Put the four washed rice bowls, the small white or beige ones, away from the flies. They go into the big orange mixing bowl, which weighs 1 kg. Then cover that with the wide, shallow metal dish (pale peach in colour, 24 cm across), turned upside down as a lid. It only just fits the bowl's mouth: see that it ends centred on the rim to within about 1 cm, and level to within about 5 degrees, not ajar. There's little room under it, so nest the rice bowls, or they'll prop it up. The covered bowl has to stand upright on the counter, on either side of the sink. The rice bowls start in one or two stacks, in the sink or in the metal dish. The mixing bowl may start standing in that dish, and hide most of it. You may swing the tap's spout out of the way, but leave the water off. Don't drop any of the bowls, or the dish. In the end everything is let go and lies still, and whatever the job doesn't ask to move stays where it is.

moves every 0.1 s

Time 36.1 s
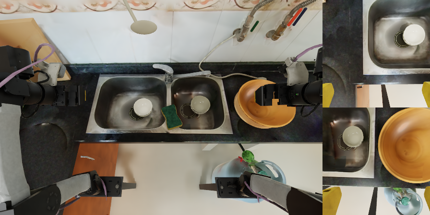C564 R588624316499589546600500502095 L412622321499588548600501500095

L505514504500498496491
L509527508500495492491
L514538512501493489494
L517535517504492487489
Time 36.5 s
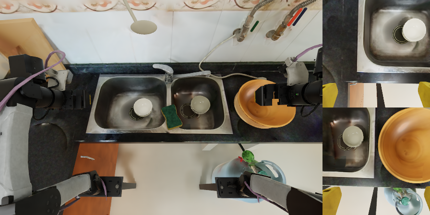C564 R588624316499589546600500502095 L413634321502591542600495505084

L519529520506491486489
L519526522507491485494
L515514519508494489500
L515515518507494489490
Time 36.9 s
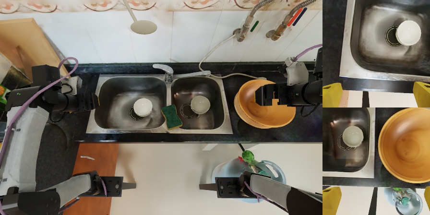C564 R588624316499589546600500502095 L417646324508590542598485513074

L517517519506493488490
L520527519504492486494
L522531520503492485489
L522533522502492485490
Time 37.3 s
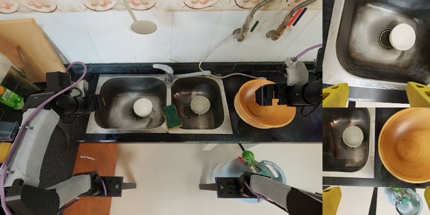C564 R588624316499589546600500502095 L422656327514589543594474521059

L522534524501492484495
L522534524501492484490
L523533524500491485490
L524532524500492485494
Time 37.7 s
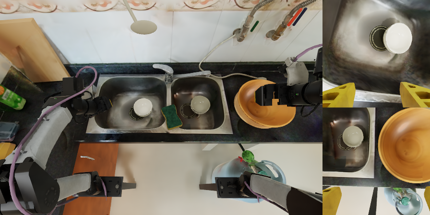C564 R588624316499589546600500502095 L428669332522589541588464530047

L519519519501494489500
L518520518501494489491
L520523518500494488492
L524532519497493486495
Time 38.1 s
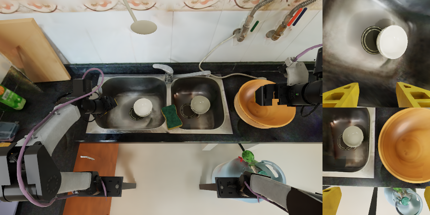C564 R588624316499589546600500502095 L432678336527587541583457537039

L525538518495493486500
L526536519495492486500
L525531519497493487500
L520520515499494489500
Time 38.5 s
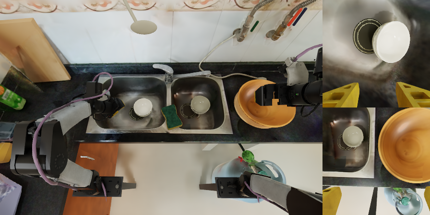C564 R588624316499589546600500502095 L439691340533587536575452546039

L518517512499495490500
L516514511498496491500
L516516510497497492500
L515515508497498493500
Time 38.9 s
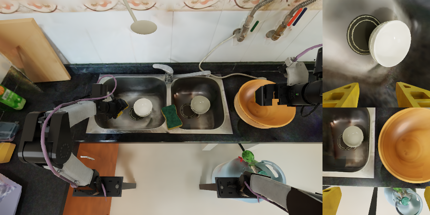C564 R588624316499589546600500502095 L442697342537586535569450552039

L513509509499498494500
L512504510500499494500
L511502510501499495500
L511503510500499495500
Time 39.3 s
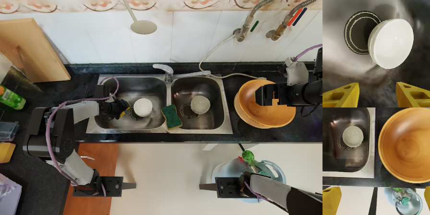C564 R588624316499589546600500502095 L444700343538586534567449554039

L511503510500499495500
L511503510500499495500
L509501508500500496500
L508499507501501497500
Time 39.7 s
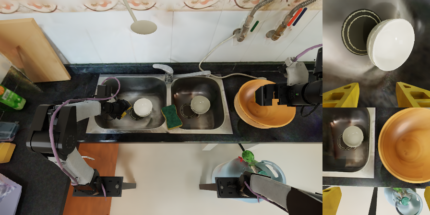C564 R588624316499589546600500502095 L445702344539586533565449556039

L507497507501501497500
L506497506501501497500
L506497506501501497500
L506497505501501497500
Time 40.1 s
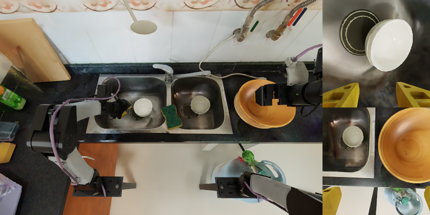C564 R588624316499589546600500502095 L445702345540585534564448556039

L505498505
L504499503
L502499501
hold
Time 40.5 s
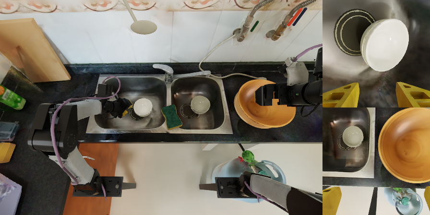C564 R588624316499589546600500502095 L447702346542584534564446555039

hold
hold
R500506500499498496492 L503514502
R500511501498497491492 L506529505
R500516501497495488500 L509541507
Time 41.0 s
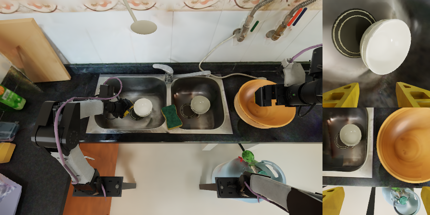C564 R588627316502590544600496503087 L448707346543584533564446555039

R500516500497494485493 L509545508
R502514500499494484493 L509541511
R503511499499495484500 L508533515504499501500
R504513500499494482492 L511531520505498501500
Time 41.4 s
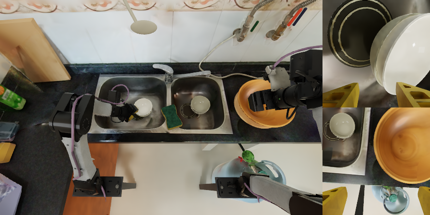C564 R587633316511591540598484510079 L452721347544585530564447556039

R505515501499493480492 L513531522505498502500
R505511500499495484495 L509522518504498502500
R506511501499495483492 L502512511503498502500
R506511502499494481492 L496502506502497502500
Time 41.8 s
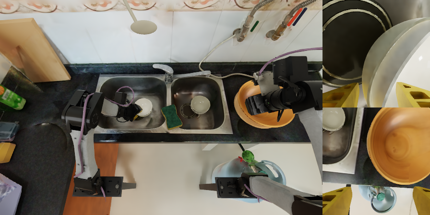C564 R587639317522589539594469517067 L456728351544584532564446554039

R504518501498492478489 L494500505502498502500
R505520501497492477492 L494500504501498503500
R507518502498493476488 L494501503501498503462
R507515503499493476492 L495501502501498502462
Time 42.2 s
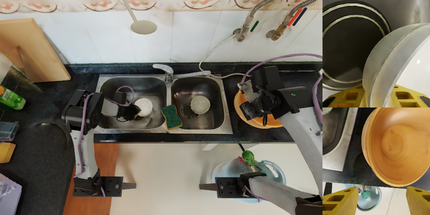C564 R586647317536586537583453528052 L456728352543584533564445554013

R507514503499493477489 L496485501501499501484
R507513503499494478493 L497471498500500501494
R507509503499495481500 L497465498499500501494
R507509503499495482492 L499452499501500501494
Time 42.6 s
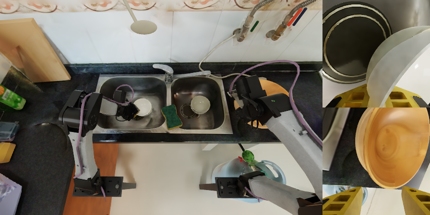C564 R587653317548579538571439535042 L455724351540586532564449557008

R506512504498495481492 L501443503
R505513502497495482495 L503445504503501498494
R505508502497497487500 L503444504503501498494
R506500501499499491500 L504447503503501497494
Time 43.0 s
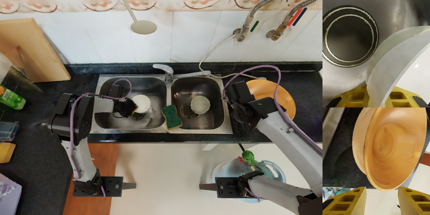C564 R587657318556573539561432540036 L454713350539586531565450557008

R505496501500500494500 L504447505503501497494
R504497499500500495500 L505455507504502497494
R504498499499499496500 L505457509505502497494
R503499498499499496500 L505460508505501497494
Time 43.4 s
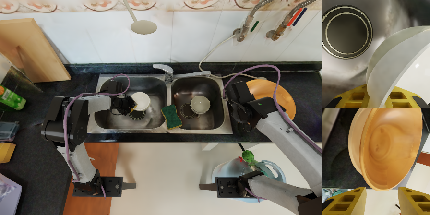C564 R588656318558571540560430539036 L454705350539587530565451558008

R503500498499499497500 L505461506505501497494
R502500498 L505460508506501497494
L505461511507502497494
L505462512507502496494
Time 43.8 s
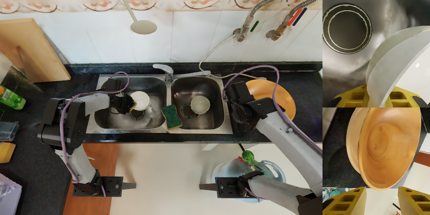C564 R588656318559570539558429540036 L454701349539588529565452559008

L505464511507501496494
L505464509507502496494
L505463509507502496494
L506465510507502496494
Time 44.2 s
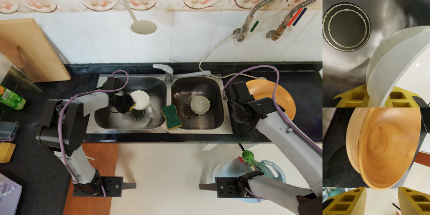C564 R588656318559570539558429540036 L454699349538588528565453559008

L506468511508502496494
L506471511508502496494
L506472510508502496494
L506472510508502496494
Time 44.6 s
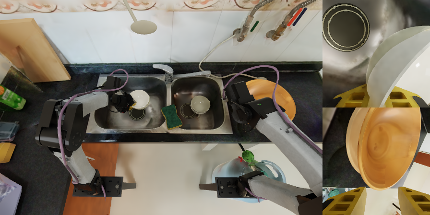C564 R588656318559570539558429540036 L454698349539588528565452559008

L506472510508502496494
L505474510507501496494
L505482508505502497494
L504492504502501498494
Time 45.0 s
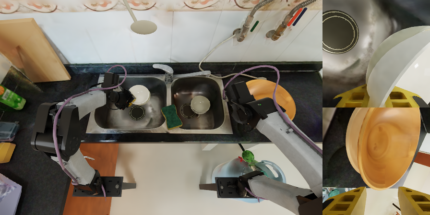C564 R588656318559570540558429540036 L455690352541585534564447555008

hold
L501504498
L500504498
L500504498
L500504498
L500504498
L500504498
L500504498
L500504498
L499504498
R504514503 L504493494
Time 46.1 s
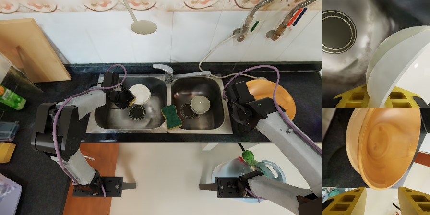C564 R588656318559570540558429540036 L455690352542584534564446555008

R509528507 L509483490
R513539511 L513473487
R510527513 L511473491
R508526519503500502500 L512467492
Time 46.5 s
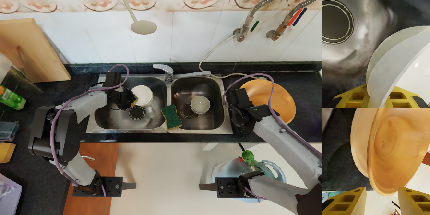C564 R592666317560571537557429542036 L459686348543585531565447554008

R509529523504499502500 L511465492502497500494
R512535521503500502500 L512464491502497501494
R516536522 L520461490503497501494
R518531526504499501500 L526460490503497501494
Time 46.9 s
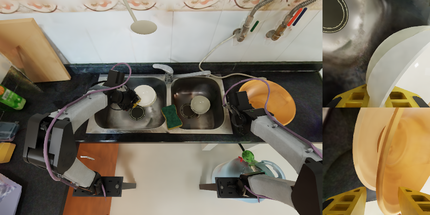C564 R597677320561571536558430542036 L465678344543585531566447554008

R515521526505498501500 L521467493503496501494
R507512521505498501500 L525476495502496501494
R501504516505498502500 L528483496502495501494
R499501512504499502500 L524487500502494501494
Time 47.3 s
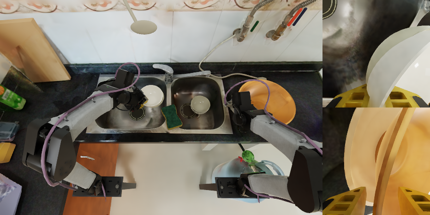C564 R600680325560570538557429541036 L475674340543585530566448553008

R500502508 L531488504503495501494
R501503506 L534489510503494501494
R501503505 L530491514503494501494
R501503505501500501464 L533496515502494501494
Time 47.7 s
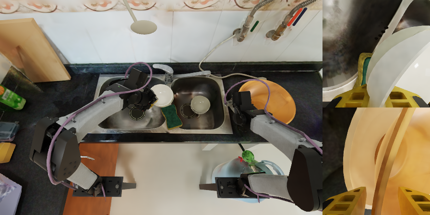C564 R600681325559571539558429540025 L486671339544584530566446552008

R500502503500500500464 L534500516502494501494
R500500502500500500486 L529500516502494502494
R501496503501500499495 L533499517502494501494
R501497502501500499495 L535499518503494501494
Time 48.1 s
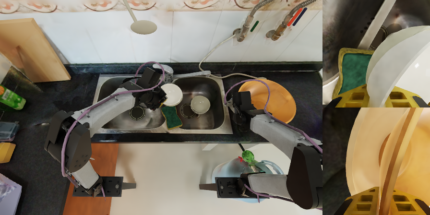C564 R599682326558572539559430541006 L497672341544585530566447553008

R501497503501500498495 L530499518503494501494
R501496503 L532504517503494502494
R501497502 L533507516502494502494
R502497502 L528507517503494502494
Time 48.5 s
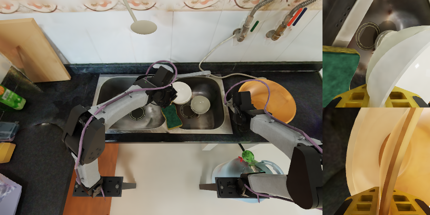C564 R599682326558572539559430540006 L509673344544585530566447553008

R500494498 L530511516503495501494
R498491494 L530514515503495502494
R497490492 L529512517503495501494
R493490485501502499495 L531516516503495501494
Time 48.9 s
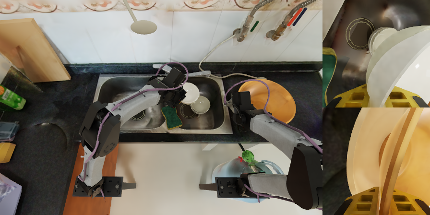C564 R599682325558572539559430541006 L519679346544585530566447553008

R490490478500503499495 L531519515503495501494
R492490478501504498495 L526515515504494501494
R493491474501505497495 L527518514504495501494
R495491471502507497495 L529520514504495501494
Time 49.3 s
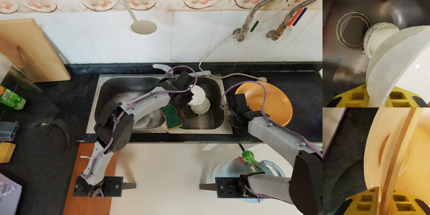C564 R594681321557573538560432542006 L528685347543586529567448554008

R496491471502507497495 L528516516504495500494
R497491468502508497495 L529521515504495501494
R497492467502509496495 L528525513504495501494
R499493469502509495495 L523522513504494501494
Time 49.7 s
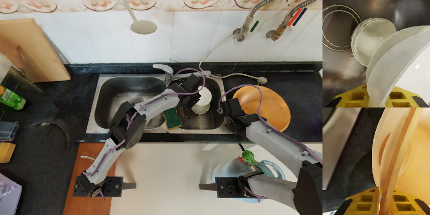C564 R589681315556574537561433541006 L538693350544585529566447553008

R500493467502509495495 L519528514504495502494
R501493466502510495495 L515530516504495502494
R502493467502509495495 L511526518504495501494
R502494466502510495495 L505517515504494501494
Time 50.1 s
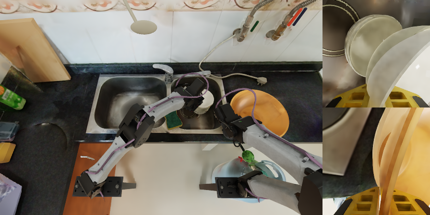C564 R585681309557574536562433540006 L542702351543586529567449554008

R503494466502510495495 L502507512504495501494
R504494467502510495495 L502497513505495500494
R508494472502509495495 L503493513506495499494
R509494475502508495495 L502495512505495500494
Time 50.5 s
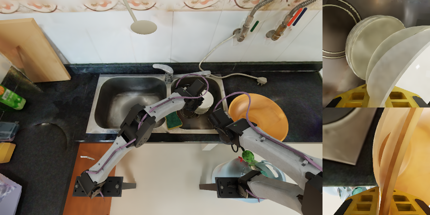C564 R582681304558574535564433537006 L543704351542586529567449554008

R509494476502508494495 L501498511505495500494
R509494476501507494495 L501498510504496500494
R509494476501507494495 L501500506503497500494
R510494477500506494495 L501501503
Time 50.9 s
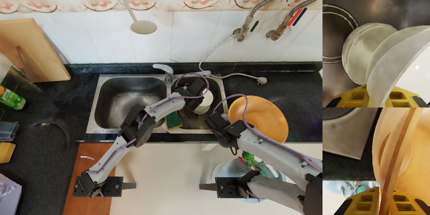C564 R580681301558574534565432534006 L542703354541585533565447555008

R510494477500506494495 L501501501
R511495478500506494495
R512495480500505494495
R513495483499505494495
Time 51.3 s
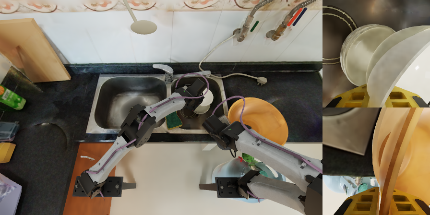C564 R579680299559573534566432533006 L543703354541584535564447555008

R514495484499504494495
R515495485498504493495
R515495485498504493495 L499502499
R514495485498503493495 L499502499
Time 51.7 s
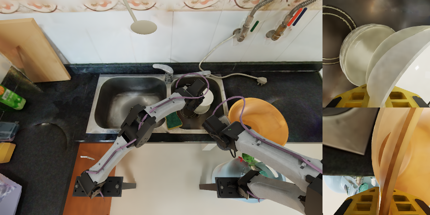C564 R579680299559573534567432531006 L543702354541584535564446555008

R514495485498503493495
R513495487497502493495 L499502499
R511494491498501494495 L499502499
R508493496499500495495 L499502499
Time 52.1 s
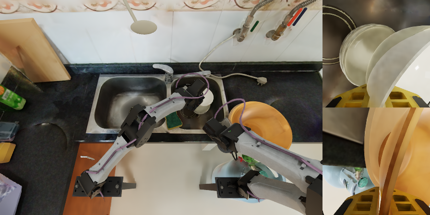C564 R581681295562573529566432531006 L543702354541584535564446555008

R506493500501499496495 L499502499
R504493503502499496495 L499502499
R503493505502498496495 L499502499
R503493505502498496495 L499502499
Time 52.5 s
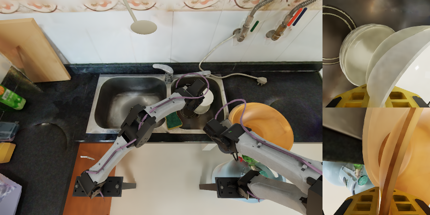C564 R582681294562573529566432532006 L543702354541584535564446555008

R503493505502499496495 L499502499
R503493505502498497495
R502494505502498497495
R502494506502498497495
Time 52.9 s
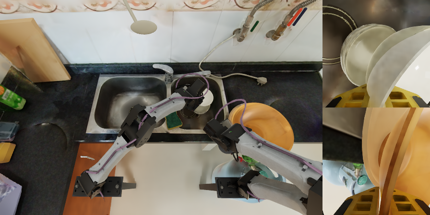C564 R582681294562573528566432532006 L543703354541585534564447555008

R501494506503499497495
R502494506503499497495
R502494506503499497495
R502484507503499497495 L501514498
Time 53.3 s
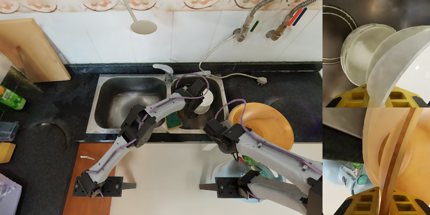C564 R582681294562573528565432533006 L543703354541585534564447555008

R502474508503499497495 L502527495
R503466509503500497495 L502535496
R505462508503500497495 L502537496
R509462506502500496495 L503522498
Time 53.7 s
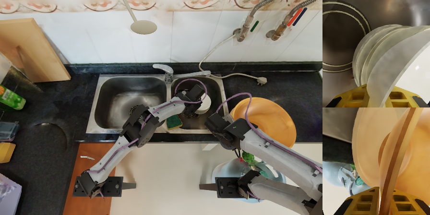C564 R581672296561574530566432532006 L542714353540586533565448556008

R512463504501499495495 L505506500
R516464506501497495495 L504497501502500499514
R519465508501496495495 L503497501501500499505
R523468512502494495495 L502498500501500500513
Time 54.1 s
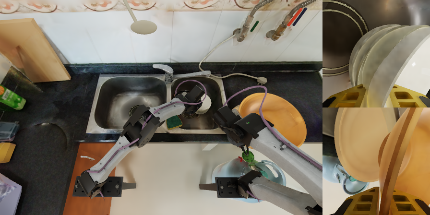C564 R585663297561574529566433534006 L543714353542584535564446555016

R525469515503493496495 L500500498500500501507
R529470520504490496495 L499501497499500502506
R530469526506488497495 L499501497
R530468532508487498495 L494493495
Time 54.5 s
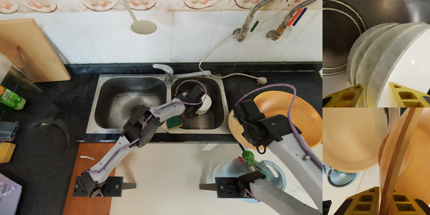C564 R597657295563574526561433542006 L544714353542584535564446555022

R527467538510485500495 L490484492
R520468543513485502495 L487470490
R515468548516484503495 L486454489500500501500
R512465552520484504495 L487444489
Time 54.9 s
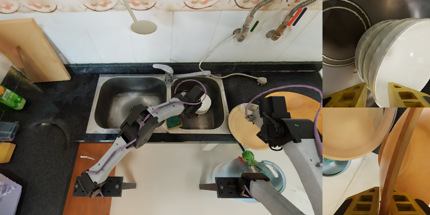C564 R607655294561576521558439554006 L541709350541585534564447555022

R513461556524485504495 L492440488502501499500
R515456559527486504495 L495444485501502499500
R510457558529489502495 L495465487
R511455561531489501495 L495471484499503502500
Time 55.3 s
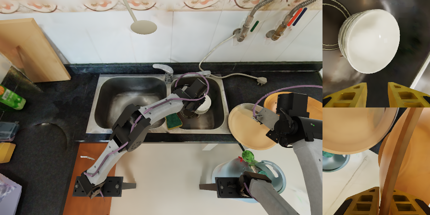C564 R612653294557580520556444561006 L543692348546581536563442552022

R507459561531490501495 L492485487498502504500
R504461562532491501495 L491490490498501504500
R502461561533493500495 L497480485499503502500
R501461560535494500495 L502468478500505500500
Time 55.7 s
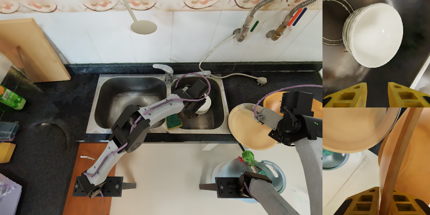C564 R612653295555581520555447565006 L542691345544583534565444552022

R502460560535495500495 L505461475501505499500
R502460560535496500495 L511462468502507498500
R503460558535497499495 L514470463501508499500
R504464554533497498495 L514481460500508500500
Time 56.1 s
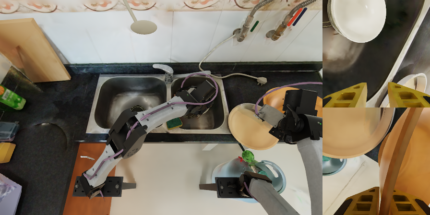C564 R612650298552581527554444562006 L549681336550580533566440545022

R505470549529498498495 L514488459500508500500
R505474542525499498495 L514489459500507500500
R505475537523499497495 L515485461500507499500
R507476534521500496495 L510483476501504498500
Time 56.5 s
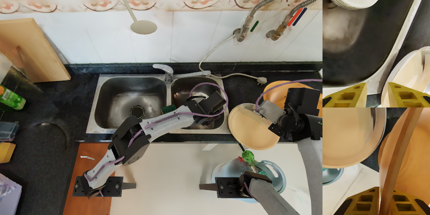C564 R611649302550580533555441559006 L556681323552581528570441539022

R508476531520500496495 L510481476502504497500
R508477529518500495495 L512478475502504497500
R507479526516500496495 L515477472502505496500
R506481522514500496495 L512479477502504497500
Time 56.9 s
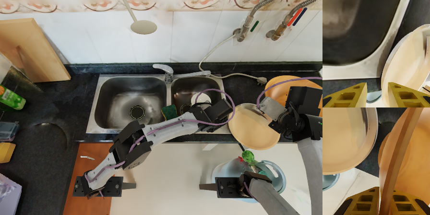C564 R612647305551577538555437555006 L561680314555580525572440535022

R505483519512500496495 L512478479502503496500
R505485517511500497495 L511477486503502496500
R504487514509500497495 L510476489503502496500
R503489511508500498495 L509476492503501496500
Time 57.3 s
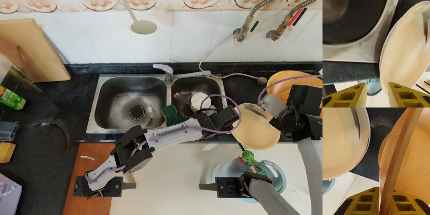C564 R612645308552574543554433551006 L565678307557579523572439531022

R502491508506500498495 L507479493503501496500
R502494506504500499495 L505483494502501497500
R502494505504500499495 L504483496502500498500
R502494505504500499495 L504483497502500498500
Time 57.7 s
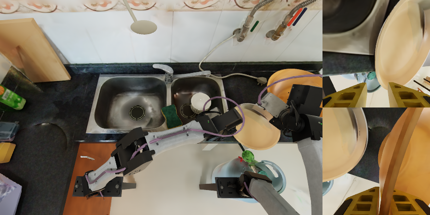C564 R612645309552573544554432550006 L567677304559578522572437529022

R501494505504500499495 L504484496502500498500
R501495505503500499495 L503488495
R501495505503500499495 L500491497
R502496505503500499495 L499492500
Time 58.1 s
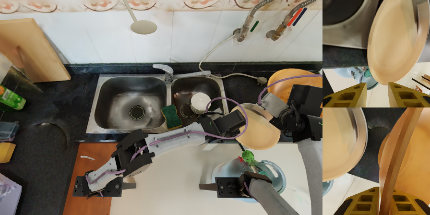C564 R612644309552573544553432550006 L569674302561576522571435528022

R502496505503500499495 L497494502
R502496505503500499495 L496495504
R502496505503500499495 L496495503
R502496505503500499495 L496495503
R502495505503500499495 L497495503
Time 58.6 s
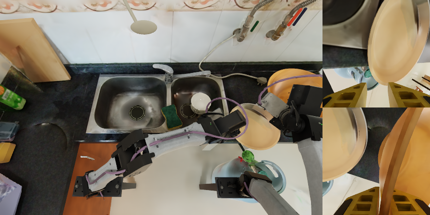C564 R612644309552573544554432550006 L569674302560577522571436528022

R501496505503500499495 L498494503
R501496505503500499495 L499494502
R501496505503500499495 L499496501
R501495505503500499495 L499497500
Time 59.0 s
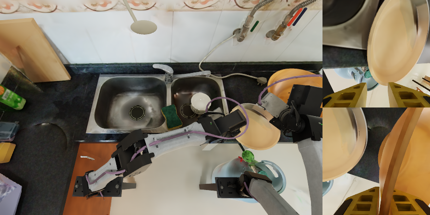C564 R612644309552573544554432550006 L569674302560577523572436528022

R501495505503500499495 L499497500
R501496505503500499495 L499497500
R501496505503500499495 L500497500
R502496505503500499495 L500497500
R502496505503500499495 L500497500
R502496505503500499495
R501496505503500499495
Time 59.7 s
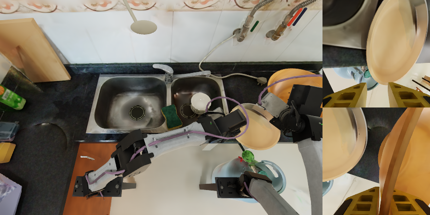C564 R612644309552573544554432550006 L569673302560577523571436528022

R501496505503500499495
R501496505503500499495
R502496505503500499495
R502496505503500499495 L507515501
R502496505503500499495 L513528502
R501496505503500499495 L517536503
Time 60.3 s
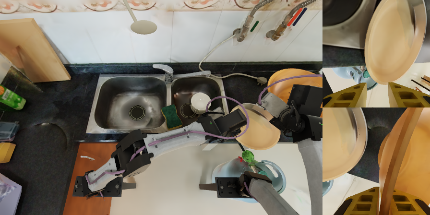C564 R612644309552573544554432550006 L570672303561576523570435528022

R501496505503500499495 L523549506
R501496505503500499495 L525562506
R502496505503500499495 L521557504
R502496505503500499495 L521554504
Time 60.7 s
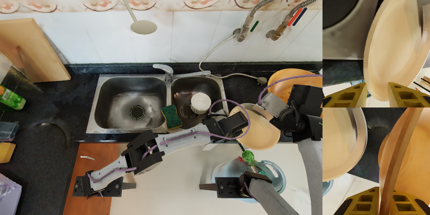C564 R612644309552573544554432550006 L576683305561576523571435528022

R502496505503500499495 L523548505
R501496505503500499495 L519537504
R501496505503500499495 L508536500499501503500
R501496505503500499495 L498535496498501505500
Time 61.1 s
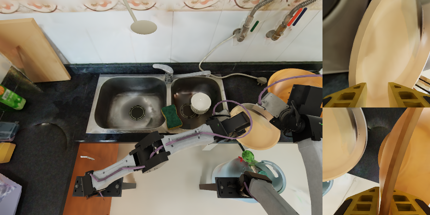C564 R612644309552573544554432550006 L581686307563573524568432527022

R502496505503500499495 L498531496499501505500
R502496505503500499495 L498531496499501505478
R502496505503500499495 L498531496499501505478
R501496505503500499495 L498529497499501504493
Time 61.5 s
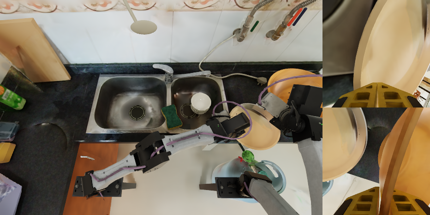C564 R612644309552573544554432550006 L581689307563574524569433528000

R501496505503500499495 L499523498499501503500
R502496505503500499495 L498518498499501503500
R502496505503500499495 L495519497499501504500
R502496505503500499495 L487505494498501507500
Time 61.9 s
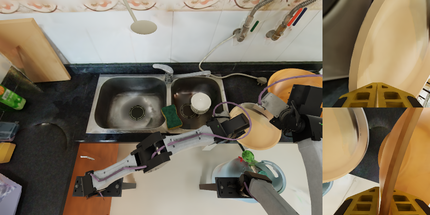C564 R612644309552573544554432550006 L582689307564573524568432527000

R501496505503500499495 L479491492497500508500
R501496505503500499495 L478489492497500508500
R501496505503500499495 L469480488497500508500
R502496505503500499495 L463467486498499507500
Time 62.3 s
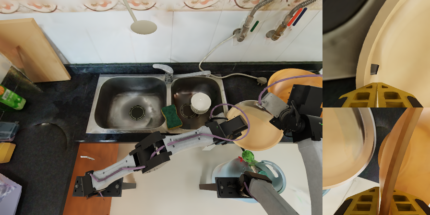C564 R612644309552573544554432550006 L577693305557579522574439529000

R502496505503500499495 L468459489499499503500
R502496505503500499495 L467457490500498501500
R501496505503500499495 L464462490
R501496505503500499495 L458469489500497500500
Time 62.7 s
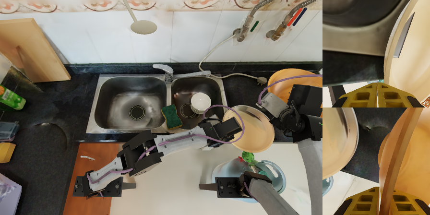C564 R612644309552573544554432550006 L563691300550585519579447531000

R502496505503500499495 L461460496501495497500
R502496505503500499495 L470444506503494491500
R502496505503500499495 L478435512504493488500
R501496505503500499495 L480433521505492487500
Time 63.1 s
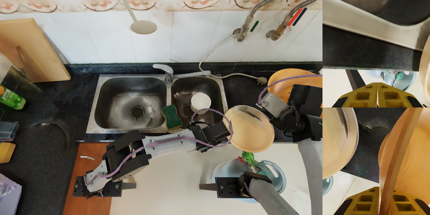C564 R612644309552573544553432550006 L550689296544588518581452533000

R501496505503500499495 L478436531505490487500
R501496505503500499495 L473443535504490489500
R502496505503501499495 L471445536504490491500
R502496505503501499495 L471445534504490491500
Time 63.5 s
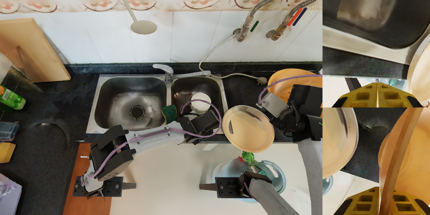C564 R613644309553573544553432550006 L541682305545586523577449539000

R502496505503500499495 L470446531503491492500
R502496505503500499495 L465448528503491493500
R501496505503500500495 L463449526503491493500
R500496505503500500495 L462452523503491494500
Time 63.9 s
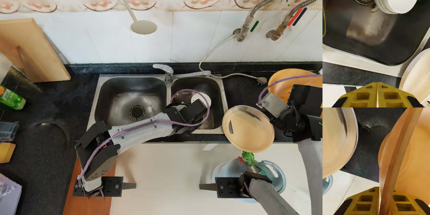C564 R613644308553573544553432550006 L530676313543586528572449546000

R491504503503500499495 L461453520503491494500
R481511501504500499495 L460454519504491493500
R473519499504500499495 L458456518504490494500
R470527494503501501495 L457456517504490494500
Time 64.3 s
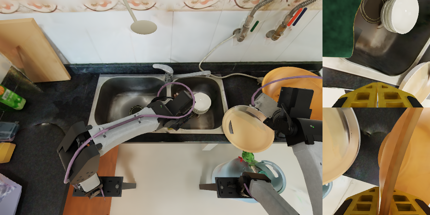C564 R606646310552571548550429550006 L518671319540586532568449553000

R472531491501503501495 L457456516504489494500
R476531488500506500495 L456459514504488494500
R479530486500508498495 L454460513504488494500
R481531483500509497495 L454461513504487494500
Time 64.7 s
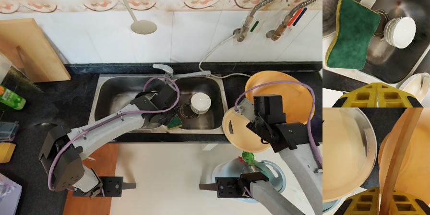C564 R593653310547571552551430550006 L505666323537586536562449559000

R483532481499509495495 L453461514505487495500
R489535480497510494495 L453462514505487495500
R495537479496510492495 L453463513505487495500
R500539479495511490495 L453464512505487495500
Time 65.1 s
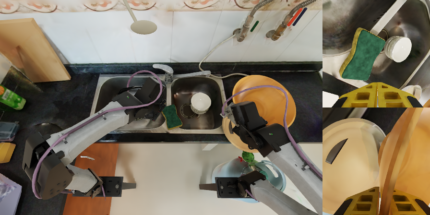C564 R583660309543572554555431547006 L491661328533585541554448566000

R507540479494510489495 L453465511504487496500
R512539480494509488495 L452465510505487496500
R516537480495508486495 L452466510505488496500
R519533480494507485495 L456467508505489496500
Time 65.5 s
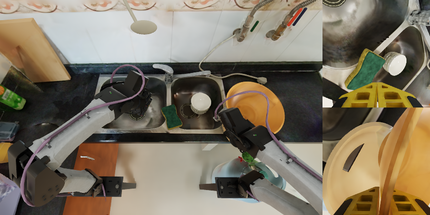C564 R578670308542573553559433545006 L477657332527585545545448573000

R520528481493506485495 L462468506505491496500
R523522481493506484495 L469471503505493497500
R524519480492505484495 L475472501505495496500
R525518478491505483495 L480471501506496496500
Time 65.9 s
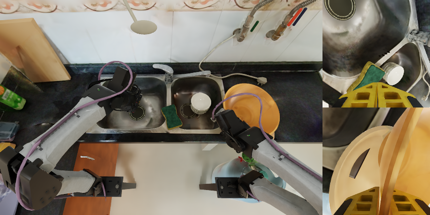C564 R577674309542573554561433543006 L468655334522586546539449577000

R526518476490504483495 L483470500506497496500
R527518475490504482495 L488471500506498496500
R527519475489504482495 L492471499507499495500
R527522474488503482495 L496470499507500495500
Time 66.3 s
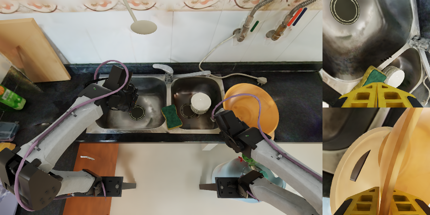C564 R577675310542572555562433541006 L465655334520587545537450578000

R527524474487503483495 L497470499508500494500
R527526472486503483495 L497470499508500494500
R527526471485503484495 L497470500508500495500
R526525470484502484495 L498473500507500495500
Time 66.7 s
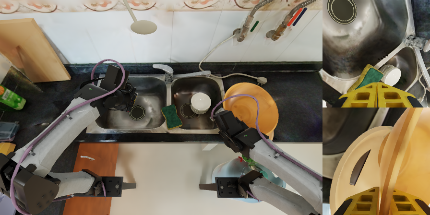C564 R577676311543570557562432538006 L464651334522585548536447577000

R525524469484502484495 L500481501505500497500
R525523468483502484495 L501490501503500498500
R525523468483502484495 L501496501
R526523468483502484495
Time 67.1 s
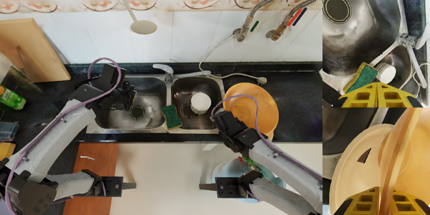C564 R577678311544570556561431539006 L464648334524583551535444575000

R524521468483501485495
R520513473486501487495
R515503482491501490495
R511501487494501493495
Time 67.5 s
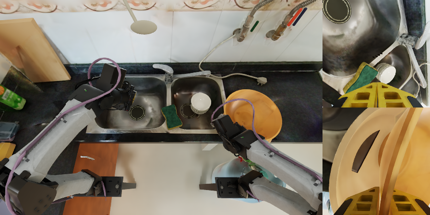C564 R581682306549572550556430545006 L464648334524583551535444575000

R510501489495501494495
R509500491496501495495
R508500492497501495495
R506499494498501496495
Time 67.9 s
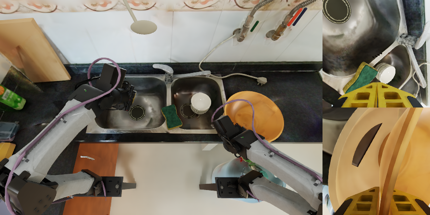C564 R582682304551572547554430548006 L464648334524582551535443575000

R505499496499501497495
R504499498
R503499498
R503499499
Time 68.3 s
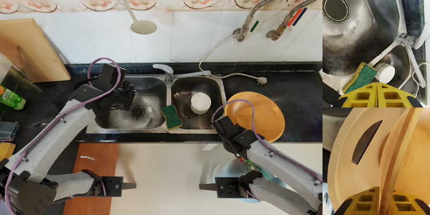C564 R582682304552572546553430548006 L464648334524582551535443575000

R503499499
R503499499
R502499500
R502498500
R502498500
R502498500
R502498500
R502498500
R502498500
R502498500
R503486501 L514505498500504500514
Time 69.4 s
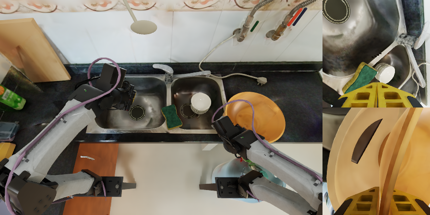C564 R583682303552572546553430548006 L464648334525582551535443574002

R504473502 L528510496500508500507
R504462503 L540515495500511500505
R500463509503500500495 L532516497499508501500
R499459514506499502495 L531521497498508501500
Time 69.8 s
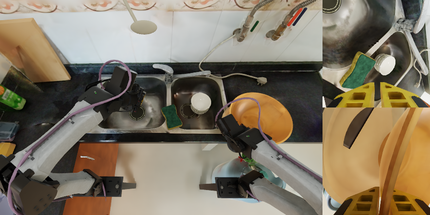C564 R585676301555572542552431551006 L474649333531581550541441569006

R501457515506499502495 L533522496498508501500
R505453514506499502495 L540523494498510501500
R502461513506499502495 L531522495498508501500
R506463514506498502495 L531521495498507501508
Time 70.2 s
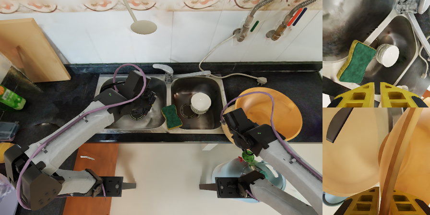C564 R588667302556572542552431550006 L485653331535581547548441565008

R512465515505498503495 L534519495499508501508
R518461517506498503495 L541522492499509501505
R512464518508497503495 L533519494499507501500
R511462522509495503495 L533514496500507500505
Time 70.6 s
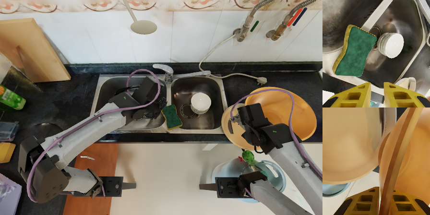C564 R597662300559572536553432551006 L495658327539582542555443561015

R513461526510494504495 L535511496501507500505
R518456530512494505495 L543513495500508500500
R512459530514494504495 L535511495500507500500
R512455534516493504495 L534512495500506500500
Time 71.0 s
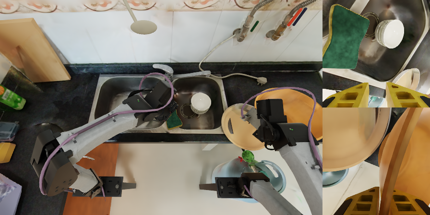C564 R605658298559575530554436554006 L506661324543582539560442556018

R514452537518492504495 L535511494501506500500
R519447541519491505495 L543513492501508499500
R515451540520493503495 L535512493500506500500
R505459541521492502495 L533513493500506500507
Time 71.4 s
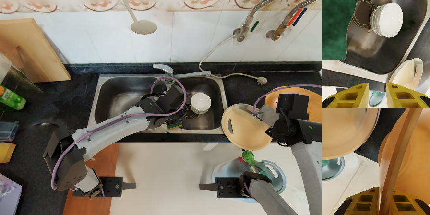C564 R612652298558577527556438555006 L516663321546581536564442550019

R495466542521490502495 L535512493500506500507
R492469542521490503495 L543513490500507500500
R493468542522492503495 L535513490500506500500
R494467542523493503495 L534515488500506501500
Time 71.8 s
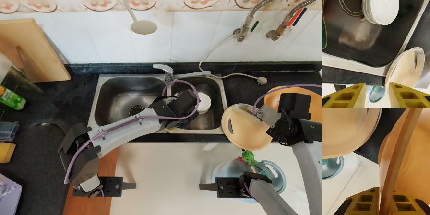C564 R612652299556578529554439558006 L527665317549581533567441545024

R495468541523494502495 L533515488500506501500
R496471537522495501495 L541515487500507501500
R498477533519497500495 L532515490500505501500
R500482527516498500495 L531516487499505501500
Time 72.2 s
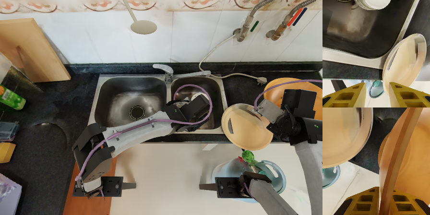C564 R610648303553576537554436555006 L538667313552580530569440540024

R501485522514499499495 L531517486499505502500
R503486518512500499495 L539517483499507501500
R504487516510500498495 L530518485499505502500
R503489513509501498495 L528521482499506503500
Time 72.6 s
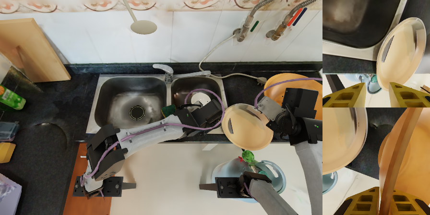C564 R610646306552574542554433552006 L548669309555579527571439535024

R503490510507500499495 L528521482499505503500
R503493507506501499495 L532520482499506503500
R502494505504501499495 L526521482499505504500
R500495505503500499495 L519527487498504505500
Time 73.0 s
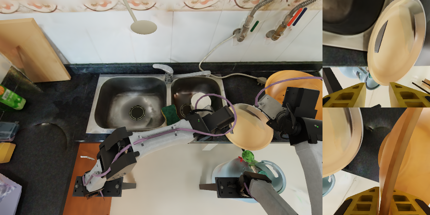C564 R610645308553573544553432550006 L558670303558578524572437531024

R501495504503500499495 L512530494498502505500
R502495504503501499495 L510532498498501505500
R502496504503501499495 L508531498499501504500
R502496504503501499495 L508527499499501503500
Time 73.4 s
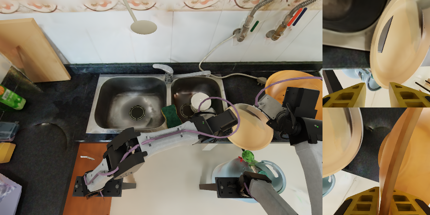C564 R610645308553573544553432550006 L560676303556580523573439531024

R502496504503500499495 L509522498
R502495504503500499495 L510520498
R501496504 L511520498
R501496504 L510520498
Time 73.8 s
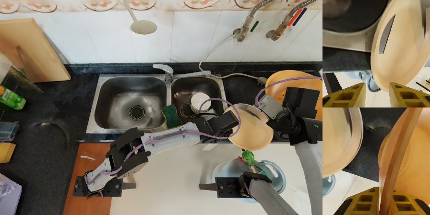C564 R610645308553573544553432550006 L562678303556580522574439530024

R501496504 L509520498
R501496504 L507518498
R501496504 L506515498
R501496504 L505514499
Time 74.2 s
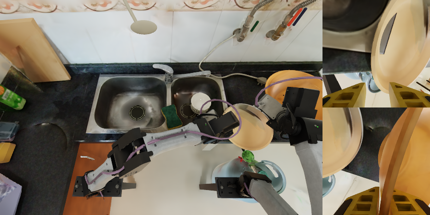C564 R610645308553573544553432550006 L563679303556580522574439530024

R501496504 L504513499
R501496504 L504514499
R501496504 L504515499
R501496504 L503514499
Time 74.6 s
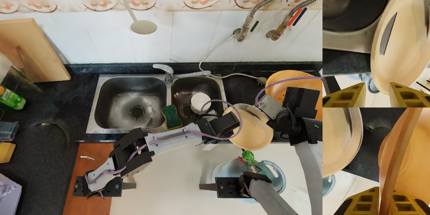C564 R610645307553573544553431549006 L564681303556580522574440530024

R501496504 L501509499
R501496504 L500502499
R501497504 L500498501
R501497504 L500497501
R502497504 L500497501
R501497504 L500497501
R501497504 L500497501
R501497505 L500497501
R501497504 L500497501
R501497504 L500497500
R501497504 L500498500
R501497504 L500498500
R501497505 L506508504500500500505
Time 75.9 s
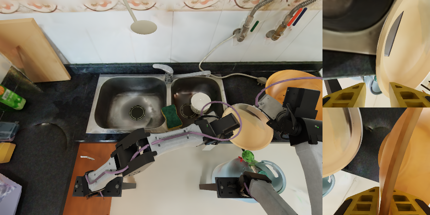C564 R610645307553573544553431549006 L564683302555581522575441530025

R501497505 L511517507500500500505
R501497504 L515525508
R501497504 L512535507
R501497504 L509538505499501504500
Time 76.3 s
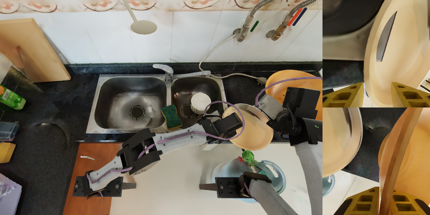C564 R610645307553573544553431549006 L569687304557579522573439530029

R501497504 L509534505499501503500
R501497504 L506523504
R501497505 L503515502
R501497504 L499511500
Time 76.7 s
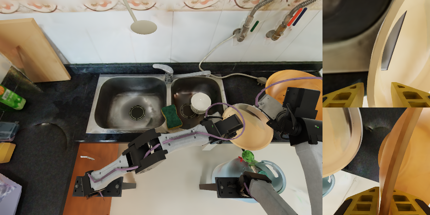C564 R610645307553573544553431549006 L572691305556580522574439530029

R501497504 L499510500
R501497504 L498512500499501502472
R501497505 L498512500499501502472
R501497505 L498511499499501502489
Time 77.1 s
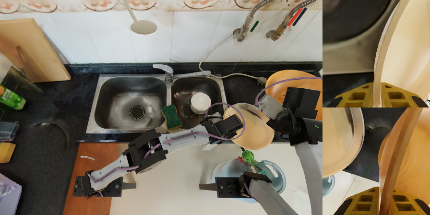C564 R610645307553573544553431549006 L572692305556580522574439530007

R501497504 L498508499499501502495
R501497504 L498508499499501502495
R501497504 L498507499499500502495
R501497505 L497498499
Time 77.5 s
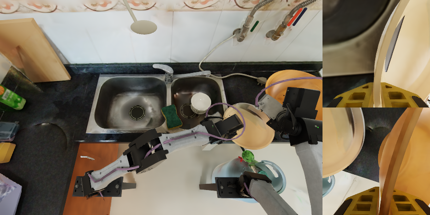C564 R610645307553573544553431549006 L572692305557579522574439529007

R501497505 L497489499
R501497504 L494480497
R501497504 L491473496
R501497505 L485468494
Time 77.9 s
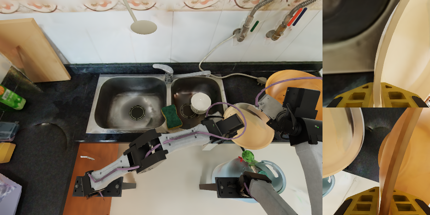C564 R610645307553573544553431549006 L572691305555581522575441529007

R501497505 L478461492
R501497504 L479462492
R501497504 L486464495
R501497505 L496467498501500496495
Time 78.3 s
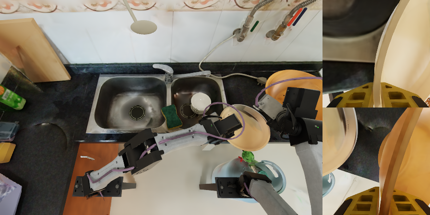C564 R610645307553573544553431549006 L567689303551583520578445530007

R501497505 L499469500501500495495
R501497504 L499469500501500495495
R501497505 L499468499501500495495
R501497505 L500469500501500495495
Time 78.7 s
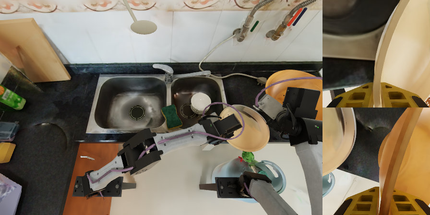C564 R610645307553573544553431549006 L565688303551584519578446531007

R501497505 L503471502502500494495
R501497504 L506475503502500494495
R501497504 L506483504502500495495
R501497504 L505492503502500496495
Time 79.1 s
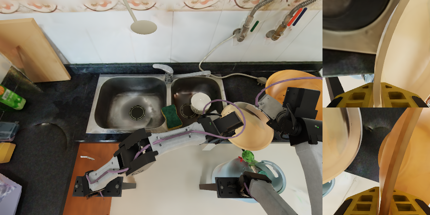C564 R610645307553573544553431549006 L565682303553582520576443530007

R501497505 L505498503
R501497505 L504499502
R501497504 L503499501
R501497504 L502500501
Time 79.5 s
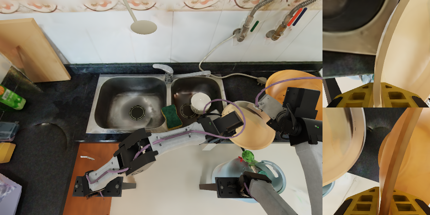C564 R610645307553573544553431549006 L566681303555581521575441530007

R501497505
R501497505 L500502500
R501497505 L499502500
R501497505 L499502500
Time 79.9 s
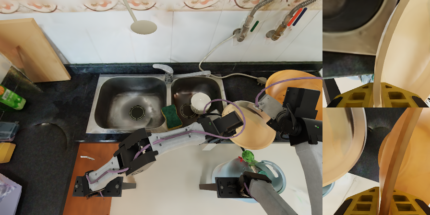C564 R610645307553573544553431549006 L567681303556580521575440529007

R501497504
R501497504
R501497505
R501497505
R501497505 L486498495500498501495
R501497504 L472496490499497501495
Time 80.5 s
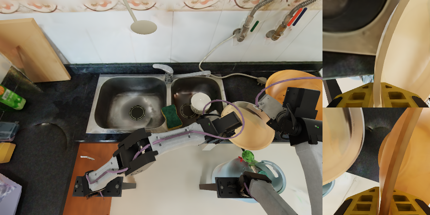C564 R610645307553573544553431549006 L564683302554581521576442530007

R501497505 L460493487499496502495
R501497505 L474486492500496499495
R501497505 L479479501502495496495
R501497505 L477479507502493496495
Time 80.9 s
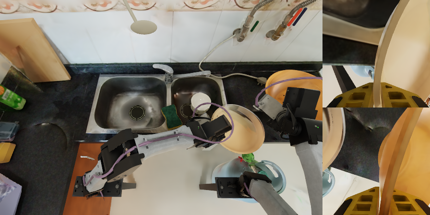C564 R610645307553573544553431549006 L553680299553582521576443531007

R501497505 L468485509501492498495
R501497505 L466484518500491500495
R501497505 L468482526500490500495
R501496505 L469481530500490500495
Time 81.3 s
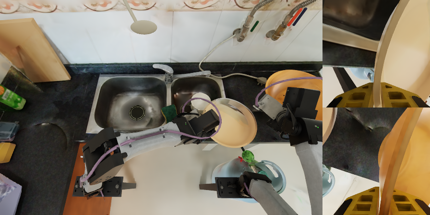C564 R610645307553573544553431549006 L543674304553581525573441536007

R501496505 L474488521499492501495
R501496505 L471492517498493503495
R501496504 L469494516498493504495
R501497504 L463493518497492505495
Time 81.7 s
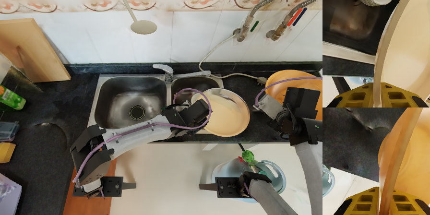C564 R610645307553573544553431549006 L535669311551580530569440541007

R501496505 L470495514497493504495
R501496505 L468494513498493503495
R501496505 L465494511498493503495
R501496505 L459494512497491504495
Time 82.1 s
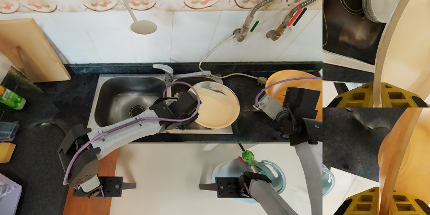C564 R610645307553573544553431549006 L525665317549581534566441546007

R501496505 L469496510497493504495
R491504503503500499495 L467495509498492503495
R481512501503500499495 L464498506497492503495
R473519498503501499495 L456498507497490504495
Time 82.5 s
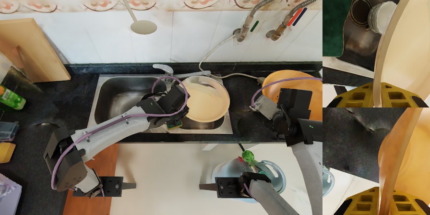C564 R607648308553572545551431551006 L515661321546581537562441551007

R479516496504502501495 L465498507497491503495
R482514492505504500495 L465497508498490502495
R485512490505507499495 L463498506497490503495
R483515488505508497495 L457499507496488503495
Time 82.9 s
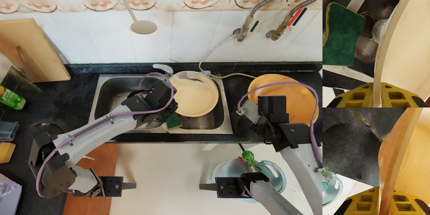C564 R597654308550573548551431552006 L504657324543580541558441556007

R488512490504507497495 L465499506497490503495
R489516488502508497495 L464499506497490503495
R492518486502509495495 L463499505496490503495
R491522484501510493495 L457500506495489503495
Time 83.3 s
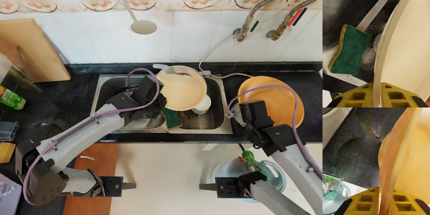C564 R588659308547572551553431549006 L493654328538580546552440561007

R497519485499509493495 L464501505496490503495
R502521485498509492495 L465501504496491502495
R507521484498509491495 L465501504495491502495
R508524483498508489495 L459500505495490503495
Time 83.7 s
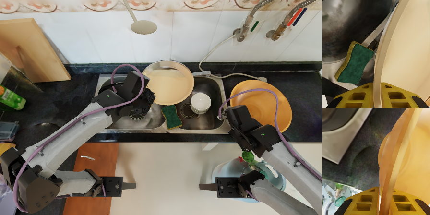C564 R582666308545573552556432547006 L482650331533580550544440566007

R511520483496507488495 L466502504495491503495
R514520484496506488495 L468501502495492502495
R517520484496507487495 L466500502495493502495
R517524483496506486495 L461499504495491502495
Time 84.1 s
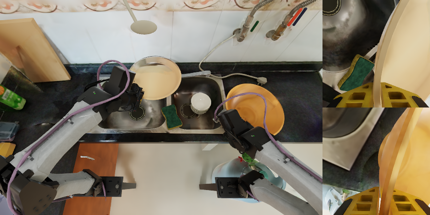C564 R579672307544573552559433545006 L470648334528580553537440571007

R518519482495505485495 L468500503496493502495
R521518482494505486495 L484502499496497502495
R523515483494505486495 L497505496496501502495
R523517484494505486495 L502506495496502501495
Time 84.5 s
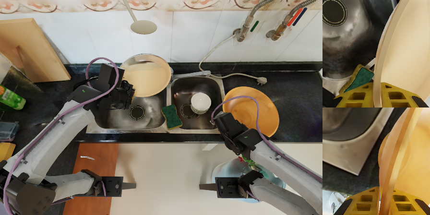C564 R577678308543573553560433545006 L463647336524581554533441573007

R523520482492504486495 L502506496496501501495
R524515481491504486495 L502505496496501501495
R524510480492504486495 L502505496496501501495
R523507480491504486495 L502505497497501501495
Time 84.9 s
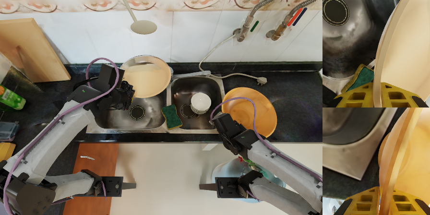C564 R577681308543573553560433544006 L463647335524582553534442574007

R523507478491503486495 L503503499
R524507477490503486517 L503502501
R524507477490503486517 L503501501
R521509476489503487513 L502501502
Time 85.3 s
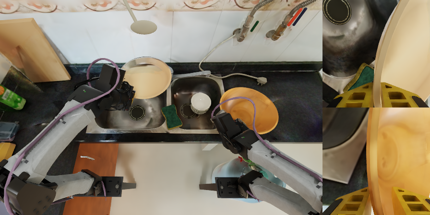C564 R580677311551564557556425535022 L463648334524582551535443575007

R514519470482500493500 L501500502
R508524469480499497500
R506524470480498498500
R504521474482498499522
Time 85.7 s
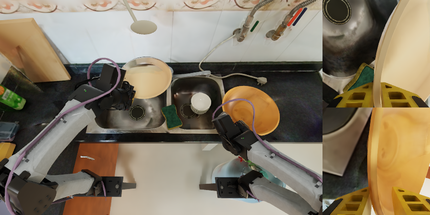C564 R583678308555564554552424537027 L464648334524583551535444575007

R502517479485498501522
R500514483487498501511
R500513484488498501500
R499511486490499501500
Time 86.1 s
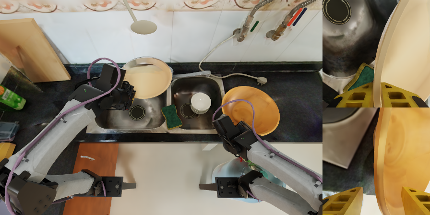C564 R583680305554568550552426543043 L464648334524583551535444575007

R500508490493499501500
R495498489495499500500
R490487489
R483475486
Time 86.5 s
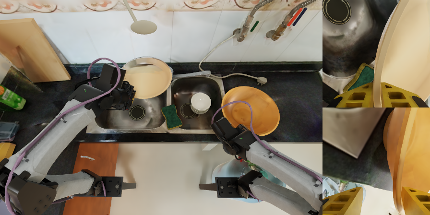C564 R582681301554571546551429549044 L464648334524583551535444575007

R478465485
R482464485502502501500
R484469493501499500500
R485475501499496500500
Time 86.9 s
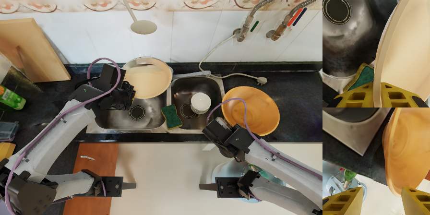C564 R574671299550572548552430550044 L464648334524583551535444575007

R481484517498489501506
R477491530497483502506
R481495529497484501500
R479499535498482502500
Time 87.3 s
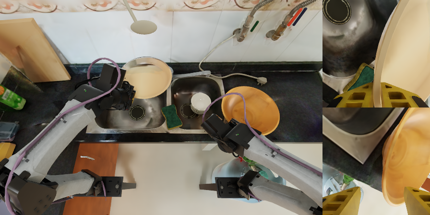C564 R570670304544575549547434559049 L464648334524583551535444575007

R475501541499479503500
R477500538501482503500
R475504541502481503500
R474508543502481503500
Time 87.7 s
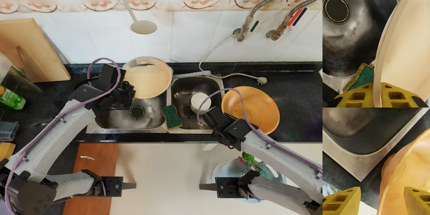C564 R565674312536578552538437568049 L464648334524582551535443575007

R477508541502483503500
R477512541503483503500
R477514542504483503500
R478517542504484503500
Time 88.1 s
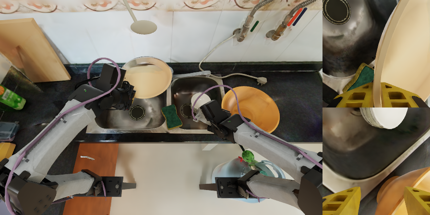C564 R560681322527580554530440574049 L464648335524582551535443575007

R479521542504484502500
R479521542504484502500
R480519540505484502500
R483510532505487502500
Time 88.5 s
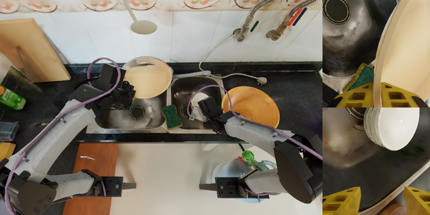C564 R557691331520581554521442579049 L464648335524582551535443575007

R484504531506489503505
R485502529506490503505
R486503529506491502500
R487501527506492502500
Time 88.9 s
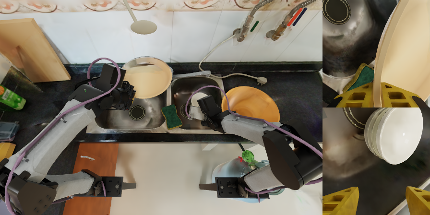C564 R555695335515582555516443581053 L464648335524582551535443575007

R487497526506493502500
R489495525506494502500
R490495523506495502500
R491496521505495502500
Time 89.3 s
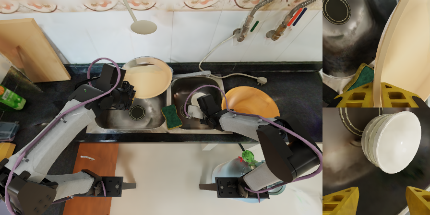C564 R553697338512582556513442581053 L464648335524582551535443575007

R491497520505495501500
R491497520505495501500
R492495518505496501500
R493493516505497501500
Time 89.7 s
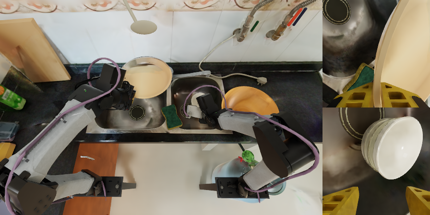C564 R552699340511582556511443581053 L464648335524582551535443575007

R494491515505498501500
R495491514505498501500
R495492513505498501500
R495493513505498501500
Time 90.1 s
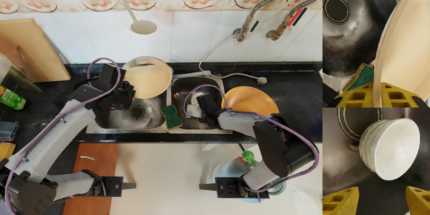C564 R551698341510581557510442581053 L464648335524582551535443575007

R496493511504499501500
R497495508503499501500
R499497504
hold
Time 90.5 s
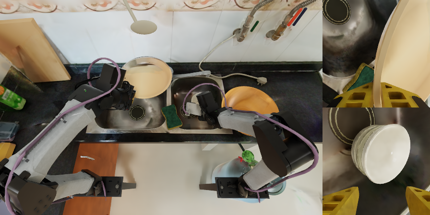C564 R550696344509579560510439579053 L464648335524582551535443575007

hold
hold
R500501498
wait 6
R500516502500499500500
R500530506500497500500
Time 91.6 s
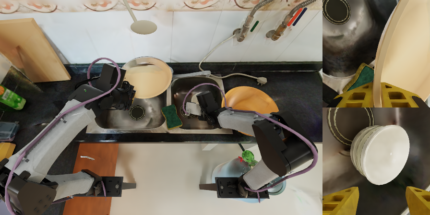C564 R550698345508579561510439578053 L464648335524582551535443575007

R500542508499496499500
R501546509499495499500
R499542513501495500500
R498533516503495501500
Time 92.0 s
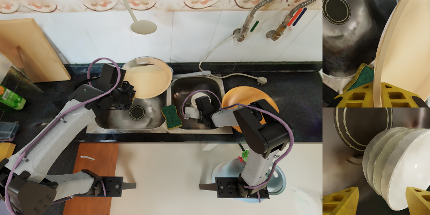C564 R551714346508582557506442581053 L464648335524582551535443575007

R498530522504496502500
R497527530505497502500
R496515528506498502500
R496504519505499502500
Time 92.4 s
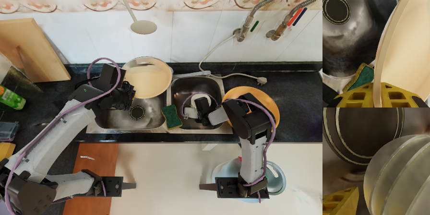C564 R551723352506581559505441580054 L464648335524582551535443575007

R496497509503499501500
R498498505
R498499504
R499498504501499501473
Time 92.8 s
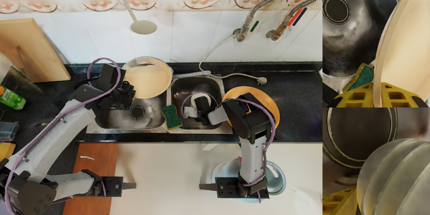C564 R551722353506580560505440579047 L464648335524582551535443575007

R499499504501499500473
R500498504500500500460
R502502499498500500472
R502503499498500500486
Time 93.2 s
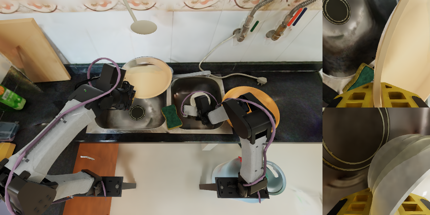C564 R550721355504578562505438578014 L464648335524582551535443575007

R502503498498500499487
R502487498498500499487
R502472498
R502456497
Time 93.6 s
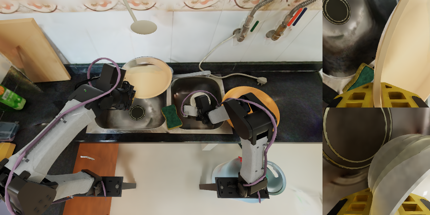C564 R550720353505581558504441581014 L464648335524582551535443575007

R501442498
R500428503505501501490
R498417508510501502490
R497430513512501502490
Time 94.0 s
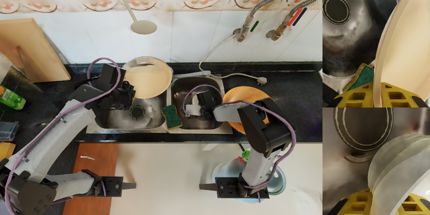C564 R552708348505585553503447585014 L464648335524582551535443575007

R497431511511502502490
R498431508510502501490
R498440509510502501490
R495445517513502502490
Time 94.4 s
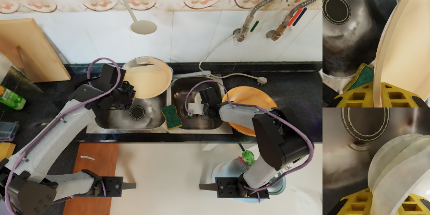C564 R553699344506587550502450587014 L464648335524582551535443575007

R493454524515502503490
R494460524514502503490
R494462524514502503490
R494461525515502503490
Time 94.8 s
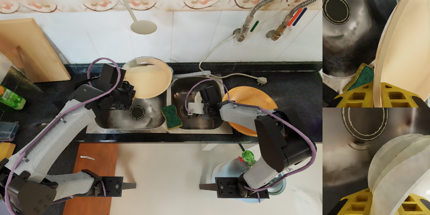C564 R553697344506586550502450587014 L464648335524582551535443575007

R494462525515502503490
R495468521513502503490
R497480515509502502490
R499494507504502501490
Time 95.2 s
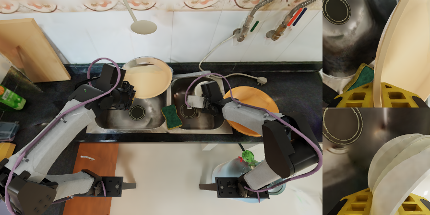C564 R551687350504580560505440580014 L464648335524582551535443575007

R501503501
R501505498
R501505498
R500505498
R501505498
R500505498
R501505498
R501505498
R500505498
R500505498
R500490497 L500496500503503502495
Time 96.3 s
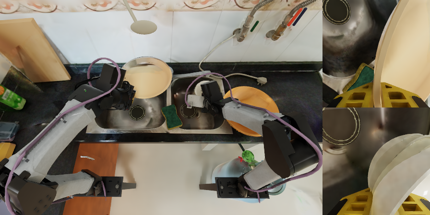C564 R551687351505579561506439579014 L464648335524582551535443575007

R499475495 L499493500506507504495
R499460495 L498490500509509505495
R498444496 L497486500511511506495
R499434498504500501490 L496484499513511507495
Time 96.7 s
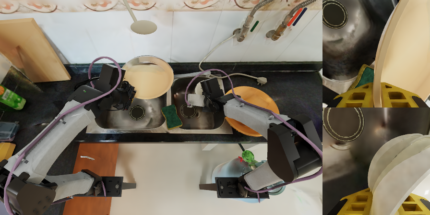C564 R551681349506582557504442582014 L464647335524581554544442568007

R500434497504500501490 L496482498514511507495
R509442491503501500490 L496482498515512507495
R517450484 L497482499515513507495
R520462482499502499490 L498484500513511506495
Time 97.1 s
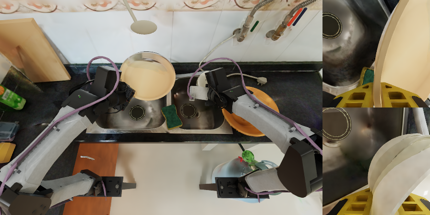C564 R551665348504579561505439579014 L463643334526576559556438555007

R527468480499502499490 L499484501513511506495
R535470481500503500490 L500485500513511506495
R536471480 L500485500513511506495
R537475478501502500490 L501484500514510506495
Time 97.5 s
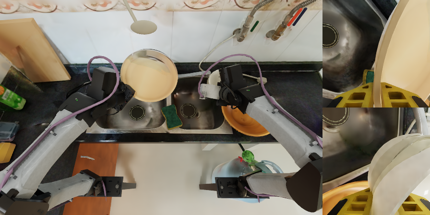C564 R562657344509579560510439579014 L463641335527573563565438543007

R536482475500500500490 L502483501514510506495
R537489472498500500490 L503484501515510506495
R526496476497498500490 L503486500512508504495
R525498476497498500490 L505485500512509505495
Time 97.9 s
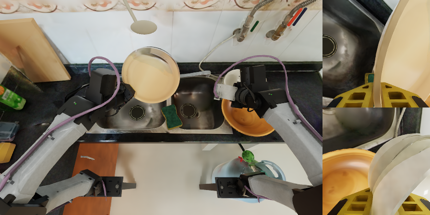C564 R575653339513579560514438577014 L463639335529569567573439531007

R526499476498498501490 L505484501513510505495
R529499474499498501490 L506483501515510506495
R534500472499500501490 L508482500516511506495
R533502472500499501490 L509481500517512506495
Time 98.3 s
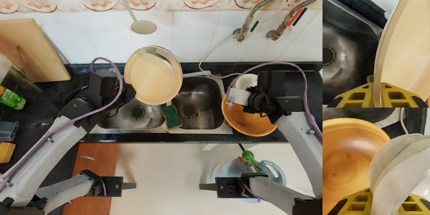C564 R586653332516579559518439577014 L464638335531564570580443518007

R528504475500498501490 L509481501517512506495
R524513476500497501490 L511481502518512507495
R521520479500496502490 L513480502520514508495
R511517486501495502490 L511481502517511506495
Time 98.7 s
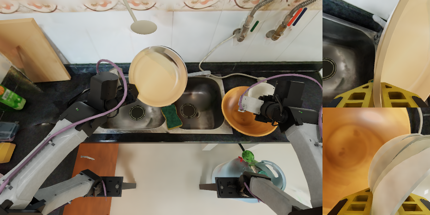C564 R598658323519581555522442578014 L467636336534559573586449501007

R503522494502494502490 L510480502517511506495
R497524502505493502490 L511479502517510505495
R494523505506493502490 L511480501516510504495
R494522506506494502490 L511480500516510505495
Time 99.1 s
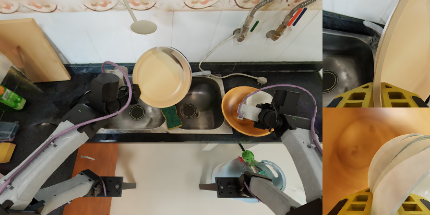C564 R599668321518583553521444580014 L470634336537554576589457486007

R496517508507495501490 L510480500516510505495
R497514510507496501490 L510480500516510504495
R497509509506496501490 L508482500513508502495
R496508508505496502490 L509481499514509502495
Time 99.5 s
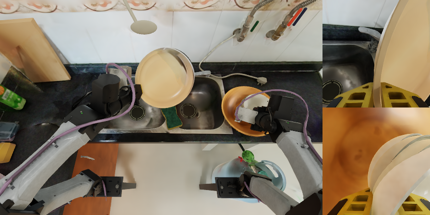C564 R599673321518581555520442579014 L471633337539549578591466476007

R496509507505496502490 L511480499514510502495
R496511505504496502490 L512481498514510502495
R495510504503496502490 L511481498512509501495
R495509504502496502490 L511481497512509500495
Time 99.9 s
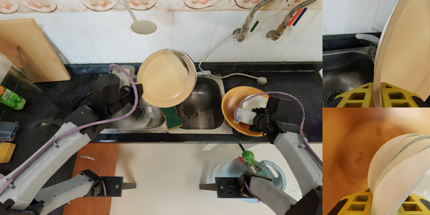C564 R599676322518581556520441578014 L473631338541545579591475467007

R495508505503496502490 L512482497512510501495
R495509505503496502490 L512482497513510501495
R495510504502496502490 L513482496513511501495
R495508503502496503490 L511484496510509499495
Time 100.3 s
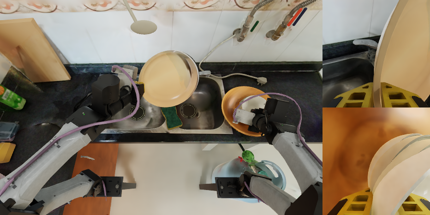C564 R599678322518581556520441578014 L474630338544542579590483459007

R495504503502496503490 L509485496508507498495
R495502503503496502490 L508486496506505496495
R495501503503496502490 L507487496505504496495
R495502503502496502490 L506488496504503495495
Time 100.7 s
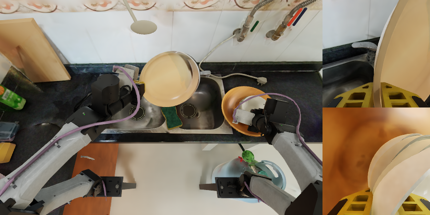C564 R599679322518580557520440578014 L475629338546540579589485456007

R495502502502496502490 L506488496504503495495
R495501502502496502490 L505488496503503496495
R496501501501497502490 L503489497503502496495
R498500501 L502493498502501497495
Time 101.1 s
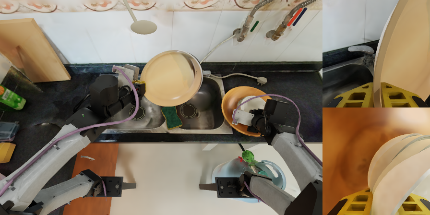C564 R598679322515580558518440578014 L476626337549536579587484453007

R499499501 L501497499
hold
L499503501
L499503501
L499503501
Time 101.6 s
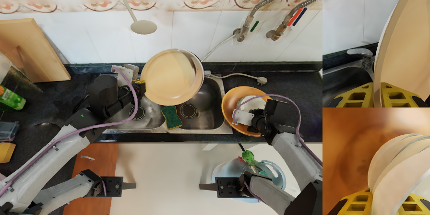C564 R598679323514580559518440578014 L477625337550535579586483453007

L499503501
L499503501
L499503501
L499503500
L499503500
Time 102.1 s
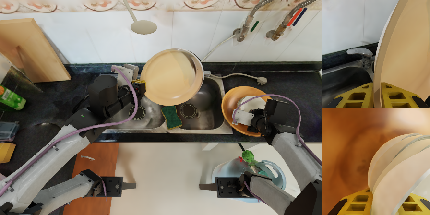C564 R598679323514580559518440578014 L477625337550535579587483453007

R500499500500501500514 L505502500504501504495
R500499500500501500505 L510501500509503507495
R500500500500500500521 L514500500514504509495
R500503496498501500513 L516497502518504510495
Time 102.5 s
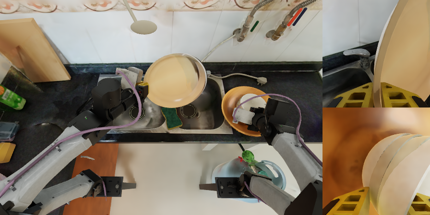C564 R598677325515577562517436575031 L480627336552533579585489448007

R497498488496501501509 L515494505520504511495
R495493480494500501500 L515491506521503511495
R494484471493501502500 L513489507521503510495
R493478465493501502500 L512489506520502509495
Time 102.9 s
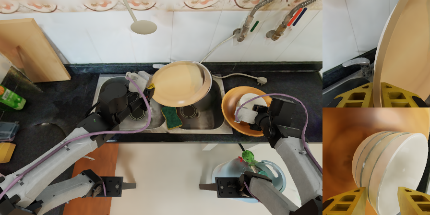C564 R598669323516573566516432571035 L485627336555526580581506442007

R491484462491501502500 L510489506518502507495
R490488460488503505500 L511490505518502508495
R490493459486505508500 L513490504519503509495
R492490463487510512509 L515491503521503510495
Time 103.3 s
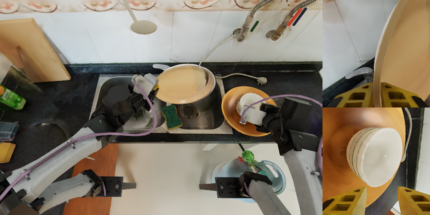C564 R597655317517570569518429568037 L489626336557518580577520440007

R494486468489515516509 L516491503521503510495
R496487473490519519510 L515491503522503510495
R497489477490520520506 L515489504522503510495
R497492478490521521509 L515488503522503509495
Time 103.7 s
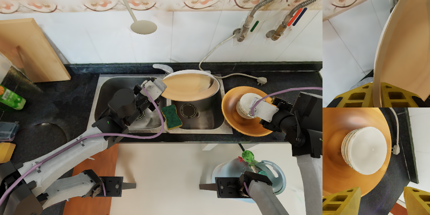C564 R596642314518570570537430561050 L494625336560511579571538441007

R498494480490522522506 L516488502522503509495
R499493481491522522509 L516489501522504509495
R499492482491522522507 L516490501522504510495
R498491482491522522512 L516490501522504510495
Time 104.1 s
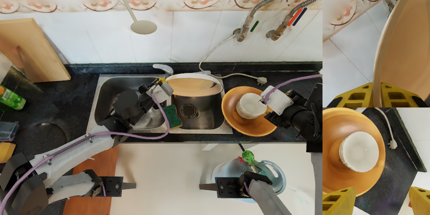C564 R597630313518570569559436549063 L499624337563503578564554446007

R498491483492522522509 L518490499522505510495
R498491483492522522513 L519490498522506510495
R499492484492522522509 L519490497522506509495
R498503485490516517500 L514490498517505506495
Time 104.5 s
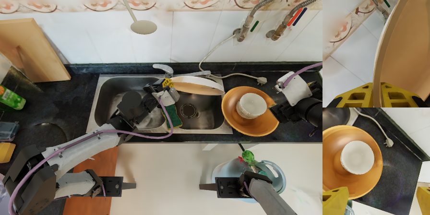C564 R597619312519569570576445534077 L504624337567497574555569452007

R498506485490515516508 L513489498516504506495
R498508485489514515508 L512488498516504505495
R499504487490514515500 L513488498515504505495
R500508489490511512500 L511489499512503503495
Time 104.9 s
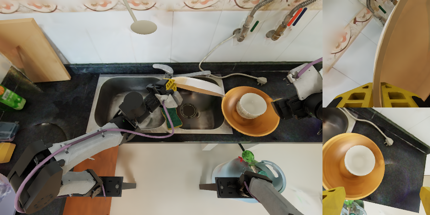C564 R596613311519570569585453524085 L507624336571494570548577458007

R500512488490510511509 L510488499511502503495
R499515488489509510509 L509486500511502502495
R499513490490508509505 L509486500511502502495
R499511491490508509500 L509486500510502501495
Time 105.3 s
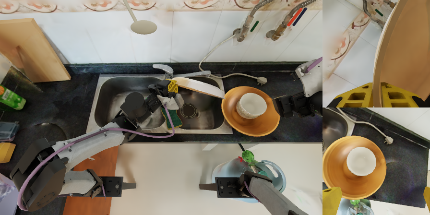C564 R596610311519571568589459518094 L508625336573493568544581461007

R500512491490508508500 L509485501510502501495
R500512491490507508500 L509484501510502501495
R500513491490507508500 L509483501510502500495
R499516491490505507500 L508483501509501500495
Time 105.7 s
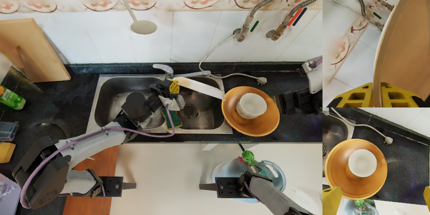C564 R596607310519570568592463513094 L510625336574492567541584464007

R500518492490504506500 L506484501507500499495
R500521492489503505500 L505484501506500499495
R500520492489503504500 L505484501505500498495
R499520493489502504500 L504484502505500498495
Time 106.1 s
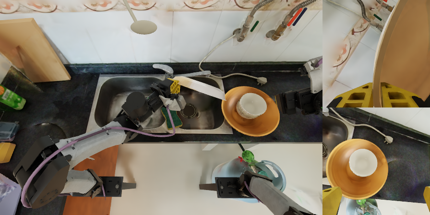C564 R596607310519571567593465511094 L510623336575491566541585466007

R500520493490502503500 L504487502504500498495
R500518494491502503500 L502493501503500499495
R499513495493501502500
R499510496495501501500 L500502500
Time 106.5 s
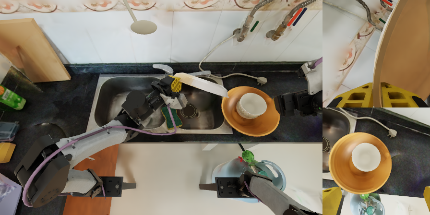C564 R596610309518576562594468512094 L511620336574487566542585469007

R500507498497500501500 L500502500
R501504499
hold
hold
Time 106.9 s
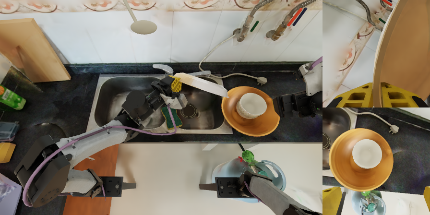C564 R596612308518578560594468512094 L511620336574487566542585469007

hold
hold
L515501498504501501495
L530501496510502503495
R499498501 L542500495514503503495
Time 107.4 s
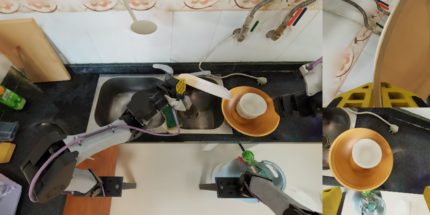C564 R596612308518578560594468512094 L518622335577487562539587471007

R499498501 L544497494517502503495
R499498501 L540491495518501502495
R499498501 L538487495519500500495
L524485498515498499495
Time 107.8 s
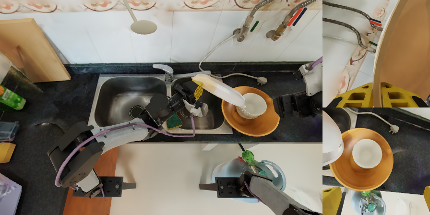C564 R596612308518578560594468513094 L533624332582481555533593482007

L524488497515498499495
L527490496515497499495
L536492495516498499495
L527495496512498500495
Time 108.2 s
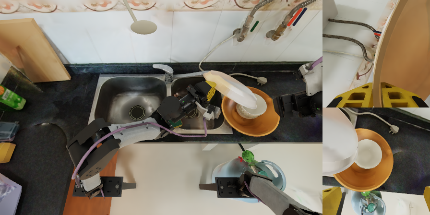C564 R596612308518578561594468513094 L544622330583474550533594494007

L526498495512498500495
L527498495512497500495
L535498494514497499495
L525499495511497500495
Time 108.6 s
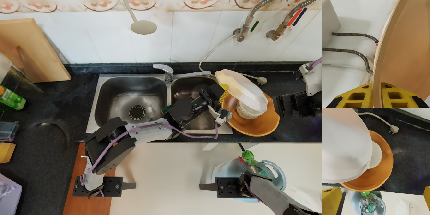C564 R596612308518577561594468513094 L555623327583469545533594505007

L526503493509498500495
L527504493508498500495
L532504494508498499495
L526505495506498500495
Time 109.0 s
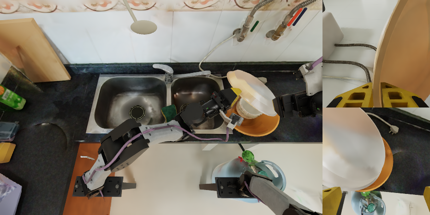C564 R596612308518577561594468513094 L565624323584465541533594512007

L522508494503498500495
L518507497502498500495
L516506499
L514507500500498501495
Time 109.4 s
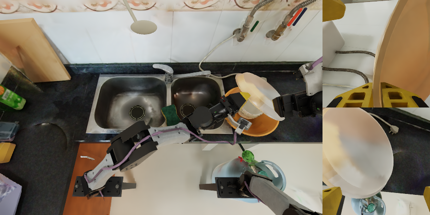C564 R596612308518577561594468513094 L572626320585463538534593515007

L512508501
L511508501
L510509502499498502495
L510511502498498503495
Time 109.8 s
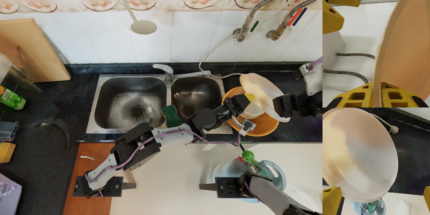C564 R596612308518577561594468513094 L575625319584461537536592515007

L510513503498498503495
L510513503498498503495
L508512503498498503495
L505511504498498504495
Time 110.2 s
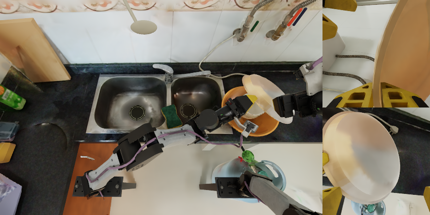C564 R596612308518577561594468513094 L577626318585461537536592515007

L503509505498498504495
L502508506498498503495
L502508506498498503495
L502507505498498502495
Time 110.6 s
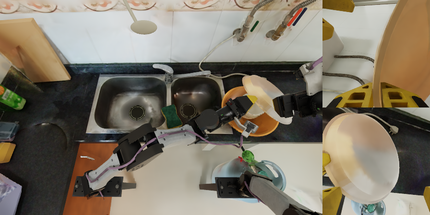C564 R596612308518577561594468513094 L578627318585463537535593514007

L501507505499498502495
L501506505
L501505503
L500502502
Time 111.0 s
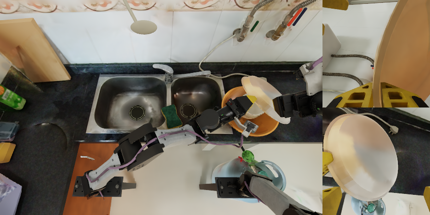C564 R596612308518577561594468513094 L578629319585464538533593514007

hold
L499498500
L499498500
L499498500
L499498500
L500498499
L500498499
L500498499
L499498500
L499510500
L498523502
L497534502
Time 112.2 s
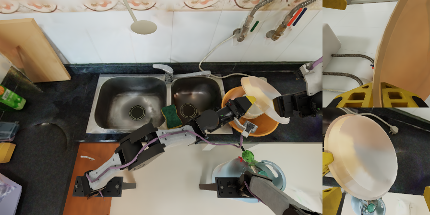C564 R596612308518577561594468513094 L578631319585463539534593514007

L497545503
L495548503
L493548504
L495534504497500506514
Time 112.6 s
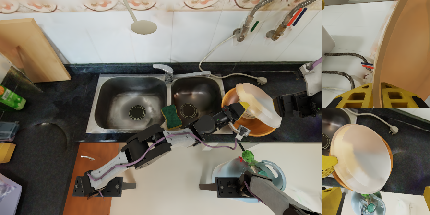C564 R596612308518577561594468513094 L578644320585465539532594514007

L497520503495500511508
L497511502492500516512
L498510501490501520500
L497509500489501523510
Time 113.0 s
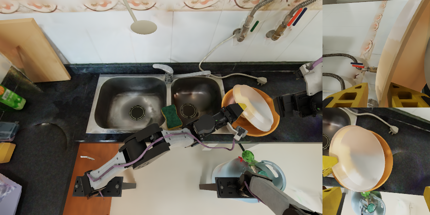C564 R596612308518577561594468513094 L578647320588476541522597509021

L497513500489501523507
L496521500488501525510
L495528500487501526507
L494532499486501528510
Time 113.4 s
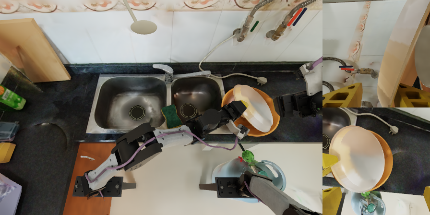C564 R596612308518577561594468513094 L578648321591494542506600502034

L494533499486500528507
L494530499486500528510
L494523499487500526506
L493519498487500525509
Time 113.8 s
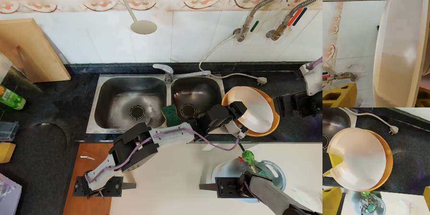C564 R596612308518577561594468513094 L579655321589518542483598492045

L491516497487500525507
L490518497487500525510
L489522497487500526507
L488530496486500527510
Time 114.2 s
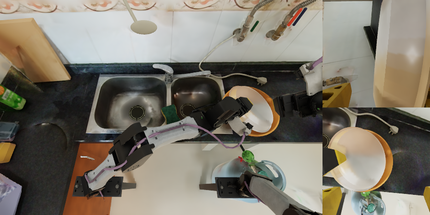C564 R596612308518577561594468513094 L580652322585534540469594486058

L487542496485500529507
L485557495484500532505
L480569493483500535500
L474567491484500531500
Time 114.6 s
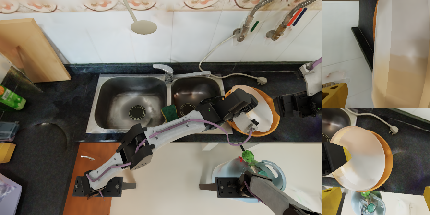C564 R596612308518577561594468513094 L581652322579549537455587479063

L470560489487500526500
L471550489489500521500
L474539490491500516500
L475530491493500512500
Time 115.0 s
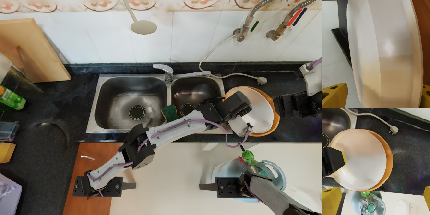C564 R596612308518577561594468513094 L578662321571561534444579474064

L475525490494500510500
L476512491495500507500
L483495494497499503500
L485497495497499503500
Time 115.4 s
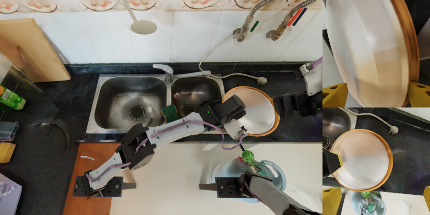C564 R596612308518577561594468513094 L574667319568566532440575472064

L488498496497499503500
L488498496497500503500
L488497496497500503500
L488497496497500503500
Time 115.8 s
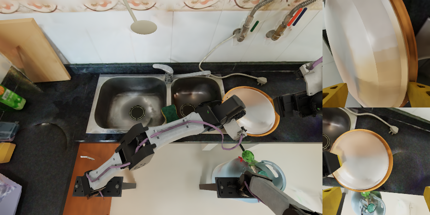C564 R596612308518577561594468513094 L574667319568566532440575472064

L489498496497500503500
L491500497497500503500
L493506497497500503500
L495513497497500504500
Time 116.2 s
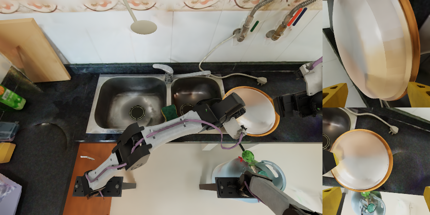C564 R596612308518577561594468513094 L572663319568566532440575472064

L497514497497500503500
L499509498
L501506499
L501505499
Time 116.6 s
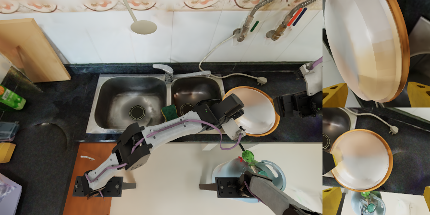C564 R596612308518577561594468513094 L571665318567568531439573470064

L501504500
L501504500
L501503500
L502503500
L502502500
L502502500
L502502500
L501502500
L502502500
L501502500
L501502500
L501502500
L501503500
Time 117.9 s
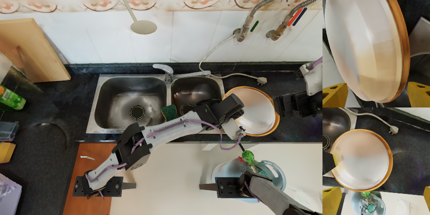C564 R596612308518577561594468513094 L571665318567568531439574470064

L501503500
L504497502501500499500
L507491504502500497500
L510492505502500497500
L511492506502500497500
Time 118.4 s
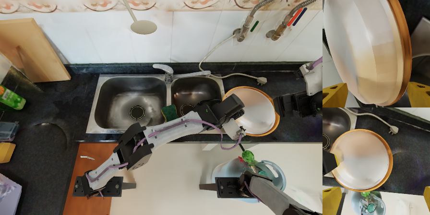C564 R596612308518577561594468513094 L572666319567567531440574470064

L511494505
L508498504
L507501503
L506502504
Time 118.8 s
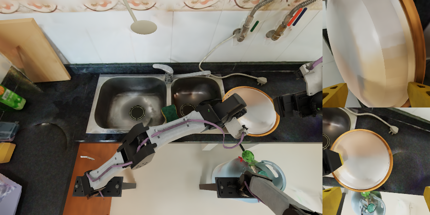C564 R596612308518577561594468513094 L575667320569566532441576471064

L505501503
L503499503
L501498501
L500497501
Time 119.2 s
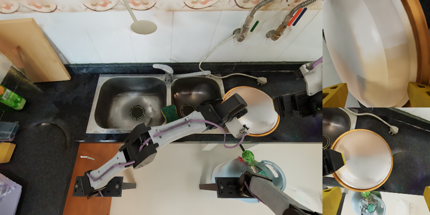C564 R596612308518577561594468513094 L576668321569565532442576471064

L499497500
L499496501
L499497500
L500497500
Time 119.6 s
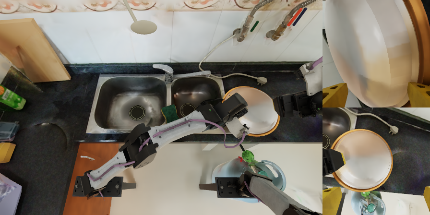C564 R596612308518577561594468513094 L576667321569565532442576471064

hold
hold
hold
hold
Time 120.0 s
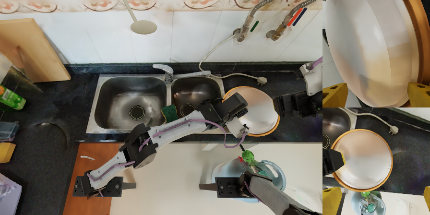C564 R596612308518577561594468513094 L576667321568566532441575471064

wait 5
L490488496
L480476491
L469459486
L462440483
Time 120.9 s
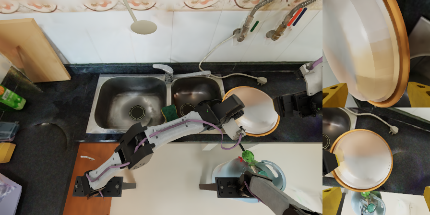C564 R596612308518577561594468513094 L571666318566569531438572469064

L461422483502500496500
L472432488502500495500
L469435486502500496500
L477462489
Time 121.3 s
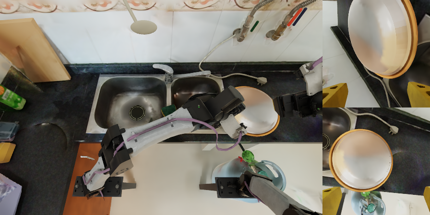C564 R596612308518577561594468513094 L563646315569565533442576471064

L481481491
L487490494
L490493496
L491491496
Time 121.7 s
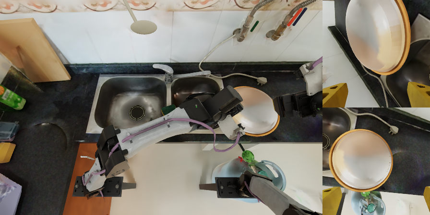C564 R596612308518577561594468513094 L561646314567567532440574470064

L493487497
L496484498
L499487499
L500496500
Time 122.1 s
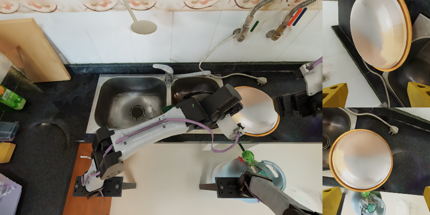C564 R596612308518577561594468513094 L559642313569565532442576471064

L501503501
L502504501
L502504500
L502504500
L502504501
L501504501
L502504501
L502504500
L502504500
L501504501
L501504501
L501504501
L502503500
L501504500
L501504501
L501503501
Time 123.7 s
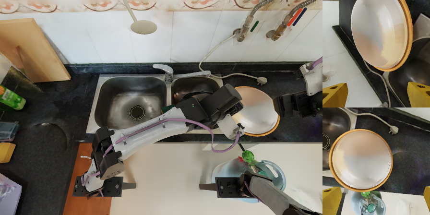C564 R596612308518577561594468513094 L559642313569565533442576471064

L500503500
hold
hold
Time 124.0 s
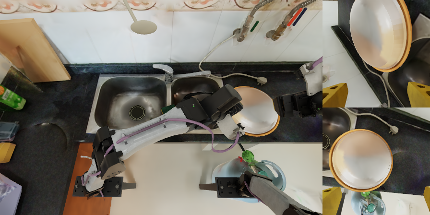C564 R596612308518577561594468513094 L559643313568565532441576471064

done
